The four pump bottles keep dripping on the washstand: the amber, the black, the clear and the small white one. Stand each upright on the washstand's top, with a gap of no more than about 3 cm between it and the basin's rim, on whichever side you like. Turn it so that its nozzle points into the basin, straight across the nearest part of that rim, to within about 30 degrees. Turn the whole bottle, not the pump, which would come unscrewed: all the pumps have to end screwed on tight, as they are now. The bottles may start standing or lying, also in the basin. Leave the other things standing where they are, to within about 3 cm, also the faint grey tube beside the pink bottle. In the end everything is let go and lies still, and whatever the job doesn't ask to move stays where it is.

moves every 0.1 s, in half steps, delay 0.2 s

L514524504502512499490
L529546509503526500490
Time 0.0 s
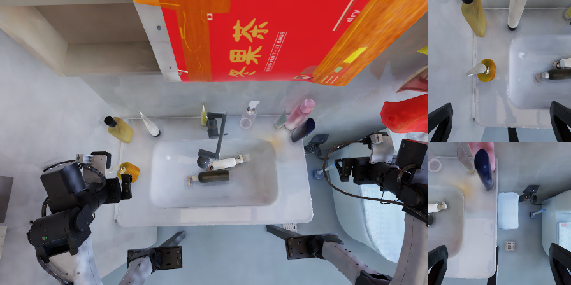C575 R600662280496588548600501506098 L426663269495588548600503505098

L549574513506542498494
L564578521513554497500
L576588529520566496500
L584594535523574496500
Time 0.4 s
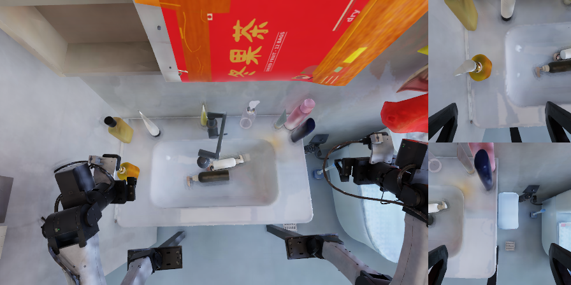C575 R600662280496588548600501506098 L431676268502590544600502492089

L588598540527578495500
L591598543530580495500
L592596544532580494500
L594596543532582494500
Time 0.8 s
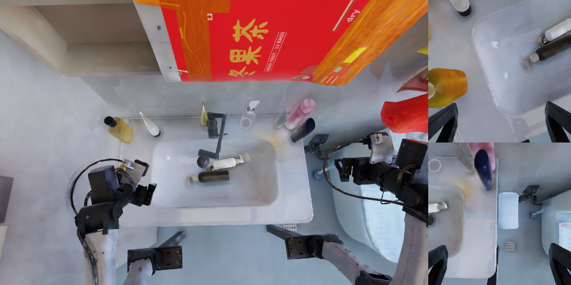C575 R600662280496588548600501506098 L443697269520588542591499459089

L595600544530582492500
L594606540530582492500
L595606536530580489500
L597604535532580488500
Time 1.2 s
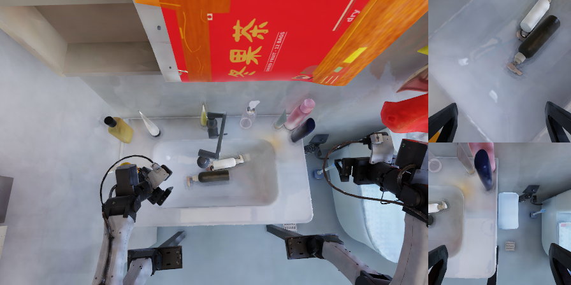C575 R600662280496588548600501506098 L455718271537585537569501428089

L593596533532576488500
L589592528532572488500
L576572523529562488500
L567556519526554488500
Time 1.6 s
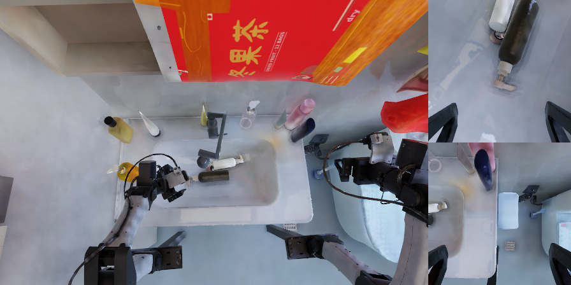C575 R600662280496588548600501506098 L467738273551582526539505408089

L553538515521542487500
L546526513516534488500
L535508512512524489500
L526494512509516489500
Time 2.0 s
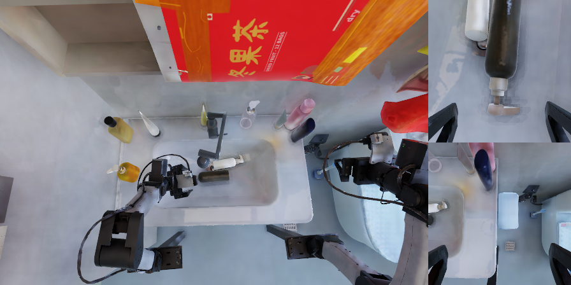C575 R600662280496588548600501506098 L474749274558579520518512402089

L521488508505510490500
L517490504502508490500
L517492501501506492500
L517492498499506493500
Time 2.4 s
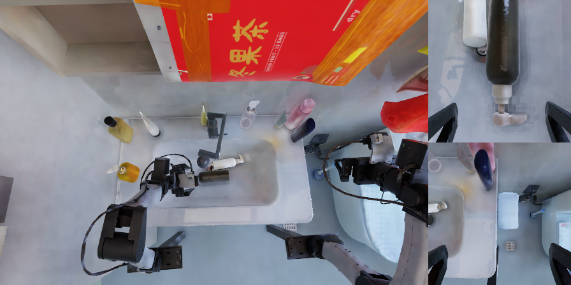C575 R600662280496588548600501506098 L475749275559578521514516402089

L514494498499504493500
L510498496498504494500
L503500495
L502502496
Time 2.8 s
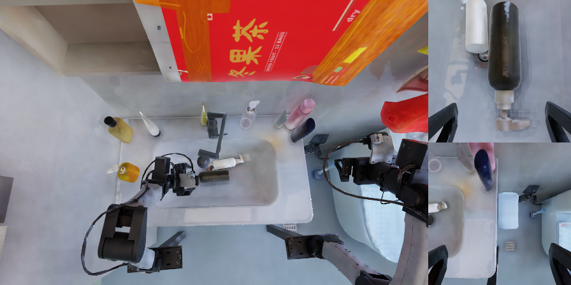C575 R600662280496588548600501506098 L477748276562576520513516402089

L499502496
L497502497
L497502497
hold
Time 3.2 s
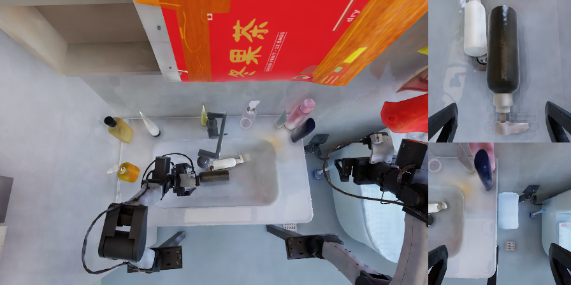C575 R600662280496588548600501506098 L478748275563575520512515402089

hold
hold
hold
L521526506
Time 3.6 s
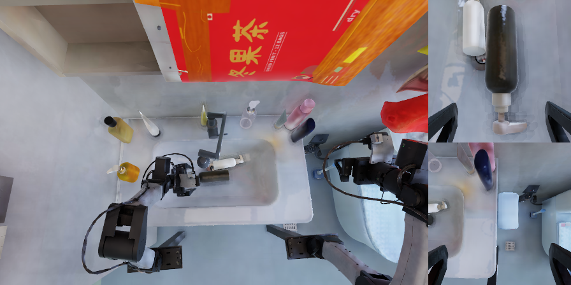C575 R600662280496588548600501506098 L477748275563575519512515402089

L542552508500502500500
L556566515
L555564523
L544544535510494499500
L537534542511492501500
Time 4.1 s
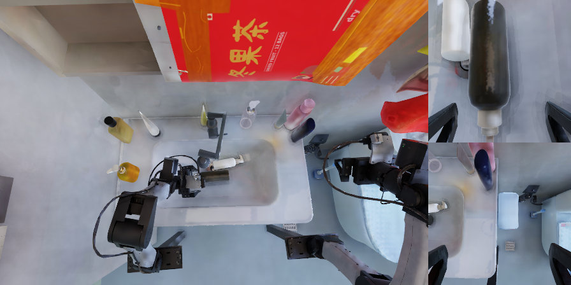C575 R600662280496588548600501506098 L485758273564576512507510401089

L527524537511492501500
L522522531510492502500
L511514525507492502480
L504508520505492503480
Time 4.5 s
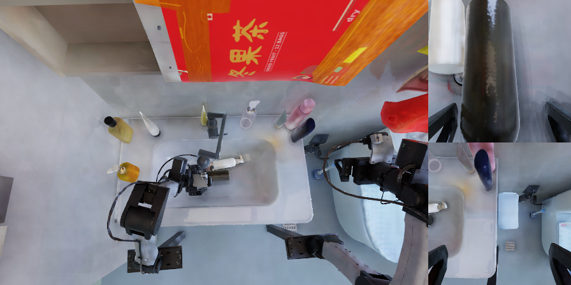C575 R600662280496588548600501506098 L490763276565575514508512401089

L500502518505494503489
L499500514505494503500
L498500513505496503500
L498502510503496503500
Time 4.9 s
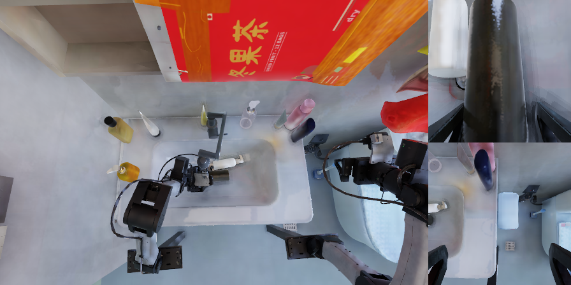C575 R600662280496588548600501506098 L491764277565575516509513401069

L498502507503496503460
L500502506501496502460
L500500503501498502460
L498502501501498502460
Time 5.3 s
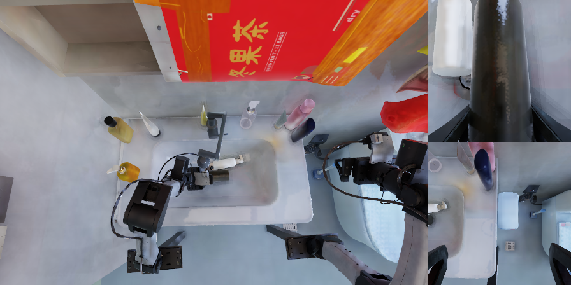C575 R600662280496588548600501506098 L491764278564575517510514402053

L498502501501500502460
L498482501
L497462500
L498438494493492501490
L497414487483484499490
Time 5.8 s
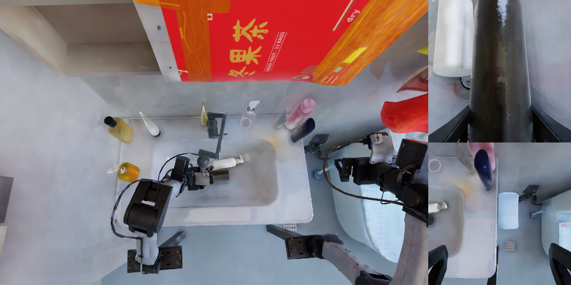C575 R600662280496588548600501506098 L491764278563575518511514402053

L501404480471472494490
L506406476464466489490
L507434478470474490490
L507458481478484490490
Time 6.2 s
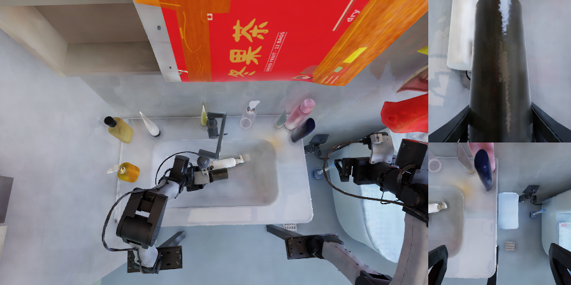C575 R600662280496588548600501506098 L489754277559579518522505403053

L509470489489494491490
L512468495496498490490
L514466501501502489490
L514466504504502489490
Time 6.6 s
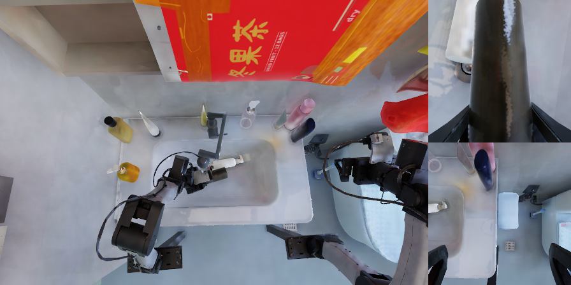C575 R600662280496588548600501506098 L489753274557581514531495405053

L514466504504504489490
L515470505504504489490
L513482502502504490490
L508492501500502494490
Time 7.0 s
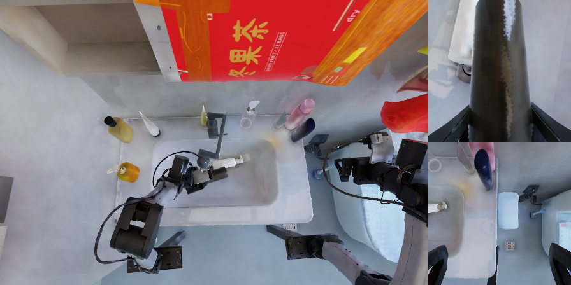C575 R600662280496588548600501506098 L489750275559580515531495405053

L504496502
hold
hold
hold
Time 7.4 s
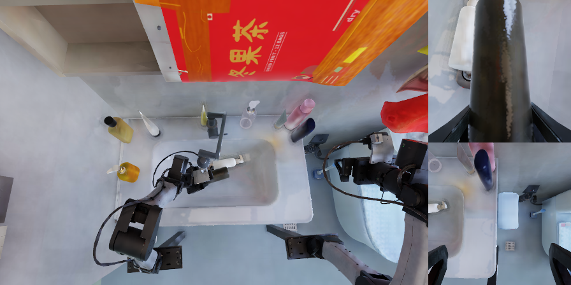C575 R600662280496588548600501506098 L490749274561578514529494405053

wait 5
L499490493486486499490
L497482481472474498490
L496468469452456497490
L497460460439444495490
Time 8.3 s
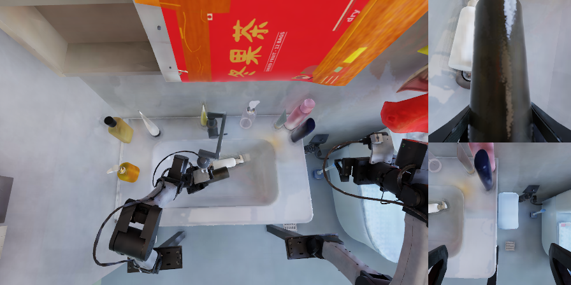C575 R600662280496588548600501506098 L490748274561578513534490406053

L499456453429436495490
L499458448424432495490
L501456443419430496490
L500454442418428495490
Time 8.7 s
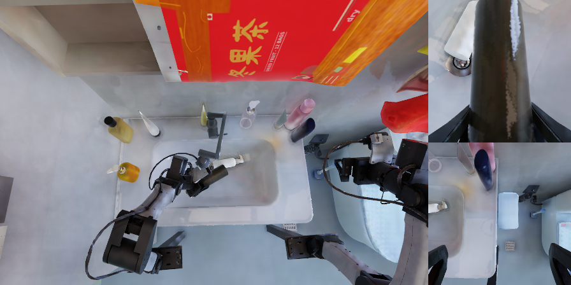C575 R600662280496588548600501506098 L491740270560579509557465425053

L501446441417426496490
L504440441417426496490
L509434441416426499490
L511430440416428499490
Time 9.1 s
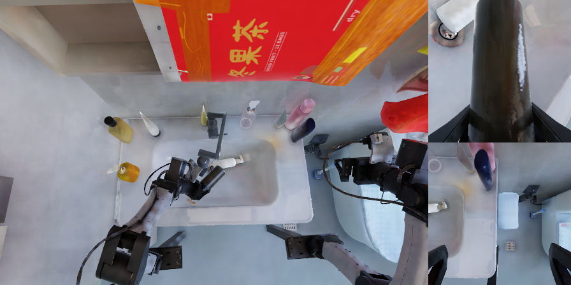C575 R600662280496588548600501506098 L491732264561579501574443466053

L511428440415428500490
L508428440415426500490
L507428438413426501490
L506428437413426501490
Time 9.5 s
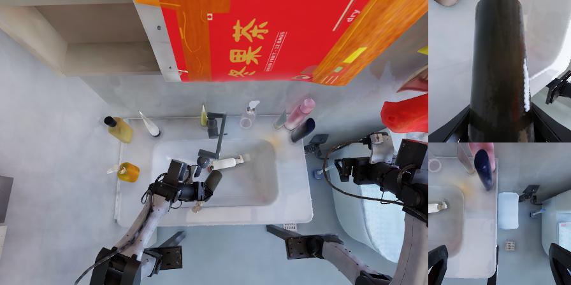C575 R600662280496588548600501506098 L493719258565576496576436514053

L506430437412426503490
L507432438411428501490
L507438438409428503490
L506442437409428503490
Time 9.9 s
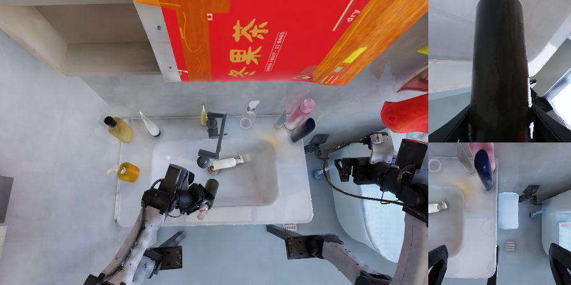C575 R600662280496588548600501506098 L495707251569572492561448559053

L505456439413432504490
L505468442418436503490
L502500453429446504490
L500530460436454506490
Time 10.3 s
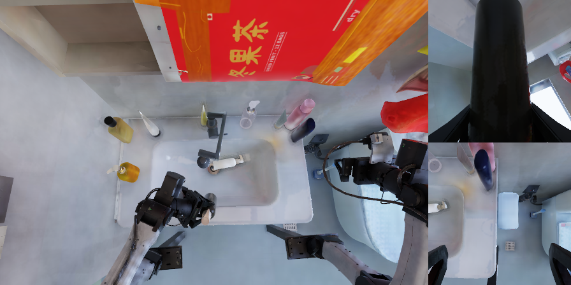C575 R600662280496588548600501506098 L496697243574567490536473589053

L498560473453470507490
L499570487468482506490
L502562499484490503490
L503556503491494502490
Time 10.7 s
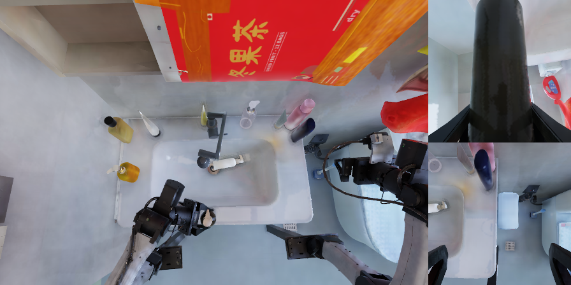C575 R600662280496588548600501506098 L495702238575565488520495598053

L503552503491496502490
L500550500491498502490
L499540498490498504490
L499530496490498504490
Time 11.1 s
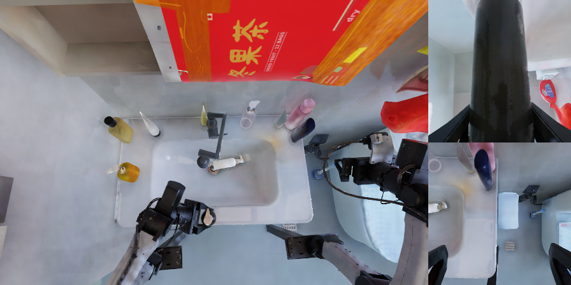C575 R600662280496588548600501506098 L496707239576564489518495598053

L499524496490498504490
L498524494490500504490
L496524493490500504490
L495524491488500505490
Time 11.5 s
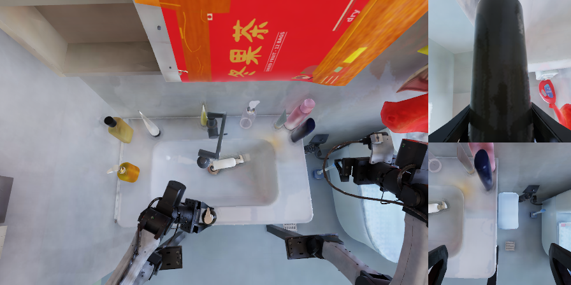C575 R600662280496588548600501506098 L496708239576564490518495598053

L495522491491500505490
L496514493495500504490
L497508497
L499504498
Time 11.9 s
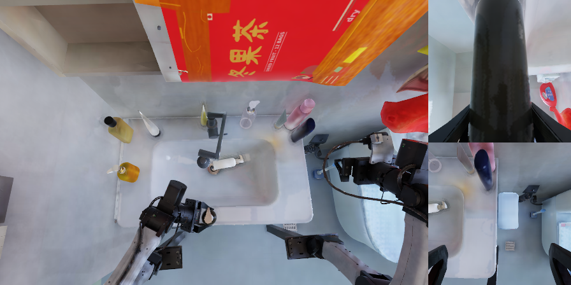C575 R600662280496588548600501506098 L496710238575565487518499598053

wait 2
L499506498
R498498501 L499510498
L500510500
L498508501
L500504503500500500536
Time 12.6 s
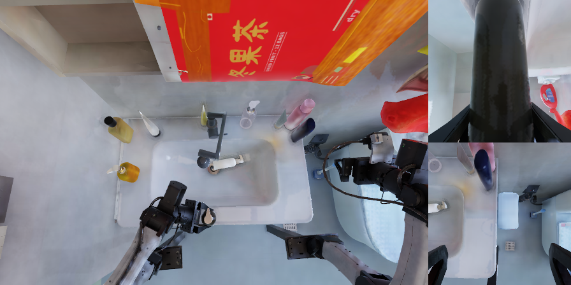C575 R600662280496588548600501506098 L496712238575565486518500598053

L500504503500500500536
L500504503501500502530
L496510501
L493510501500498506500
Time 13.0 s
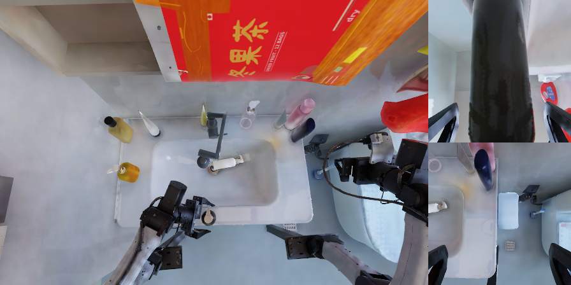C575 R600662280496588548600501506098 L496711238576563486519499598087

R502496499 L493510501500498506500
L494510500500498506500
L473490502500498506500
L453470507500498506500
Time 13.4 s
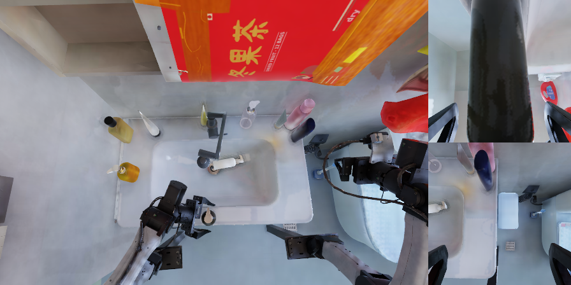C575 R600662280496587548600501506098 L496711238576563486518499598087

L433440511502506506500
L426416512507516505500
L454424506515544511471
L483444493520570517471
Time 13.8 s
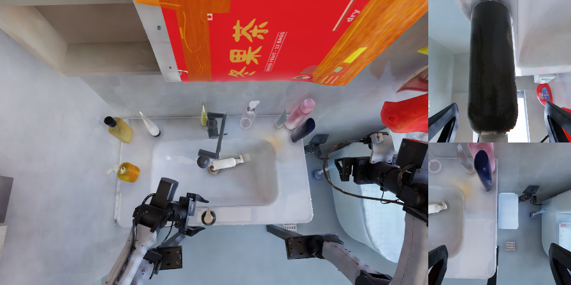C575 R600662280496588548600501505098 L488704244575566490516496599087

L511466485527586522484
L518476481531592523500
L517482474535592525500
L513486475537590526500
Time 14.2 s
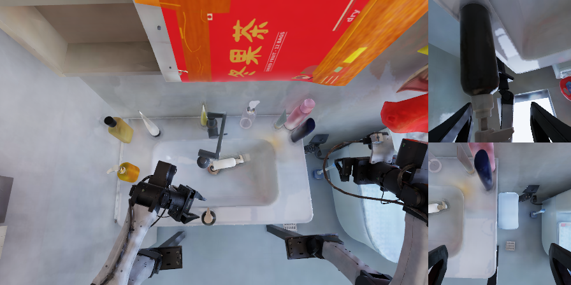C575 R600662280496588548600501505098 L490696247563574476550485585058

L507492472537590526500
L502496472537590526500
L499502477537590526500
L498506483537590526500
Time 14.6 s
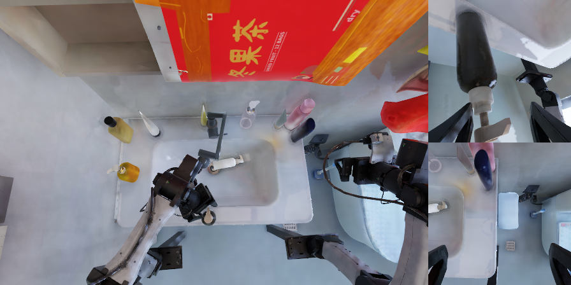C575 R600662280496588548600501505098 L497694244541585468584478550058

L501514502535592528500
L503522516535592528500
L512540540534594526500
L518556554532596525500
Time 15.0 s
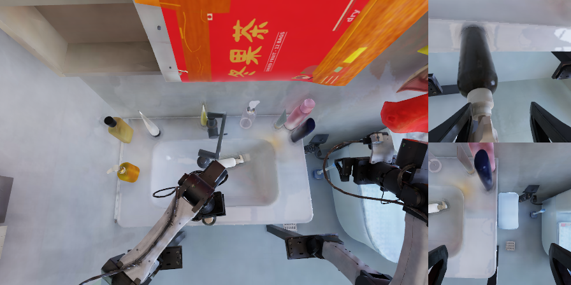C575 R600662280496588548600501505098 L501696242517594471599483504058

L526574578532596525500
L533590599533598522500
L539600617534596518500
L540604627534594515500
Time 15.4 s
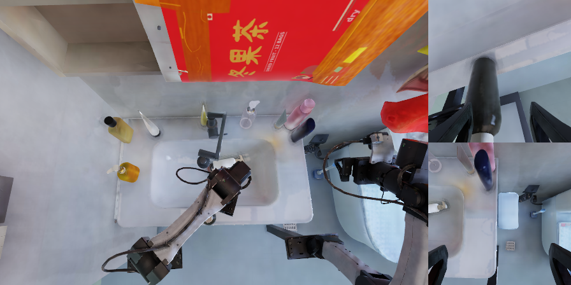C575 R600662280496588548600501505098 L507707250494598480591497458058

L538602634535592512500
L539600639536590511500
L538596640533586511500
L535592640533582511500
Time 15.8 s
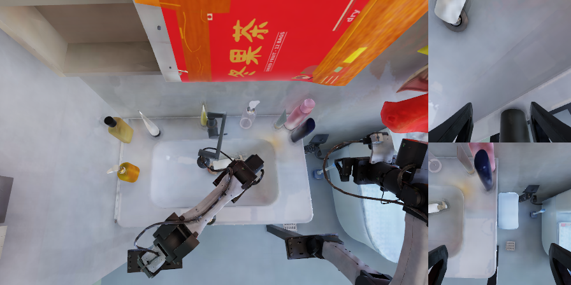C575 R600662280496588548600501505098 L512727266482598497564509424058

L533574625529570509500
L525558611527560506500
L518538593522546504500
L515526577520536504500
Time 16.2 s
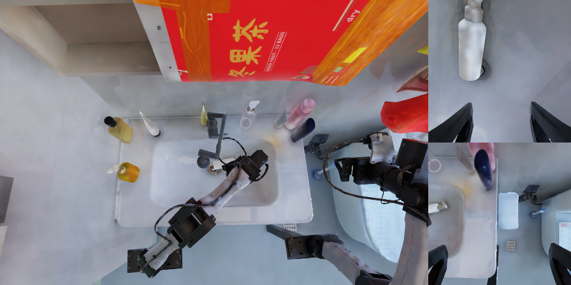C575 R600662280496588548600501505098 L517742281480597514533520408058

L509512556514524504500
L505504539511514504500
L501498526508506503500
L499496523507502502500
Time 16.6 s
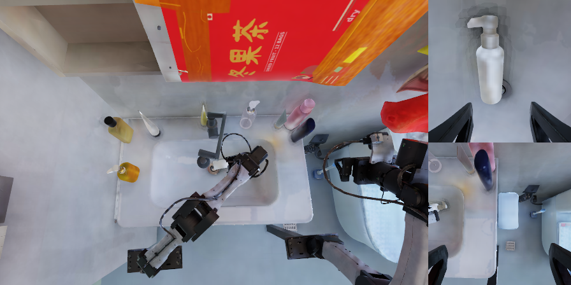C575 R600662280496588548600501505098 L519746287482596522519525405058

L499496520507502502500
L497498518507500502500
L498500515
L496500511
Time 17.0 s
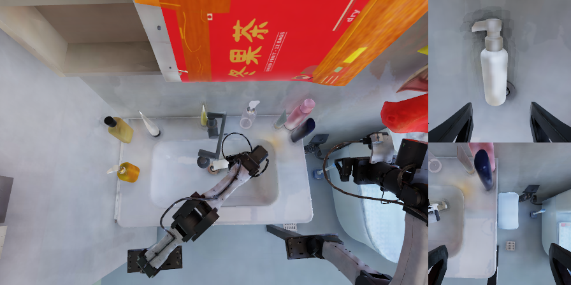C575 R600662280496588548600501505098 L519745289482595524518527405058

L497500505
hold
hold
hold
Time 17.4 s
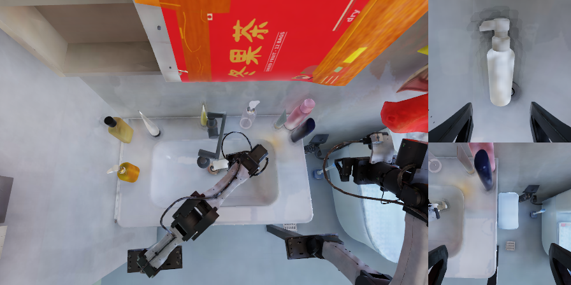C575 R600662280496588548600501505098 L519745290482595526518529406058

hold
L484532500505500503500
L469562504512502508500
L461586510509502508500
L469582525510502505500
L486566539510500496500
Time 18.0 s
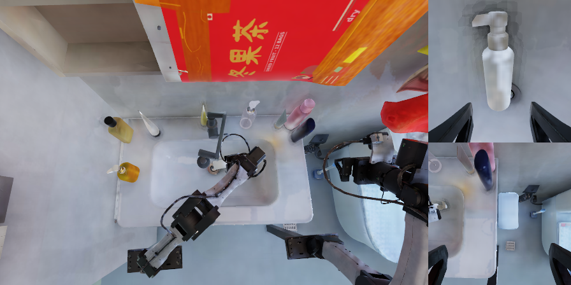C575 R600662280496588548600501505098 L514754289477594526516530406058

L489560533507500496500
L489552518
L492544509
L494530502
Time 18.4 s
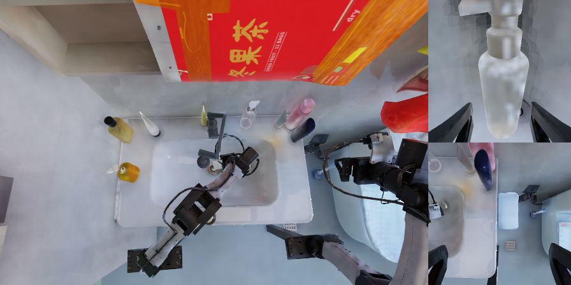C575 R600662280496588548600501505098 L512763295479593531518534408058

L493518498
L493512495500500503460
L492510494498500504460
L492510494498500504460
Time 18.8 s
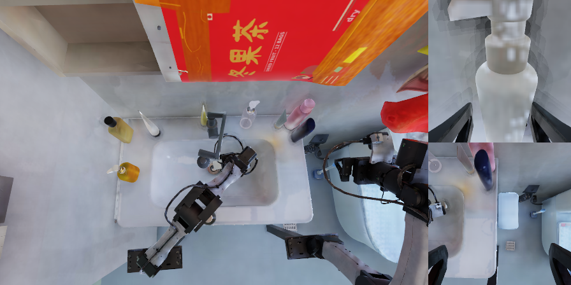C575 R600662280496588548600501505098 L512765296479593531517535408040

L493510492497500503460
L493508492497500503460
L493490492
L492472494
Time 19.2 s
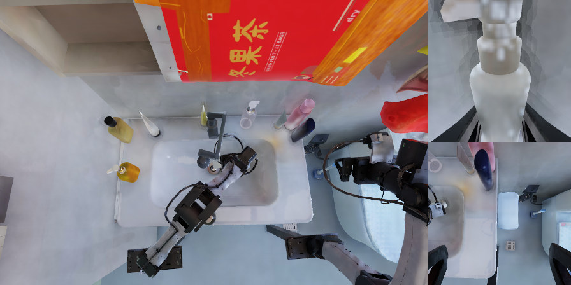C575 R600662280496588548600501505098 L512765296479593532517535408041

L505448488502498499490
L517426483508494493490
L540404476517486483490
L564380479527480471490
L568386493529484472490
L556404506524488476490
L534430518518490481490
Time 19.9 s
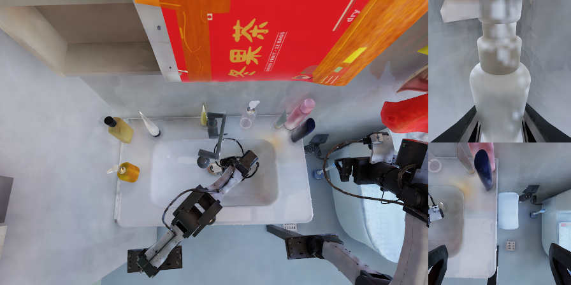C575 R600662280496588548600501505098 L515759290481592533523537410041

L519446518514492488490
L515446517512494489490
L513446518512494489490
L515448517511496491490
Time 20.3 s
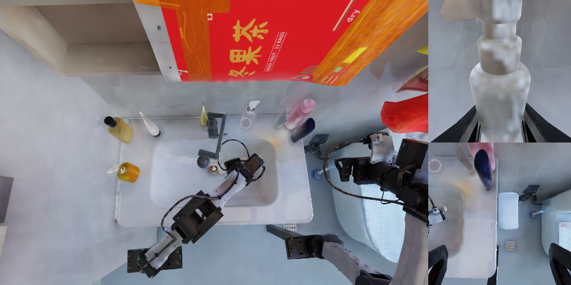C575 R600662280496588548600501505098 L518757290483592536526539412041

L512456514509498492490
L508476509506498495490
L504494505
L503506500
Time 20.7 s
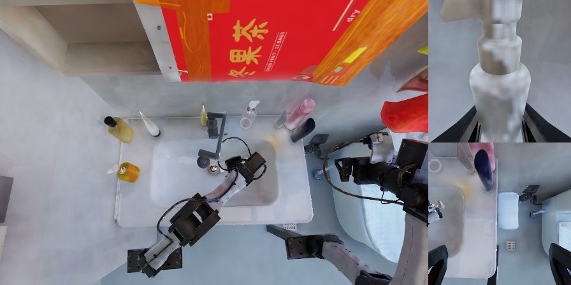C575 R600662280496588548600501505098 L520750292486590540529543414041

L503506500
L503506500
L503506500
L503506500
L502506499
L502506499
L502506499
L500506500
L500506500
L502506499
L500506500
L500506500
L499506498
L499506498
L499506498
L499506498
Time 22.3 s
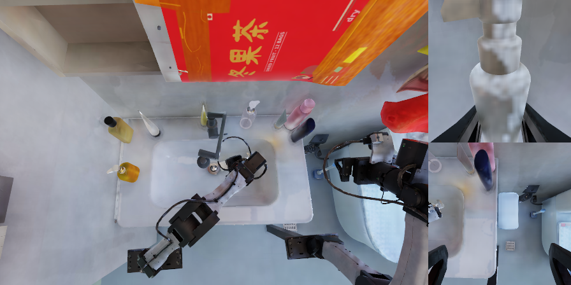C575 R600662280496588548600501505098 L520750292487590541530543415041

L499506498
hold
hold
hold
hold
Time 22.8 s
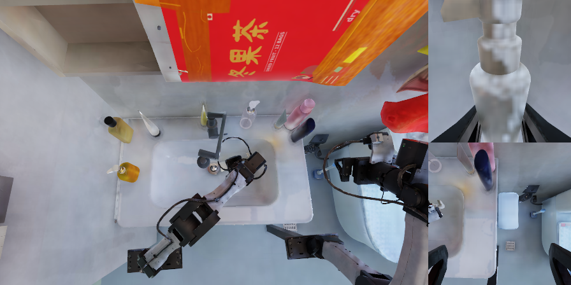C575 R600662280496588548600501505098 L520750292486590540530543415041

L525480492509492486490
L549462483522484473490
L578436474535472456490
L605406461546466443490
L624374466556460430490
L628358476562454422490
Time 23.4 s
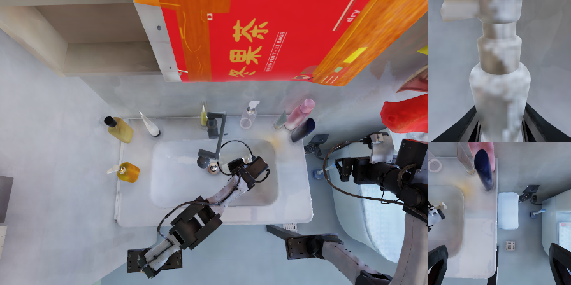C575 R600662280496588548600501505098 L527750287492588548541546421041

L616360481562450419490
L605366480561448417490
L596372477559448419490
L594370476561448417490
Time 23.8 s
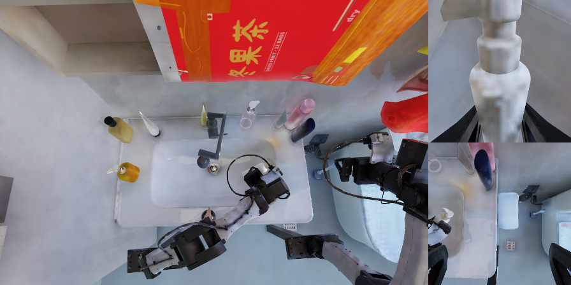C575 R600662280496588548600501505098 L549734281509571570568546443041

L592368478562448416490
L595374481562446413490
L578408480556450421490
L560438477551454431490
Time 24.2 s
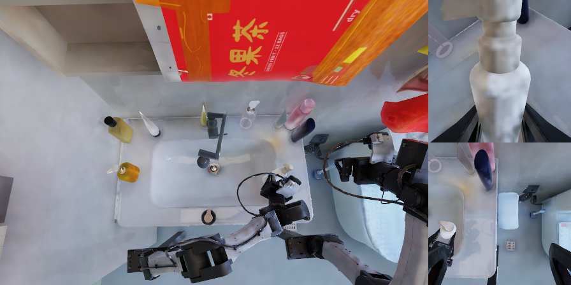C575 R600662280496588548600501505098 L566717275515545588591529470041

L535474482540462446490
L522494489531468457490
L506508498520476469490
L497514503514482477490
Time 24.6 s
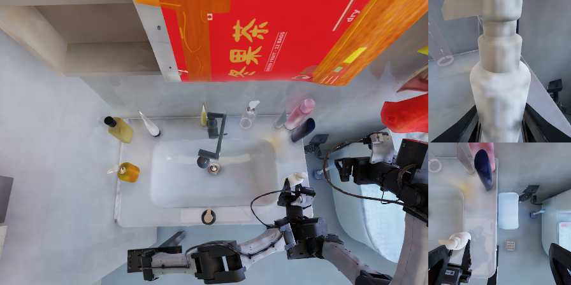C575 R600662280496588548600501505098 L576715271510523597599509488041

L493512504510488484490
L496512501508492488490
L496506501506494489490
L494502500506494492490
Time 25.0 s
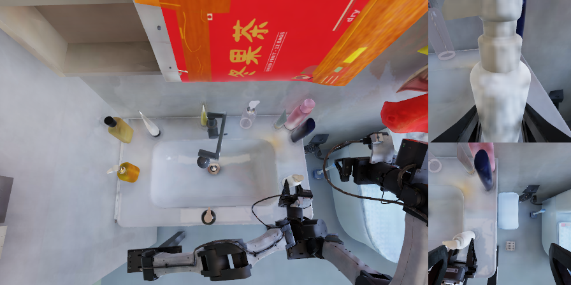C575 R600662280496588548600501505098 L576719271506519598600503493041

L494498500505496493490
L493498498505496496490
L493500498
L490502498
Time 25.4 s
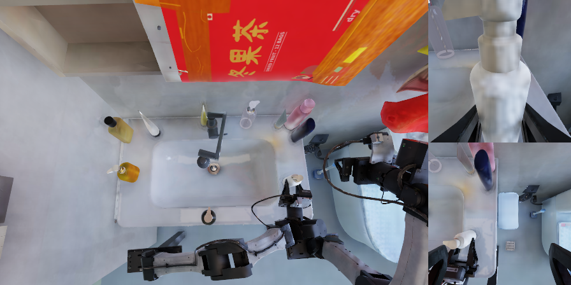C575 R600662280496588548600501505098 L577719272506518598600500494041

L492504499
L493504498
hold
hold
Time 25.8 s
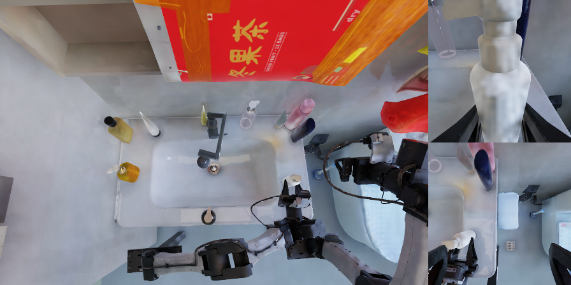C575 R600662280496588548600501505098 L576719272505516599600499495041

hold
hold
hold
L504504505
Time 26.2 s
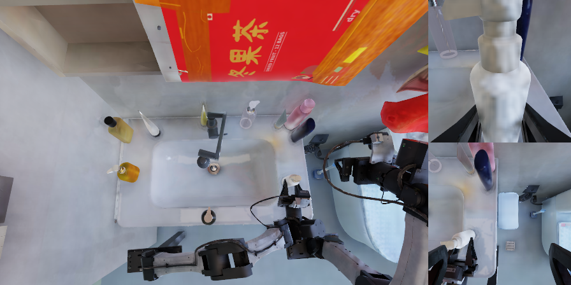C575 R600662280496588548600501505098 L575719272504516599600499496041

L505508512
L505512512
L505514512
L505512509
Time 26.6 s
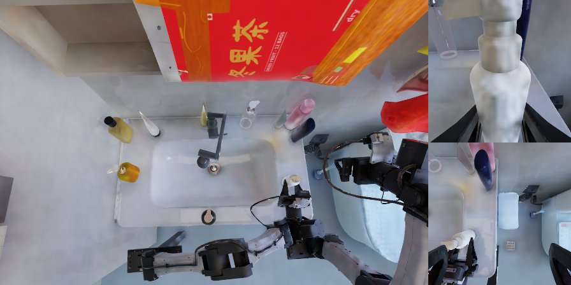C575 R600662280496588548600501505098 L575720272504516599600500495041

L507506508
L507500508499500496540
L507500508499500496540
L507498508499500496540
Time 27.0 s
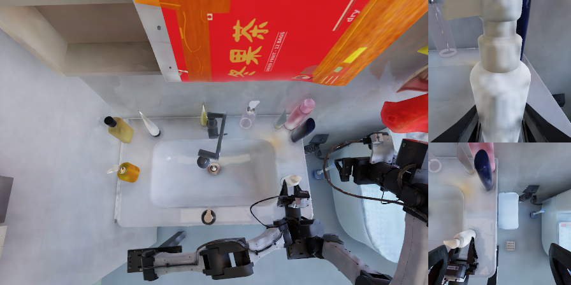C575 R600662280496588548600501505098 L575721272504516599600501495045

L505502509499500498521
L505506506497502500516
L503510503497502500507
L500514503
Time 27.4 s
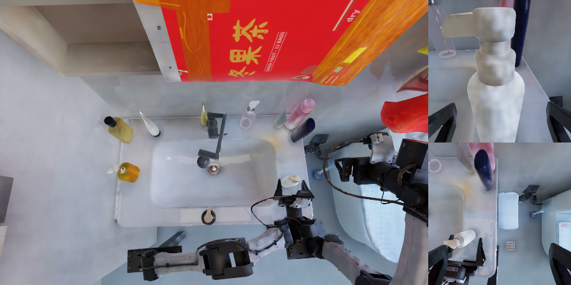C575 R600662280496588548600501505098 L577720272505515599600499496098

L500512503
L500510503
L497476500
L493446495
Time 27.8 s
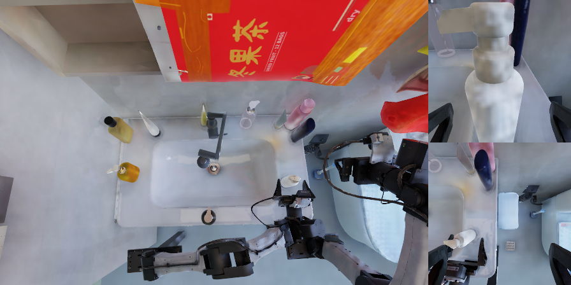C575 R600662280496588548600501505098 L577721272505516599600498495098

L481402490495502504500
L471356485494506502500
L446316481481512506500
L424304477470518511500
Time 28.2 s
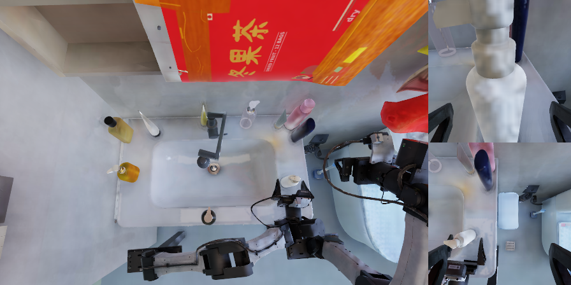C575 R600662280496588548600501505098 L575718271505519598600505494098

L386340483457518524500
L355388489449518536500
L332444496443518550500
L322478494440520556500
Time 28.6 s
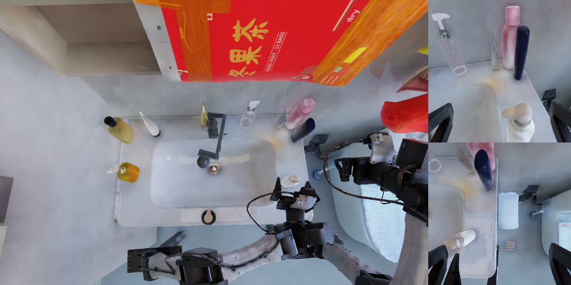C575 R600662280496588548600501505098 L563687270512534593599505485098

L318490490440520556500
L317488485441522554500
L318486484444524552500
L318486484444526549500
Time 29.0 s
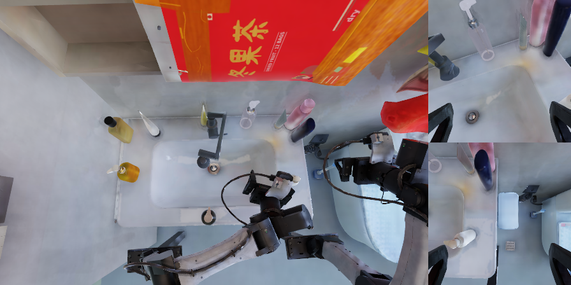C575 R600662280496588548600501505098 L537683273506560579595522477098

L318492484444528549500
L320494485443530547500
L322496486445532546500
L327492484446534542500
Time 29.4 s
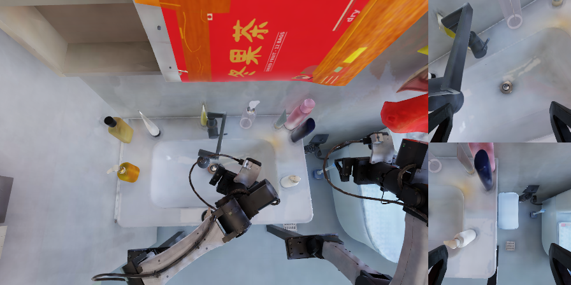C575 R600662280496588548600501505098 L509682276494579560587534464098

L332488485448536538500
L335486485449538536500
L335490485449540536500
L338498485448542538500
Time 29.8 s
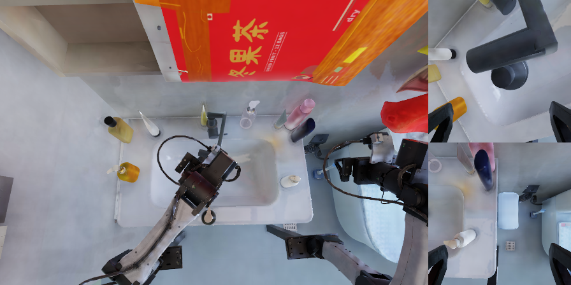C575 R600662280496588548600501505098 L480684279481591537576538448098

L342516487443544542500
L346534491439548546500
L363558495433552554500
L374570499428554561500
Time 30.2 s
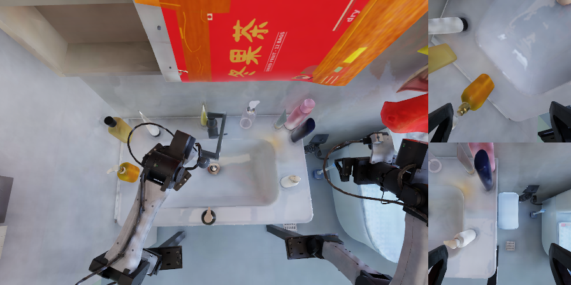C575 R600662280496588548600501505098 L454687280468593517563534430098

L394574497428554563500
L407570497428552563500
L422548494440544556500
L435528496449538548500
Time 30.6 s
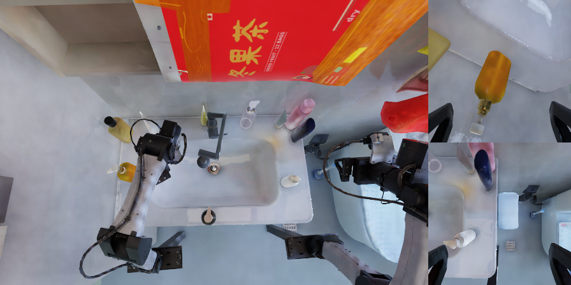C575 R600662280496588548600501505098 L437701281445583496537520409098

L451508495461530537500
L458500494468524531500
L470492490476516521500
L477490486482512516500
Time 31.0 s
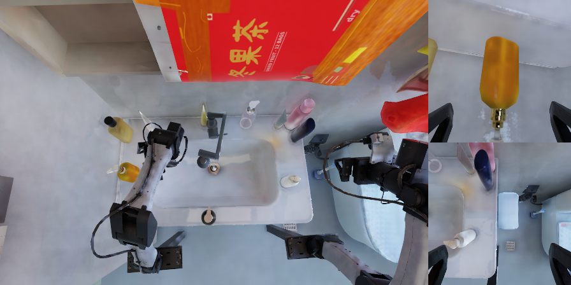C575 R600662280496588548600501505098 L430707282430570490521507403098

L483488483485508510500
L487488482487506509500
L488490481488506508500
L488490481488506508500
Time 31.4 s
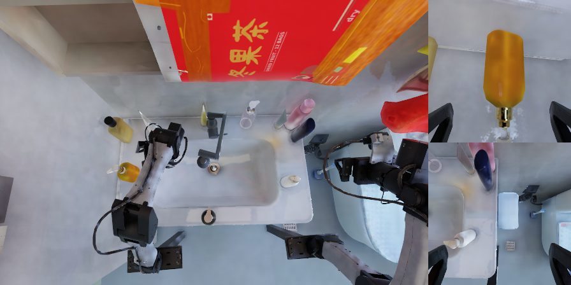C575 R600662280496588548600501505098 L428707283427568490518505402098

L490490482488504505500
L495486488493502504500
L496488493
L496488493
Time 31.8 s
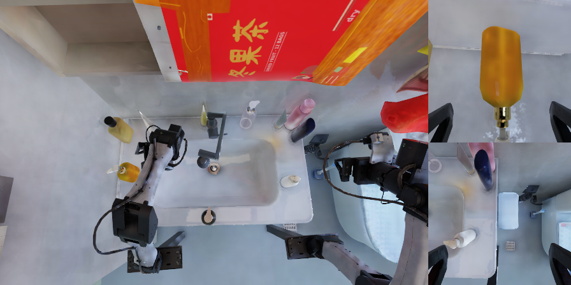C575 R600662280496588548600501505098 L427707281425565489516501401098

L499490493
L499490493
L499492493
L499492493
L499492493
L499492493
L499492493
L499492493
L499492493
L499494493
L499494493
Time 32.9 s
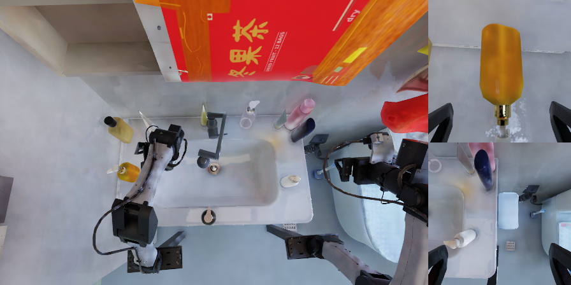C575 R600662280496588548600501505098 L427706281425565489516502401098

L499496493
L499496493
L498498491
L499498490
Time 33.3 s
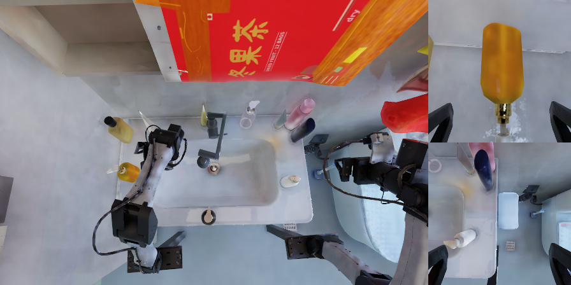C575 R600662280496588548600501505098 L427706282425565489516502401098

L499498490
L474518486
L447540482496498501500
L432556483
L432568504508500501500
L451568535523504499500
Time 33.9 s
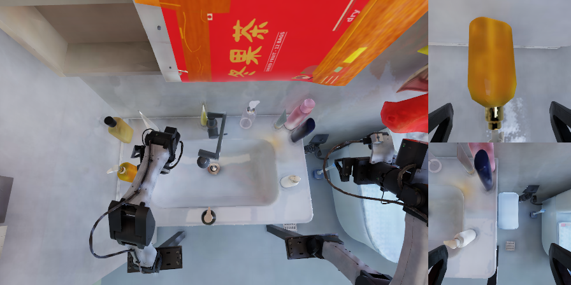C575 R600662280496588548600501505098 L420708274425563479519491402098

L463570543526506496500
L472568544524506495500
L477562544524504495500
L487550543526504496487
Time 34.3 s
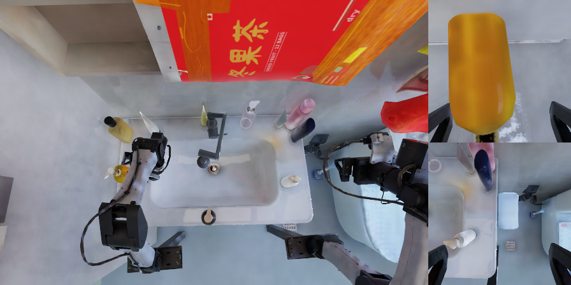C575 R600662280496588548600501505098 L412713272424561479519490402098

L497540545526504496487
L503534543526504496493
L504530541526502496500
L504528541526502496500
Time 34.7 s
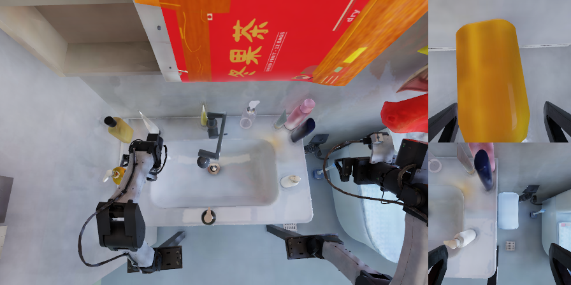C575 R600662280496588548600501505098 L410715272424562480518490402086

L504528541526500496500
L504526541526500496460
L503520540524500497460
L503518534521500497460
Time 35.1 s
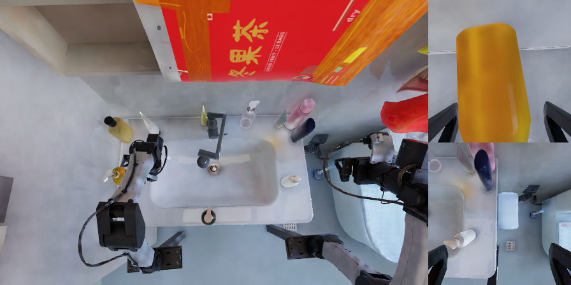C575 R600662280496588548600501505098 L410717273424563481517492402070

L503518534521500497460
L503518534521500497460
L502498533520498498490
L501478531520498498490
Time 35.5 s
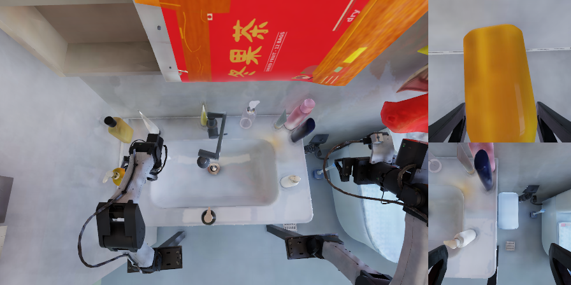C575 R600662280496588548600501505098 L410717273424563482516492402069

L516454531520504496490
L529430530520510496490
L552410523517520495490
L567394513514530498490
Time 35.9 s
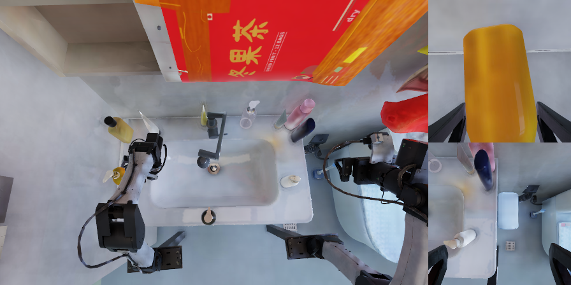C575 R600662280496588548600501505098 L411716274427566484517495402069

L552412505507526502490
L524438500504516505490
L500460503501506507490
L491468505502502509490
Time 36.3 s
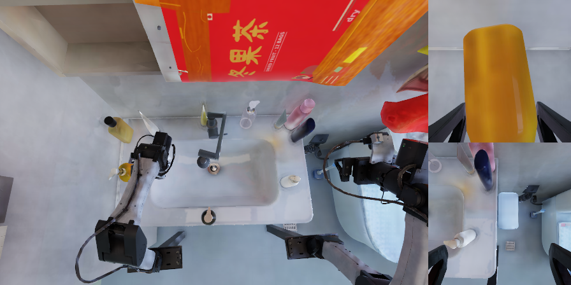C575 R600662280496588548600501505098 L421706276429570497504500400069

L491468508504502510490
L489470509505502509490
L489472509505502509490
L490478506504502510490
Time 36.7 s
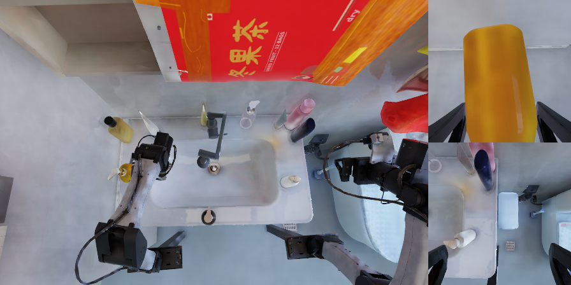C575 R600662280496588548600501505098 L422705275429570496504499400069

L491482505502502509490
L494488502502502506490
L497494503
hold
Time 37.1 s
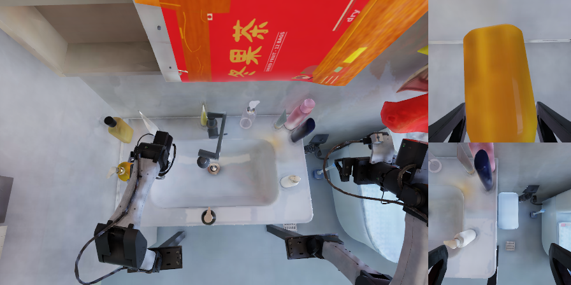C575 R600662280496588548600501505098 L420703276426568497503499400069

hold
hold
hold
hold
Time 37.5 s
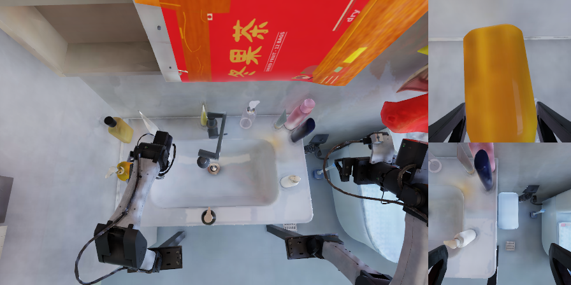C575 R600662280496588548600501505098 L420702276426567498503500400069

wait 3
L533484495499514498490
L565466489497530497490
L605442480496550493490
L629432472492562491490
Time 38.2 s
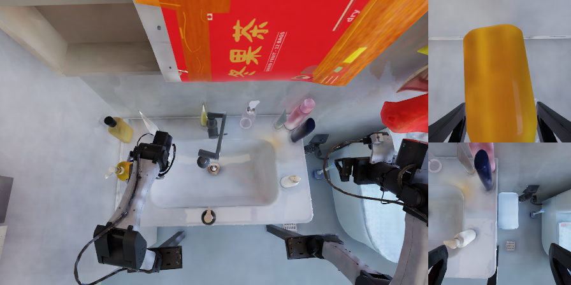C575 R600662280496588548600501505098 L423700277426568502499501400069

L637432462488566489490
L639438461485568489490
L643442463485568489490
L646442463485570489490
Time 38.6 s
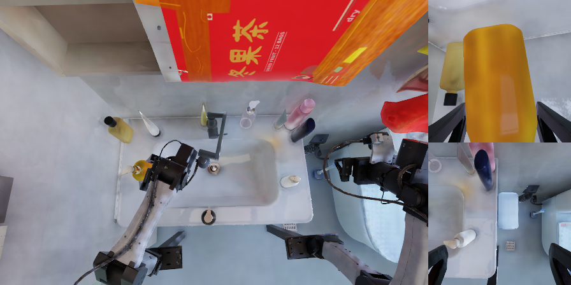C575 R600662280496588548600501505098 L444688273434569529463503407069

L649454457485568492490
L652466455486568496490
L655490446487566501490
L657510445490566504490
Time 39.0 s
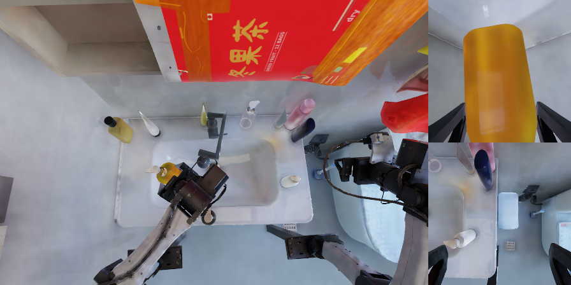C575 R600662280496588548600501505098 L468677268452572550431503428069

L657536442492564507490
L658554444495564510490
L658570441502564509490
L653582438506566510490
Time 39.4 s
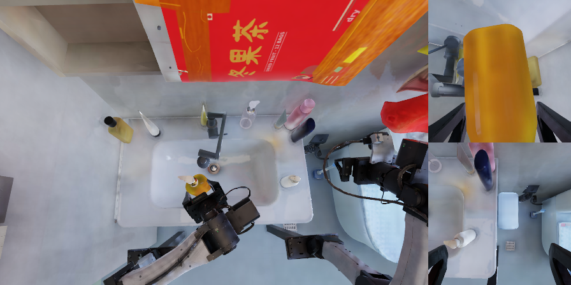C575 R600662280496588548600501505098 L491677258471572563409500458069

L647594434511566509490
L643598433512566505490
L633602436514562501490
L623602440516558500490
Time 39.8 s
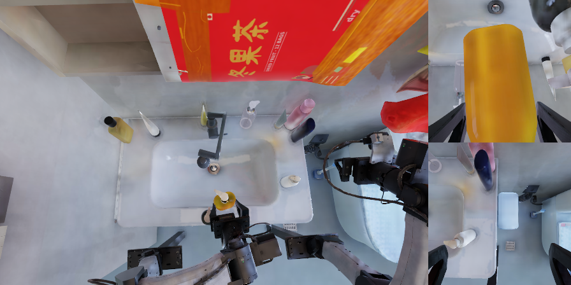C575 R600662280496588548600501505098 L510689246491569572400494493069

L602594456513544497490
L586586470510532494490
L563576487508518491490
L546570497506510492490
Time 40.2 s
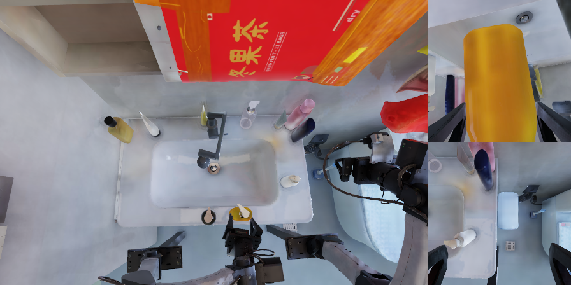C575 R600662280496588548600501505098 L522704237507566574402489519069

L536560498505506493490
L530556498503504492490
L527548498502502493490
L524544497503502495490
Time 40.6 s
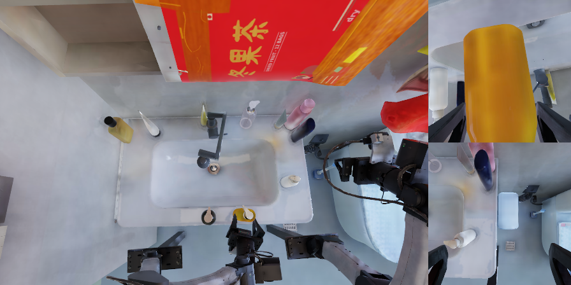C575 R600662280496588548600501505098 L524712237510565575403490522069

L524534497
L519528497
L517522495
L516520497
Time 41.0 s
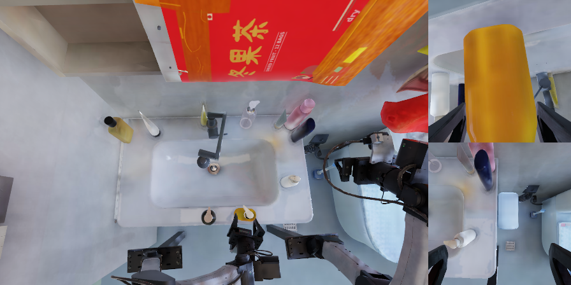C575 R600662280496588548600501505098 L525715238511565576403491522069

L514520495
L514520495
L512518495
L507512496
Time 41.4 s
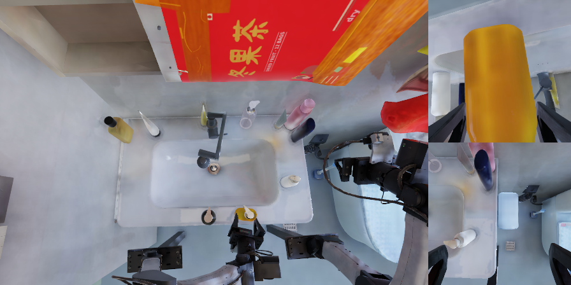C575 R600662280496588548600501505098 L526716237512564576403491522069

L504508499
L502506499
L499506498
L499506498
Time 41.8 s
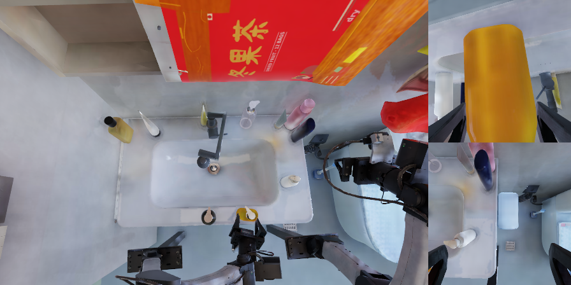C575 R600662280496588548600501505098 L528717237513563577403492523069

L499506498
L499506498
L499506498
L499506498
L499506498
L499506498
L499506498
L499506498
L500506497
L500506497
L500504497
L499504498
L499504498
L499506496497500500530
L499508496496500501530
L495486476497500503526
L489458457
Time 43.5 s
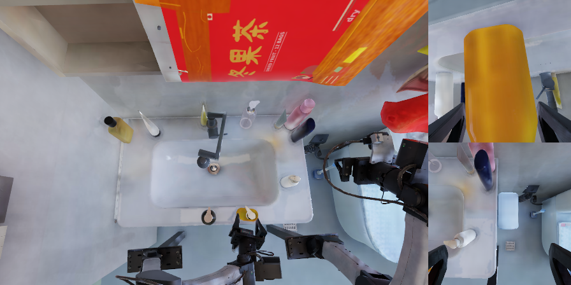C575 R600662280496588548600501505098 L528718237513564576403492523097

L480418438499492496500
L473386430499486490500
R483506493498488491500 L445356471495458476500
R467514487498474483500 L417338512491436465500
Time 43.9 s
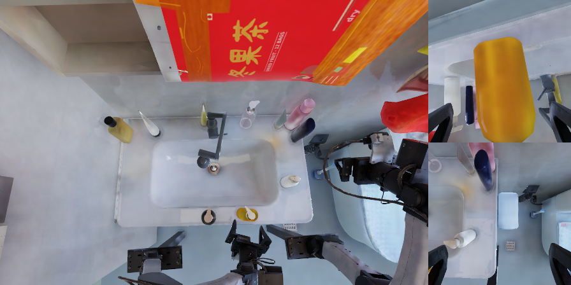C575 R600662280496588548600501505098 L528713228513566574403492524098

R446524478498458470500 L395342550487418458500
R437530470497446463500 L382354569486410457500
R430534469497438454500 L375380573484408455500
R428538470499432448500 L375396567484410455500
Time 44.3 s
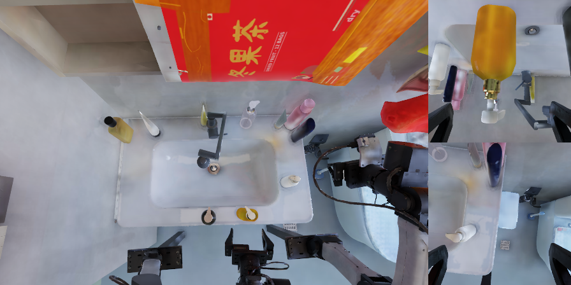C575 R592665276496589546597492524098 L521692231503569572401513492098

R427542468498430443500 L375414564486412451500
R431542470500428442500 L378422562488412447500
R434540473502430442500 L379434559489412445500
R435542472504430441500 L382440556491412444500
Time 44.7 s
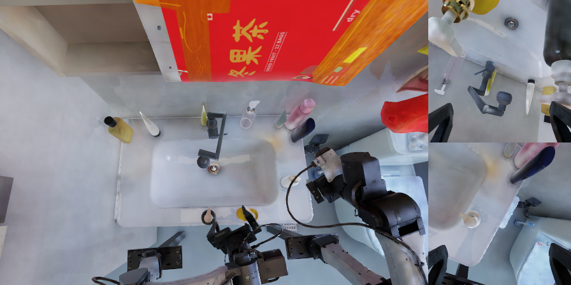C575 R576671270499590543575472560098 L506682243488576564421531448098

R432540472504430441500 L383450552494414444500
R431542473504430441500 L386454549494414444500
R431546473503430439500 L388460548497414445500
R432548472503430439500 L392466550500416442500
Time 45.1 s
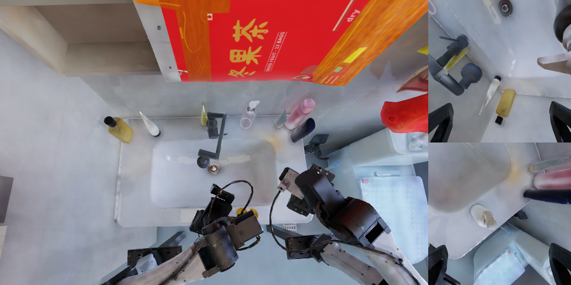C575 R562677263503589545536457583098 L489677255480583553462543418098

R431548470504428438500 L392478550504416441500
R431546470505426439500 L396484551507418438500
R433546466505426439500 L402494552511422440500
R434546465505424439500 L409502554512426441500
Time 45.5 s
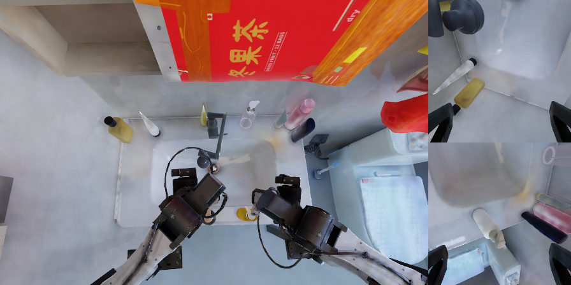C575 R548684257509587548488453588098 L470676265479589541514544411098

R436546460507424438500 L430502548516438449500
R438546456507422438500 L448496543517448456500
R448546447507422438500 L468488533518462463500
R456546440507420438500 L476484527516470470500
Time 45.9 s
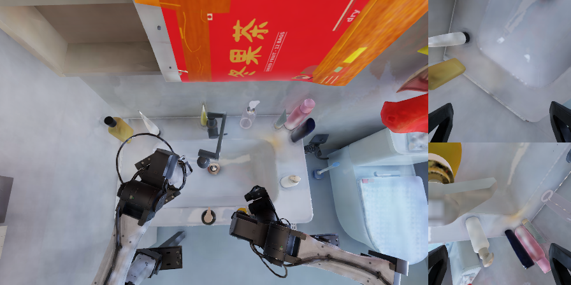C575 R536692249511584553444461573098 L454680273484592535555537425098

R472544432507422441500 L488482516514480480500
R488546428507426441500 L497480508512488487500
R503542436508436448500 L503480503512494492500
R509536447507446454500 L500480500510496494500
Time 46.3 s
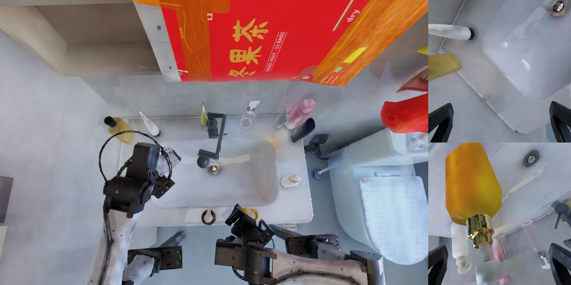C575 R527698237508581558413478543098 L452680277490593537567533433098

R514528464508460461500 L497480500509496495500
R512522474508468466500 L496478498510496496500
R515516490509478474500 L496478498509496498500
R518510500508486479500 L496482498509496498500
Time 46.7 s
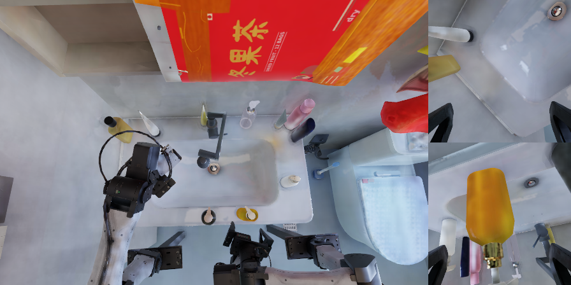C575 R526702228505580560403490522098 L452680277491592537567533434098

R518508505508492482500 L497490500
R518504505507494483500 L497496503
R518504505507494483500
R518504505507494483500
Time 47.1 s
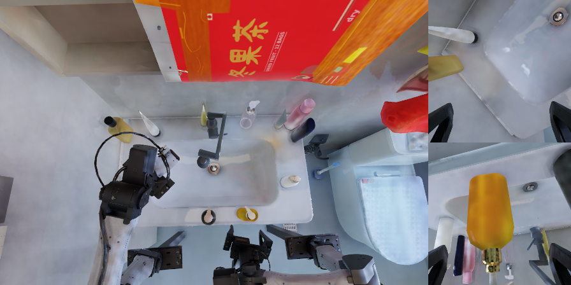C575 R526703227505579560402493518098 L452677277492591541569534436098

R518504505507496486500
R517504504505498488500
R511502504503498492500
R507500502
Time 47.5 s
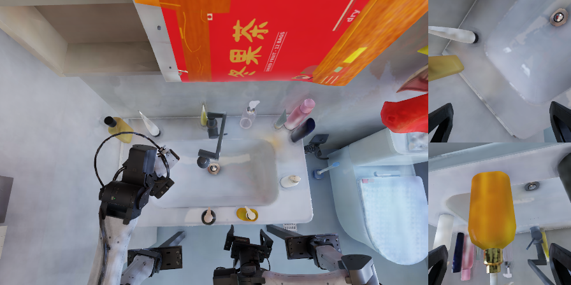C575 R528704228507578563401497516098 L452677277492591541569534436098

hold
hold
hold
hold
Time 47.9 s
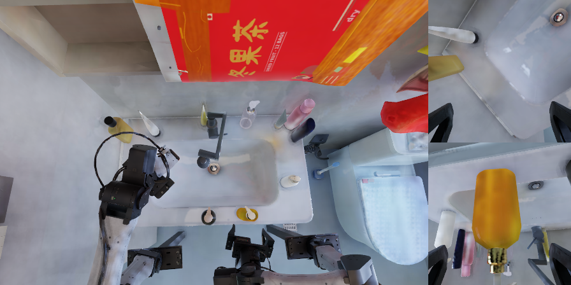C575 R529704228509577563401499515098 L452677277492591541569534436098

R502528517
R506556534
R505570549
R492564555498502510500
R478546548500500516500
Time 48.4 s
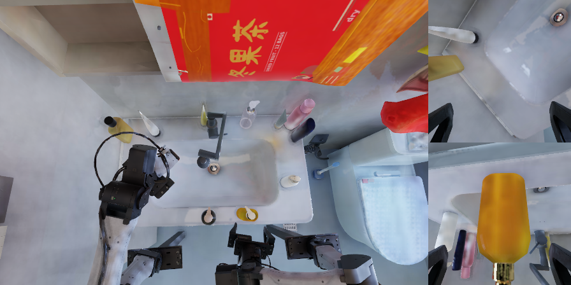C575 R533712232514576563401506515098 L452677277492591541569534436098

R472536541499498517500
R475528532500498516500
R477522528501498513500
R477512520501500513489
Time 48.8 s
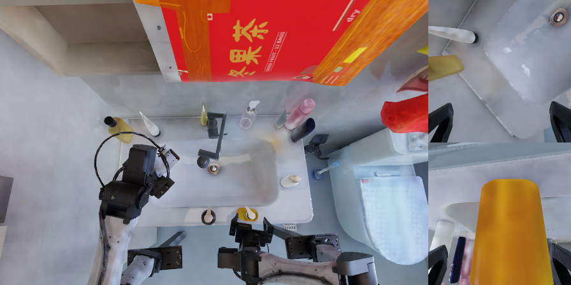C575 R533719238513577563401504515098 L452677277492591540569534436098

R479504513501500513489
R484500509501500510493
R488500508501502507500
R489498509501502507500
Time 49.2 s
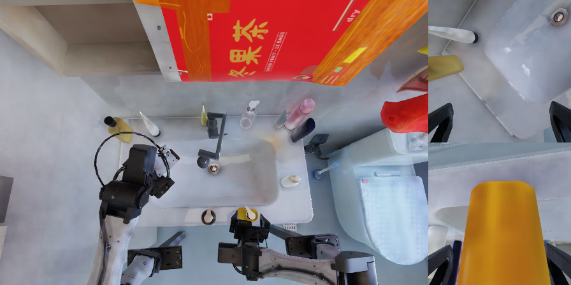C575 R532721239511577563401502514088 L452678277492591540569534436098

R489498509501502507500
R491498508501502507460
R493498504500502506460
R497498500500500503460
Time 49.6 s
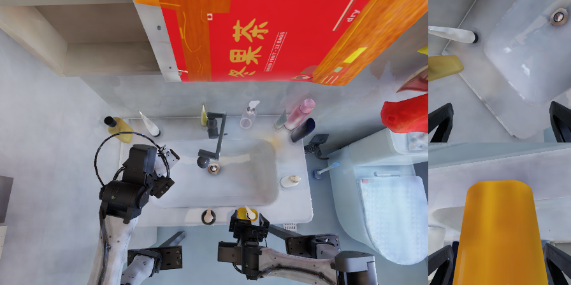C575 R531721240509577563401500515071 L452678277492591540569534436098

R497498500500500503460
R497498500500502503460
R497480500
R497460500
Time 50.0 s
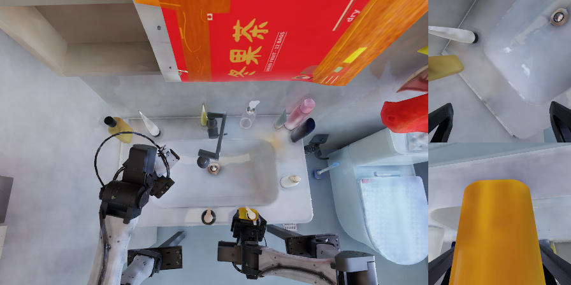C575 R531721240509577563401500514071 L452678277492591540569534436098

R507436499500510503490
R514412498500518503490
R516422500500518503490
R518446500501514502490
R521472500500508497490
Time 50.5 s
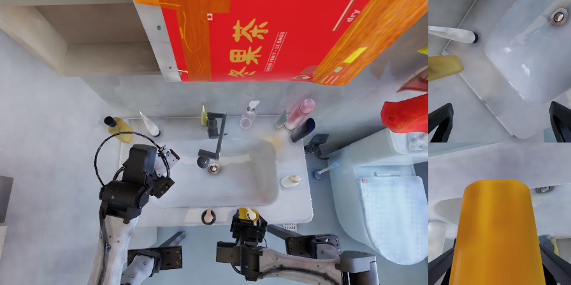C575 R530713240511577562402498519071 L452678277492591540569534436098

R517480498
R511482498
R507482499
R504482499
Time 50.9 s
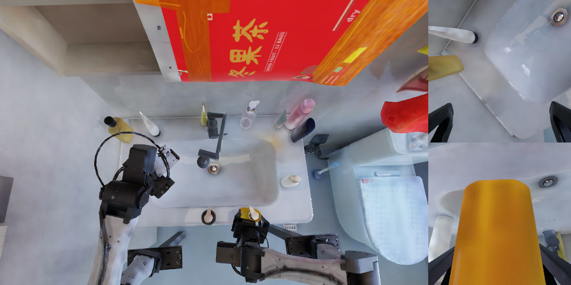C575 R532712240514577562402500522071 L452678277492591540569534436098

R500484500
R497488500
R497496500
hold
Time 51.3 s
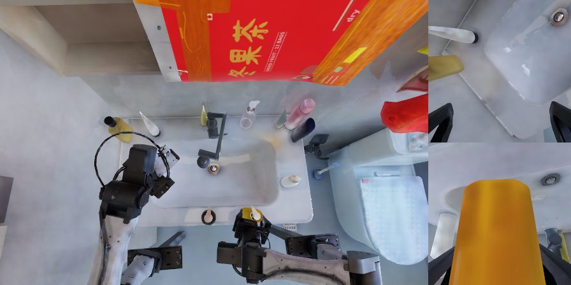C575 R533710240514577562403499523071 L452678277492591540569534436098

hold
hold
R516492497500520500490
R533482495500538500490
R549482492499558498490
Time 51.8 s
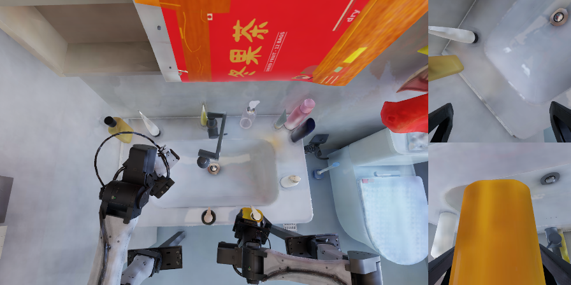C575 R533709240514577562403499524071 L452678277492591540569534436098

R563492490498570494490
R563524490496566490490
R558546487498554489490
R540558488496536490490
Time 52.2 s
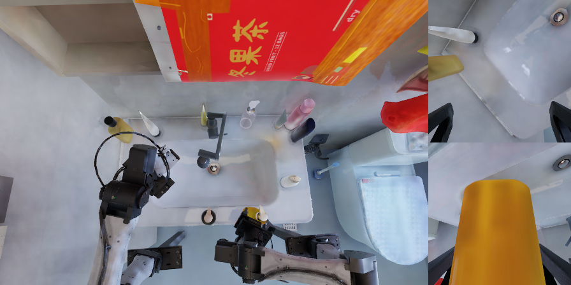C575 R538706240528578556414495551071 L452678277492591540569534436098

R529566491498520491490
R523566493496512490490
R514564495498506491490
R510556496496504493490
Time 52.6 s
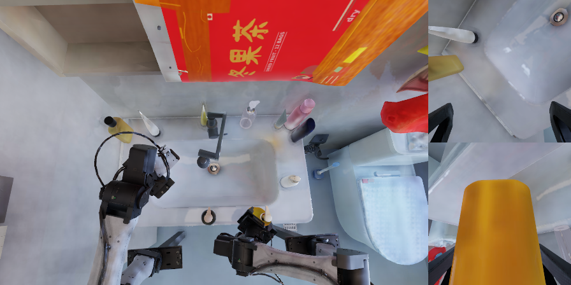C575 R541712239536578551421496562071 L452678277492591540569534436098

R510550496498504494490
R513538497496502493490
R516530497498502491490
R516524497496502490490
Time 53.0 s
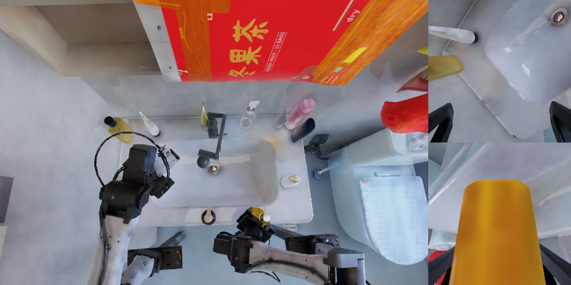C575 R540717238536578551422495562071 L452678277492591540569534436098

R519522497498502489490
R519522497498502489490
R519520497498502489490
R517518498496502490490
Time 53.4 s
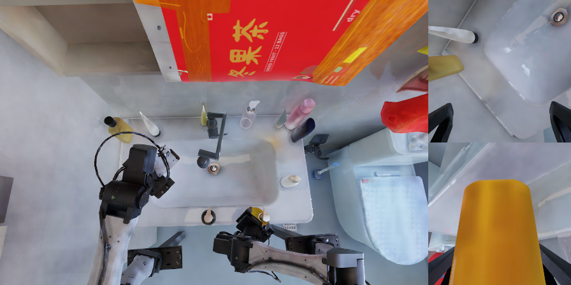C575 R540718238536578551422495563071 L452678277492591540569534436098

R511510498498502494490
R506504498
hold
hold
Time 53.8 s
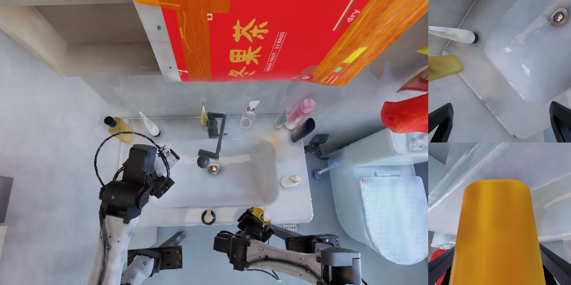C575 R542720238539577550423498563071 L452678277492591540569534436098

hold
R502504499
R503510500
R502510499
R500508500
R497506500500498500528
R497506500500498500528
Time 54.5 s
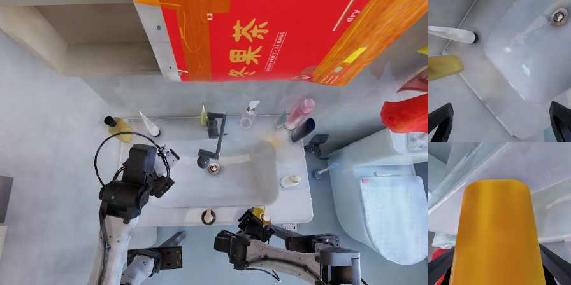C575 R543721238540577549423499564071 L452678277492591540569534436098

R497506500500498500525
R497506500
R497506500
R496504501
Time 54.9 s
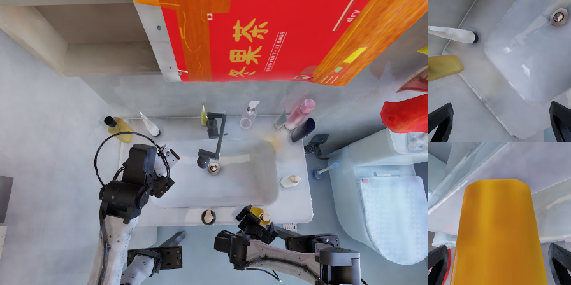C575 R543721238540577549423500564097 L452678277492591540569534436098

R496504501
R487478488
R476454473
R462418459501504507500
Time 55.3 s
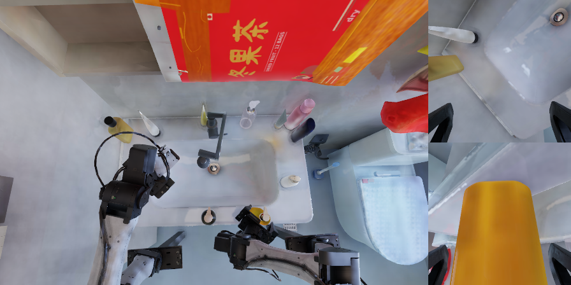C575 R543722238540577549423499564097 L452677277492591540569534436098

R452394449501508513500
R464394471504526531495
R476406497504540547495
R487424525506550561500
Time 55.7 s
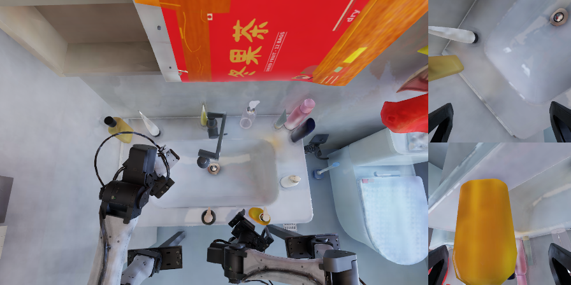C575 R533709233532580552423489563096 L452677277492591540569534436098

R483426541508554576500
R472432553511554586500
R458442561514554592500
R453458573517554595500
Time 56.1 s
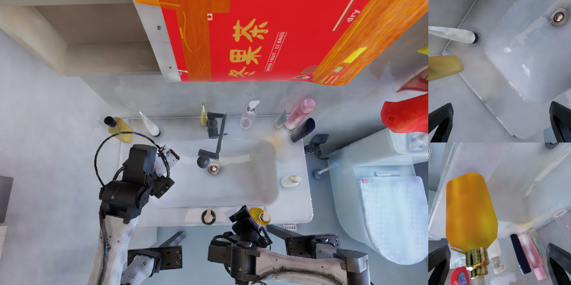C575 R532699239520584550447467578093 L452677277492591540569534436098

R452472585518554593500
R452482603522552595500
R450482616525552598500
R456484632530552601500
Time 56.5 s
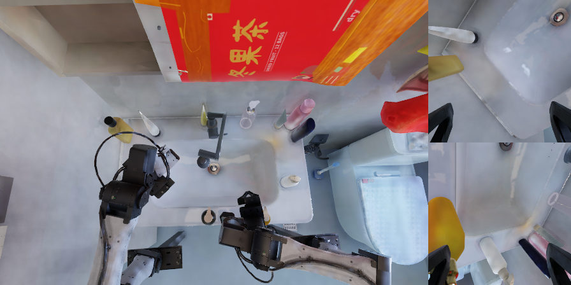C575 R529698251502585553487447584093 L452677277492591540569534436098

R462482642533550604500
R469480650536548607500
R471472655538546610500
R473466657544542613500
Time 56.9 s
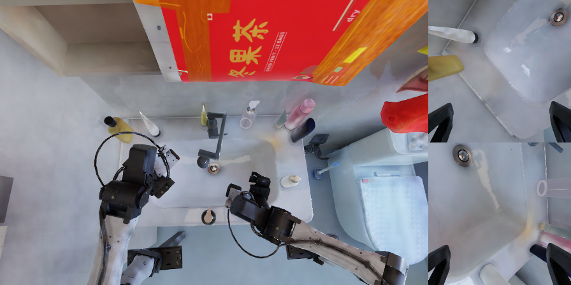C575 R532705270492576564530441575093 L452677277492591540569534436098

R474458658548540615500
R474460656549540614500
R476460654551540612500
R472456641555538608500
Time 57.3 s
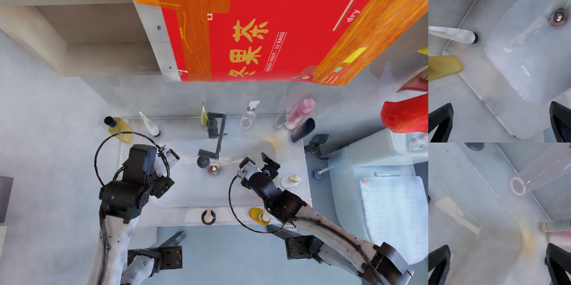C575 R537712292484561578570451552093 L452677277492591540569534436098

R472448629558538606500
R469436604556534594500
R475428586554532583500
R478416569551526570500
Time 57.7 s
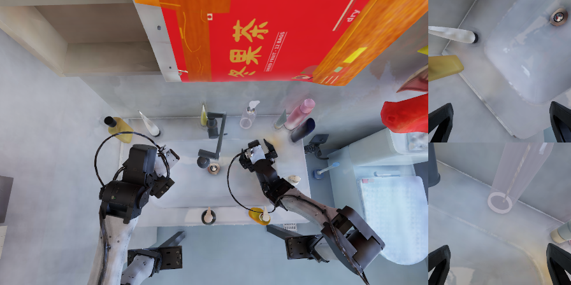C575 R537721310484543589592474529093 L452677277492591540569534436098

R482412561546524561500
R487414546538516549500
R489420533530510537500
R490428525525504529500
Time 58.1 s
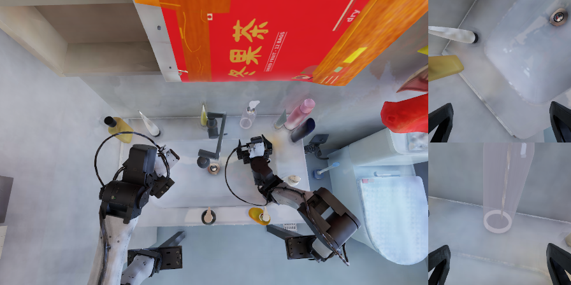C575 R536720316488528595598491515093 L452677277492591540569534436098

R489436521523502523500
R490442519520502520500
R490446519519502518500
R492452515516502515500
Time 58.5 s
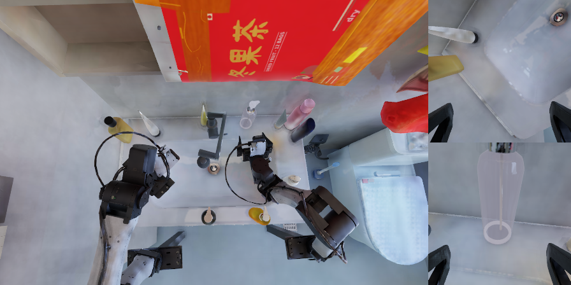C575 R535717317488524596599495513093 L452677277492591540569534436098

R495466510511500512500
R498482504505500506500
R498492501
R497494500
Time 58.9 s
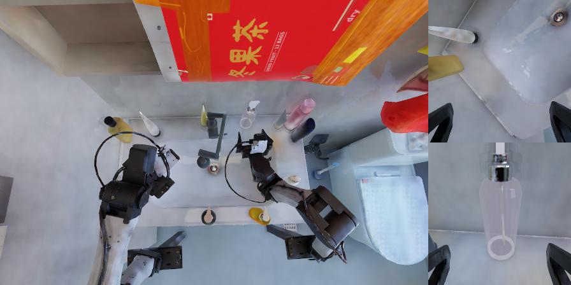C575 R535712319488517598599501512093 L452677277492591540569534436098

R497496500
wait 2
R498508531
R499518562
R497524582
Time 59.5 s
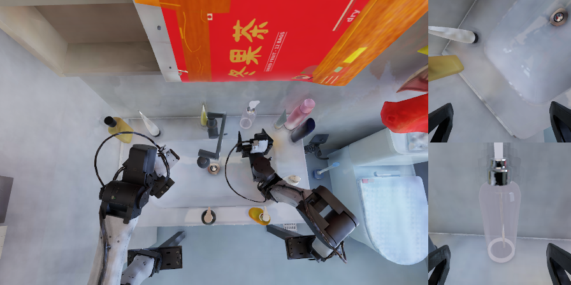C575 R534711320488516598599502512093 L452677277492591540569534436098

R495538579495496494500
R488538559493494492500
R481536546492492491500
R484534533492492491500
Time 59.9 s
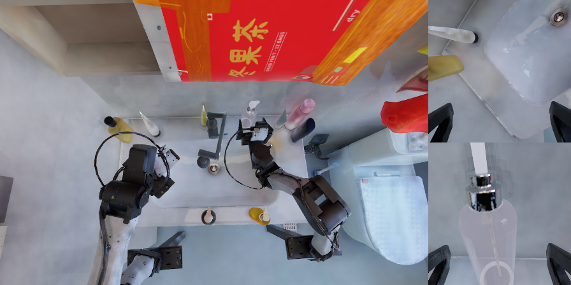C575 R535711335491513599600505509093 L452677277492591540569534436098

R488536526492494491500
R493534517492494491479
R495534507492494491479
R496532498492494491488
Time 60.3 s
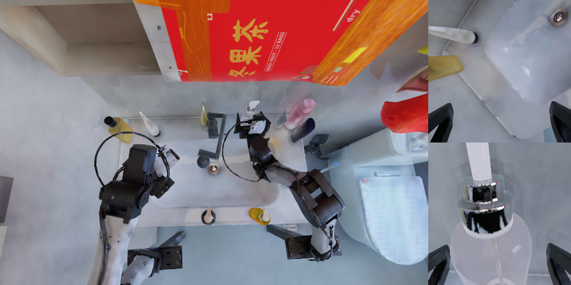C575 R534712340490513599599505510084 L452677277492591541569534436098

R495528497492496491500
R496528498492496491500
R496528498492496491500
R496524498493496492460
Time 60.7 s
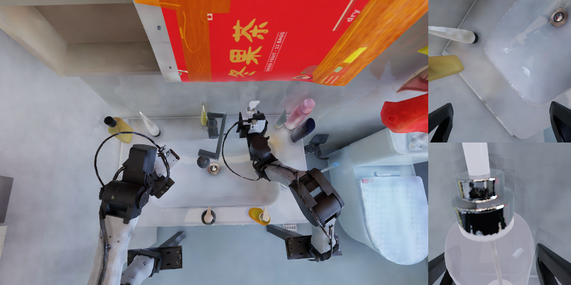C575 R534713340489514598599504510073 L452677277492591541569534436098

R496518498496498495460
R499508498499498498460
R500508500499500498460
R502508499499500498460
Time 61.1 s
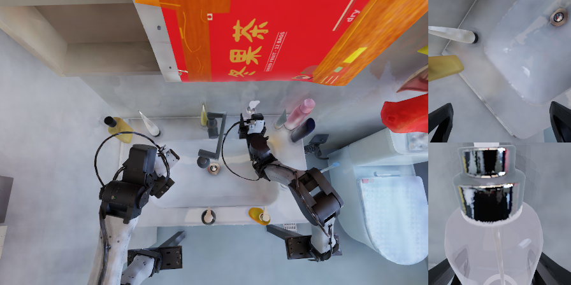C575 R533715340488516598599502512056 L452677277492591541569534436098

R502488499
R502468499
R498446483499498498490
R495426467497496497490
R491406441500492500490
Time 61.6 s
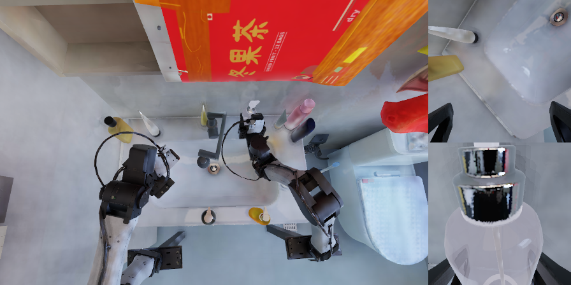C575 R533714340488517598599501512056 L452677277492591541569534436098

R488388423505490503490
R484388439512490508490
R482390468520494514490
R489394494524498519490
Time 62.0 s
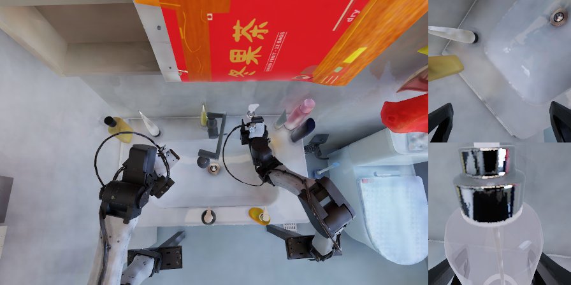C575 R533713330485529595598495517056 L452677277492591541569534436098

R496404501524502519490
R496404501524502519490
R496400501524502519490
R496402501524502519490
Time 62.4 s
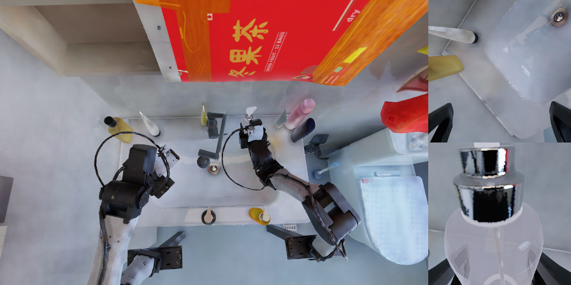C575 R532713329484530594598495518056 L452677277492591541569534436098

R496412501523502517490
R497434503520502514490
R497466503512502508490
R500492503505502503490
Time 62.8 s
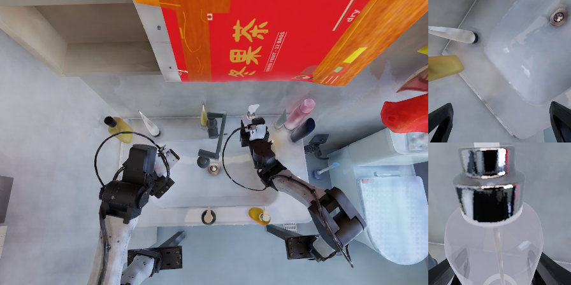C575 R531701329482520596598499518056 L452677277492591541569534436098

hold
R501506502
R500508500
R500510500
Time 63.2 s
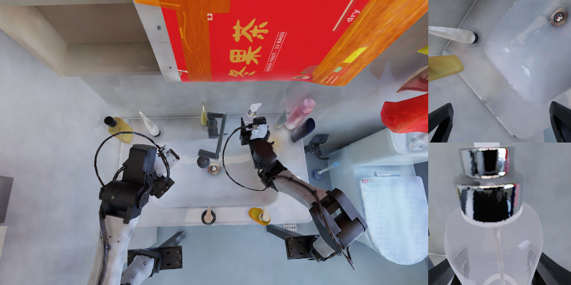C575 R531699329483517597599500517056 L452677277492591541569534436098

R500510500
R500508500
R500508500
R498508501
R500508500
R498508501
R498506501
R498506501
R498506501
R498506501
R498506501
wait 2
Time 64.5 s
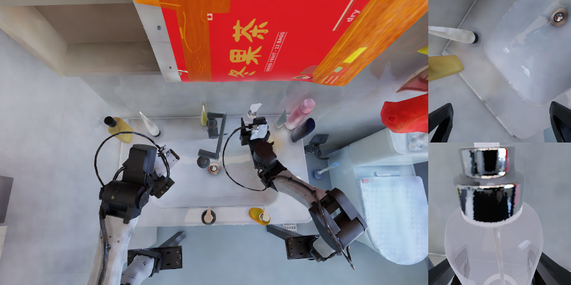C575 R532700329483518597599500517056 L452677277492591541569534436098

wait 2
R494482468500494500490
R487468437500490500490
R477444395500484500490
R470410369504480502490
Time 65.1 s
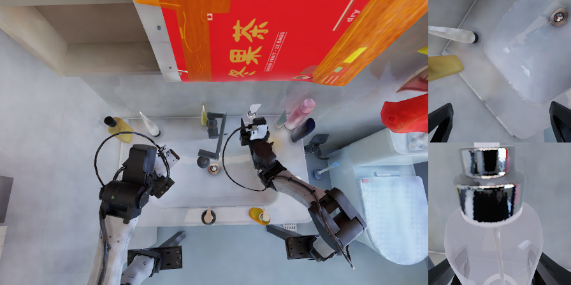C575 R531702326482520596598499519056 L452677277492591541569534436098

R468390360507478505490
R471396361507480505490
R472422362503482500490
R469448362499484496490
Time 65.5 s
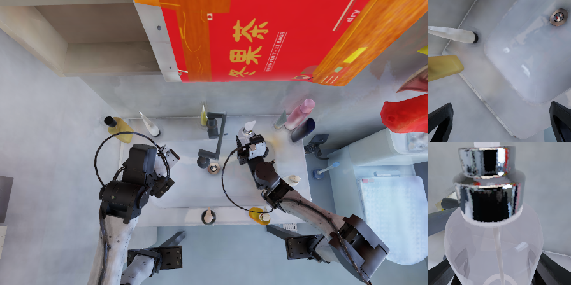C575 R523687304467515593594501533056 L452677277492591541569534436098

R458466367498484491490
R449470372498484491490
R432474386499486493490
R419474398499486493490
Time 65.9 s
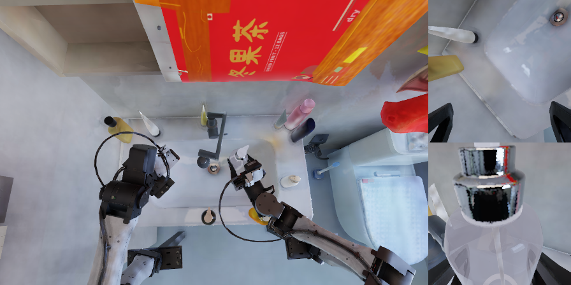C575 R512677281453513588588500547056 L452677277492591541569534436098

R401466414500486497490
R387464423501486502490
R382478426500486500490
R382490423499484498490
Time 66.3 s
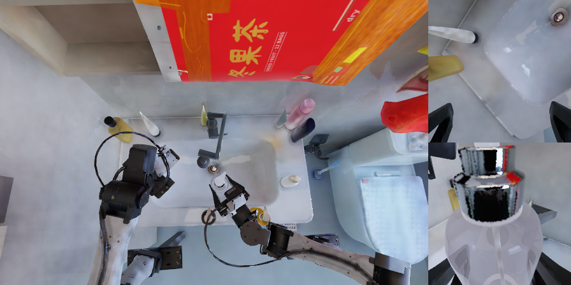C575 R495674263442513580581498559056 L452677277492591541569534436098

R383498419499482498490
R384502416499480498490
R382518423497478500490
R378532431496474498490
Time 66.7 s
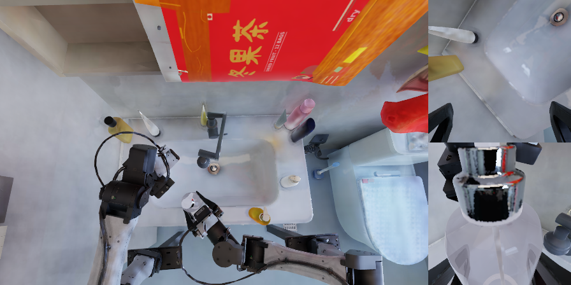C575 R474675248432514572572497569056 L452677277492591541569534436098

R381562453494470500490
R385580466494466502490
R398588478494468508490
R409584484495468510490
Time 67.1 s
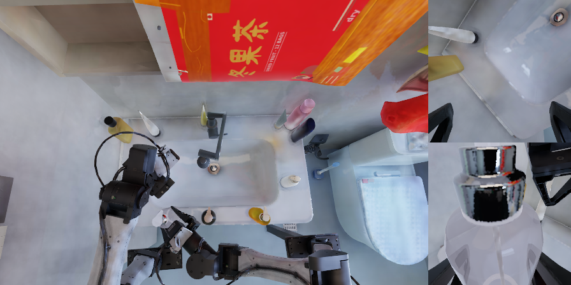C575 R455688239424519562562495578056 L452677277492591541569534436098

R431560494496474514490
R447534504497482518490
R466510506499490520490
R474498507502494520490
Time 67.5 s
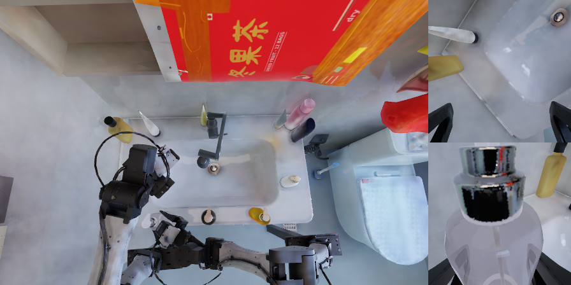C575 R446709236417524550551497586056 L452677277492591541569534436098

R481494506502496517490
R484496506502498514490
R488498508502498511490
R491500508501498510490
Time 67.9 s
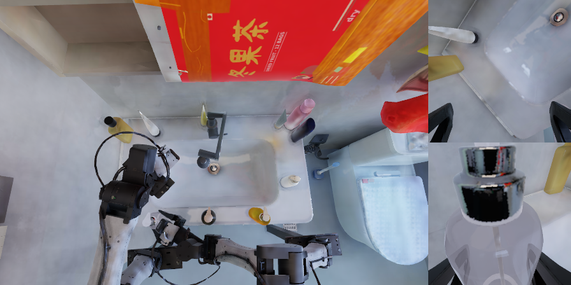C575 R444714235415520548549499587056 L452677277492591541569534436098

R491492508502498509490
R494492508
R494492508
R495492510
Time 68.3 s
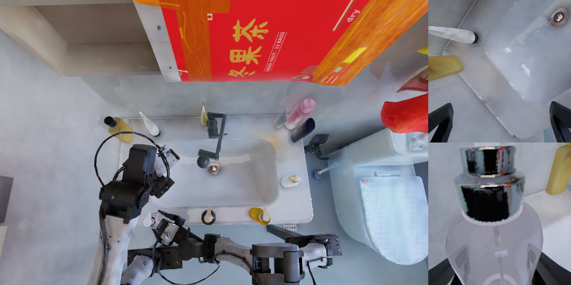C575 R443715235414518548549501587056 L452677277492591541569534436098

R497492508
R497492508
R497492508
R497492505
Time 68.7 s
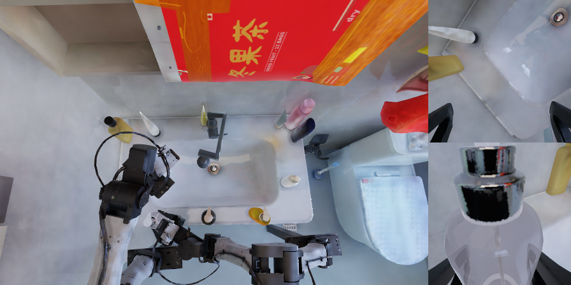C575 R443715236414517548549501587056 L452677277492591541569534436098

R497492503
R497492500
R496492498
R496494498
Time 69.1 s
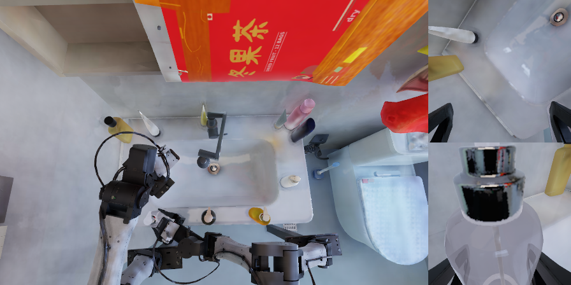C575 R443715237414517548549500587056 L452677277492591541569534436098

R497494500
R499498498
hold
hold
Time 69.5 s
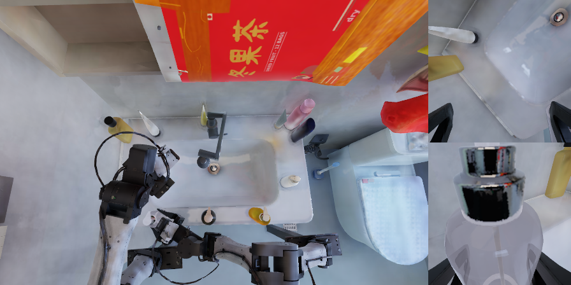C575 R442714237414516548549501587056 L452677277492591541569534436098

R502510499
R502518499
R502518499
R502516499
R502510499499500498526
R502510499499500496526
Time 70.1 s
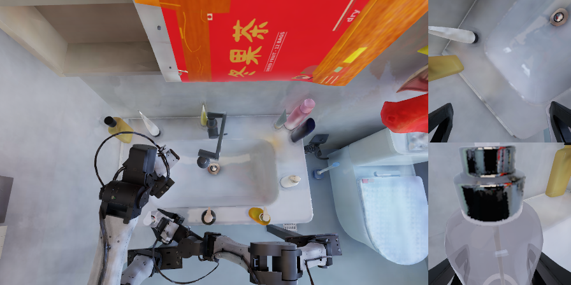C575 R442715237414515548549501587056 L452677277492591541569534436098

R502510499499500496524
R509532498498500489500
R511546498498500483500
R513546499498500483500
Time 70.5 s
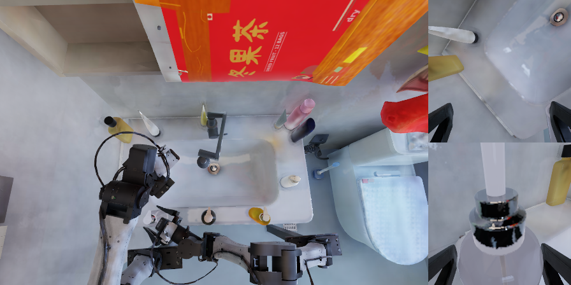C575 R441710237413509548549504587081 L452677277492591541569534436098

R513546499498500483500
R533534487498500486500
R554516474498500489500
R574478467499502496518
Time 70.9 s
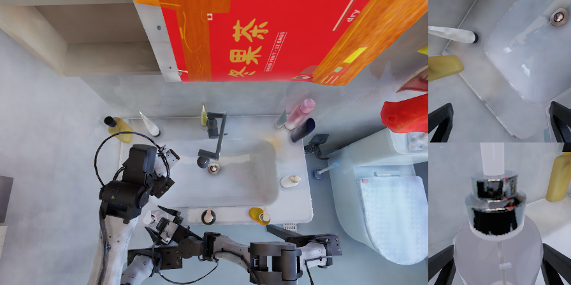C575 R443715237414515548549501587081 L452677277492591541569534436098

R575428458500502506518
R544368475499502514510
R514344495499504517500
R498358507499504511500
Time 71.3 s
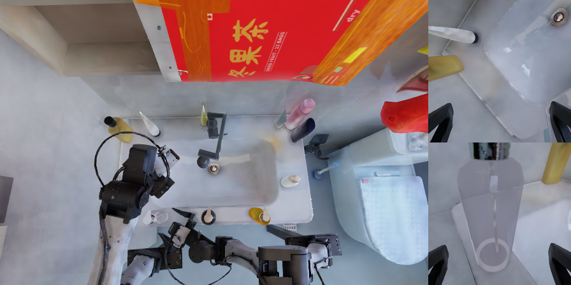C575 R455714231414521547547498588097 L452677277492591541569534436098

R496388501500504506500
R497422497
R499442496
R499456498
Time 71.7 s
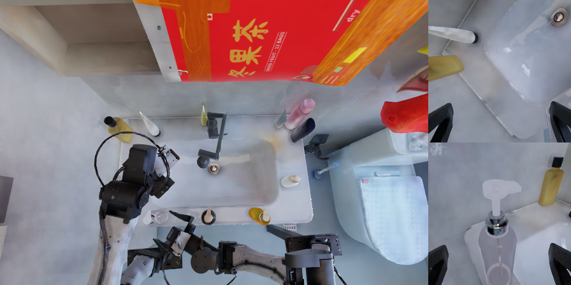C575 R454695231413516547548500588097 L452677277492591541569534436098

R499460498
R497462497498502507500
R497458497499502508500
R497456497498502510500
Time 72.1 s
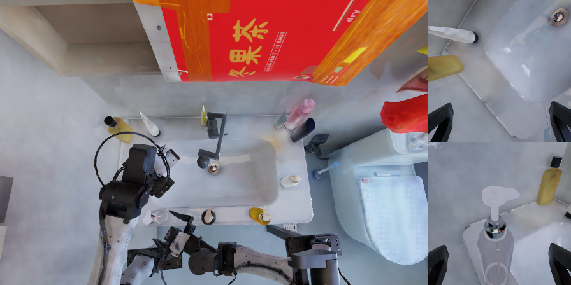C575 R455696231414520548548498588097 L452677277492591541569534436098

R497454497499502511500
R497456497499502511500
R497470497499502508500
R499486498
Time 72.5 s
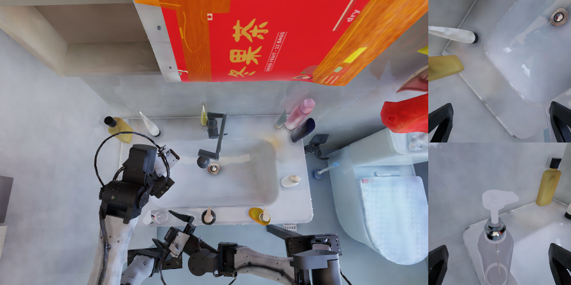C575 R455692231414518548549499587097 L452677277492591541569534436098

hold
hold
hold
hold
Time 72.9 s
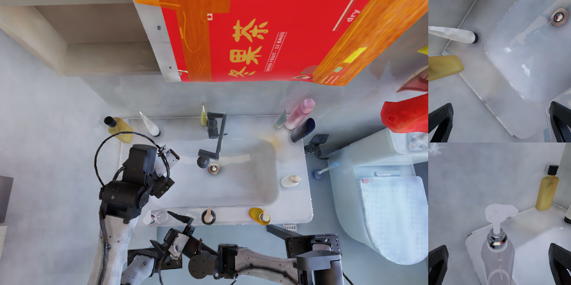C575 R454690231414517549549501587097 L452677277492591541569534436098

hold
hold
hold
hold
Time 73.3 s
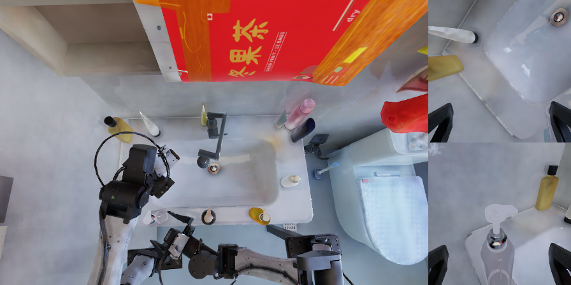C575 R454690231414517549549501587097 L452677277492591541569534436098

hold
hold
R500504500
R500504500
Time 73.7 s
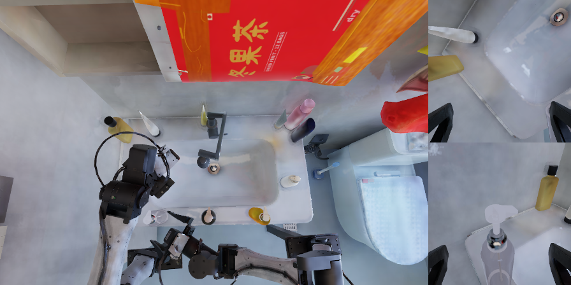C575 R454690231414516549549501587097 L452677277492591541569534436098

R500504500
R500506500
R500506500
R500506500
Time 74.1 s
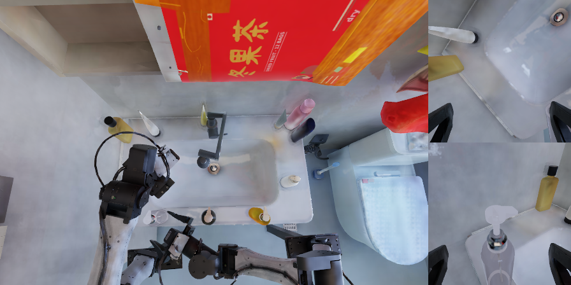C575 R454689231414516549549501587097 L452677277492591541569534436098

R500506500
R500506500
R500506500
R500504500
R500506500
R500504500
R500504500
R500504500
R500504500
R500504500
done
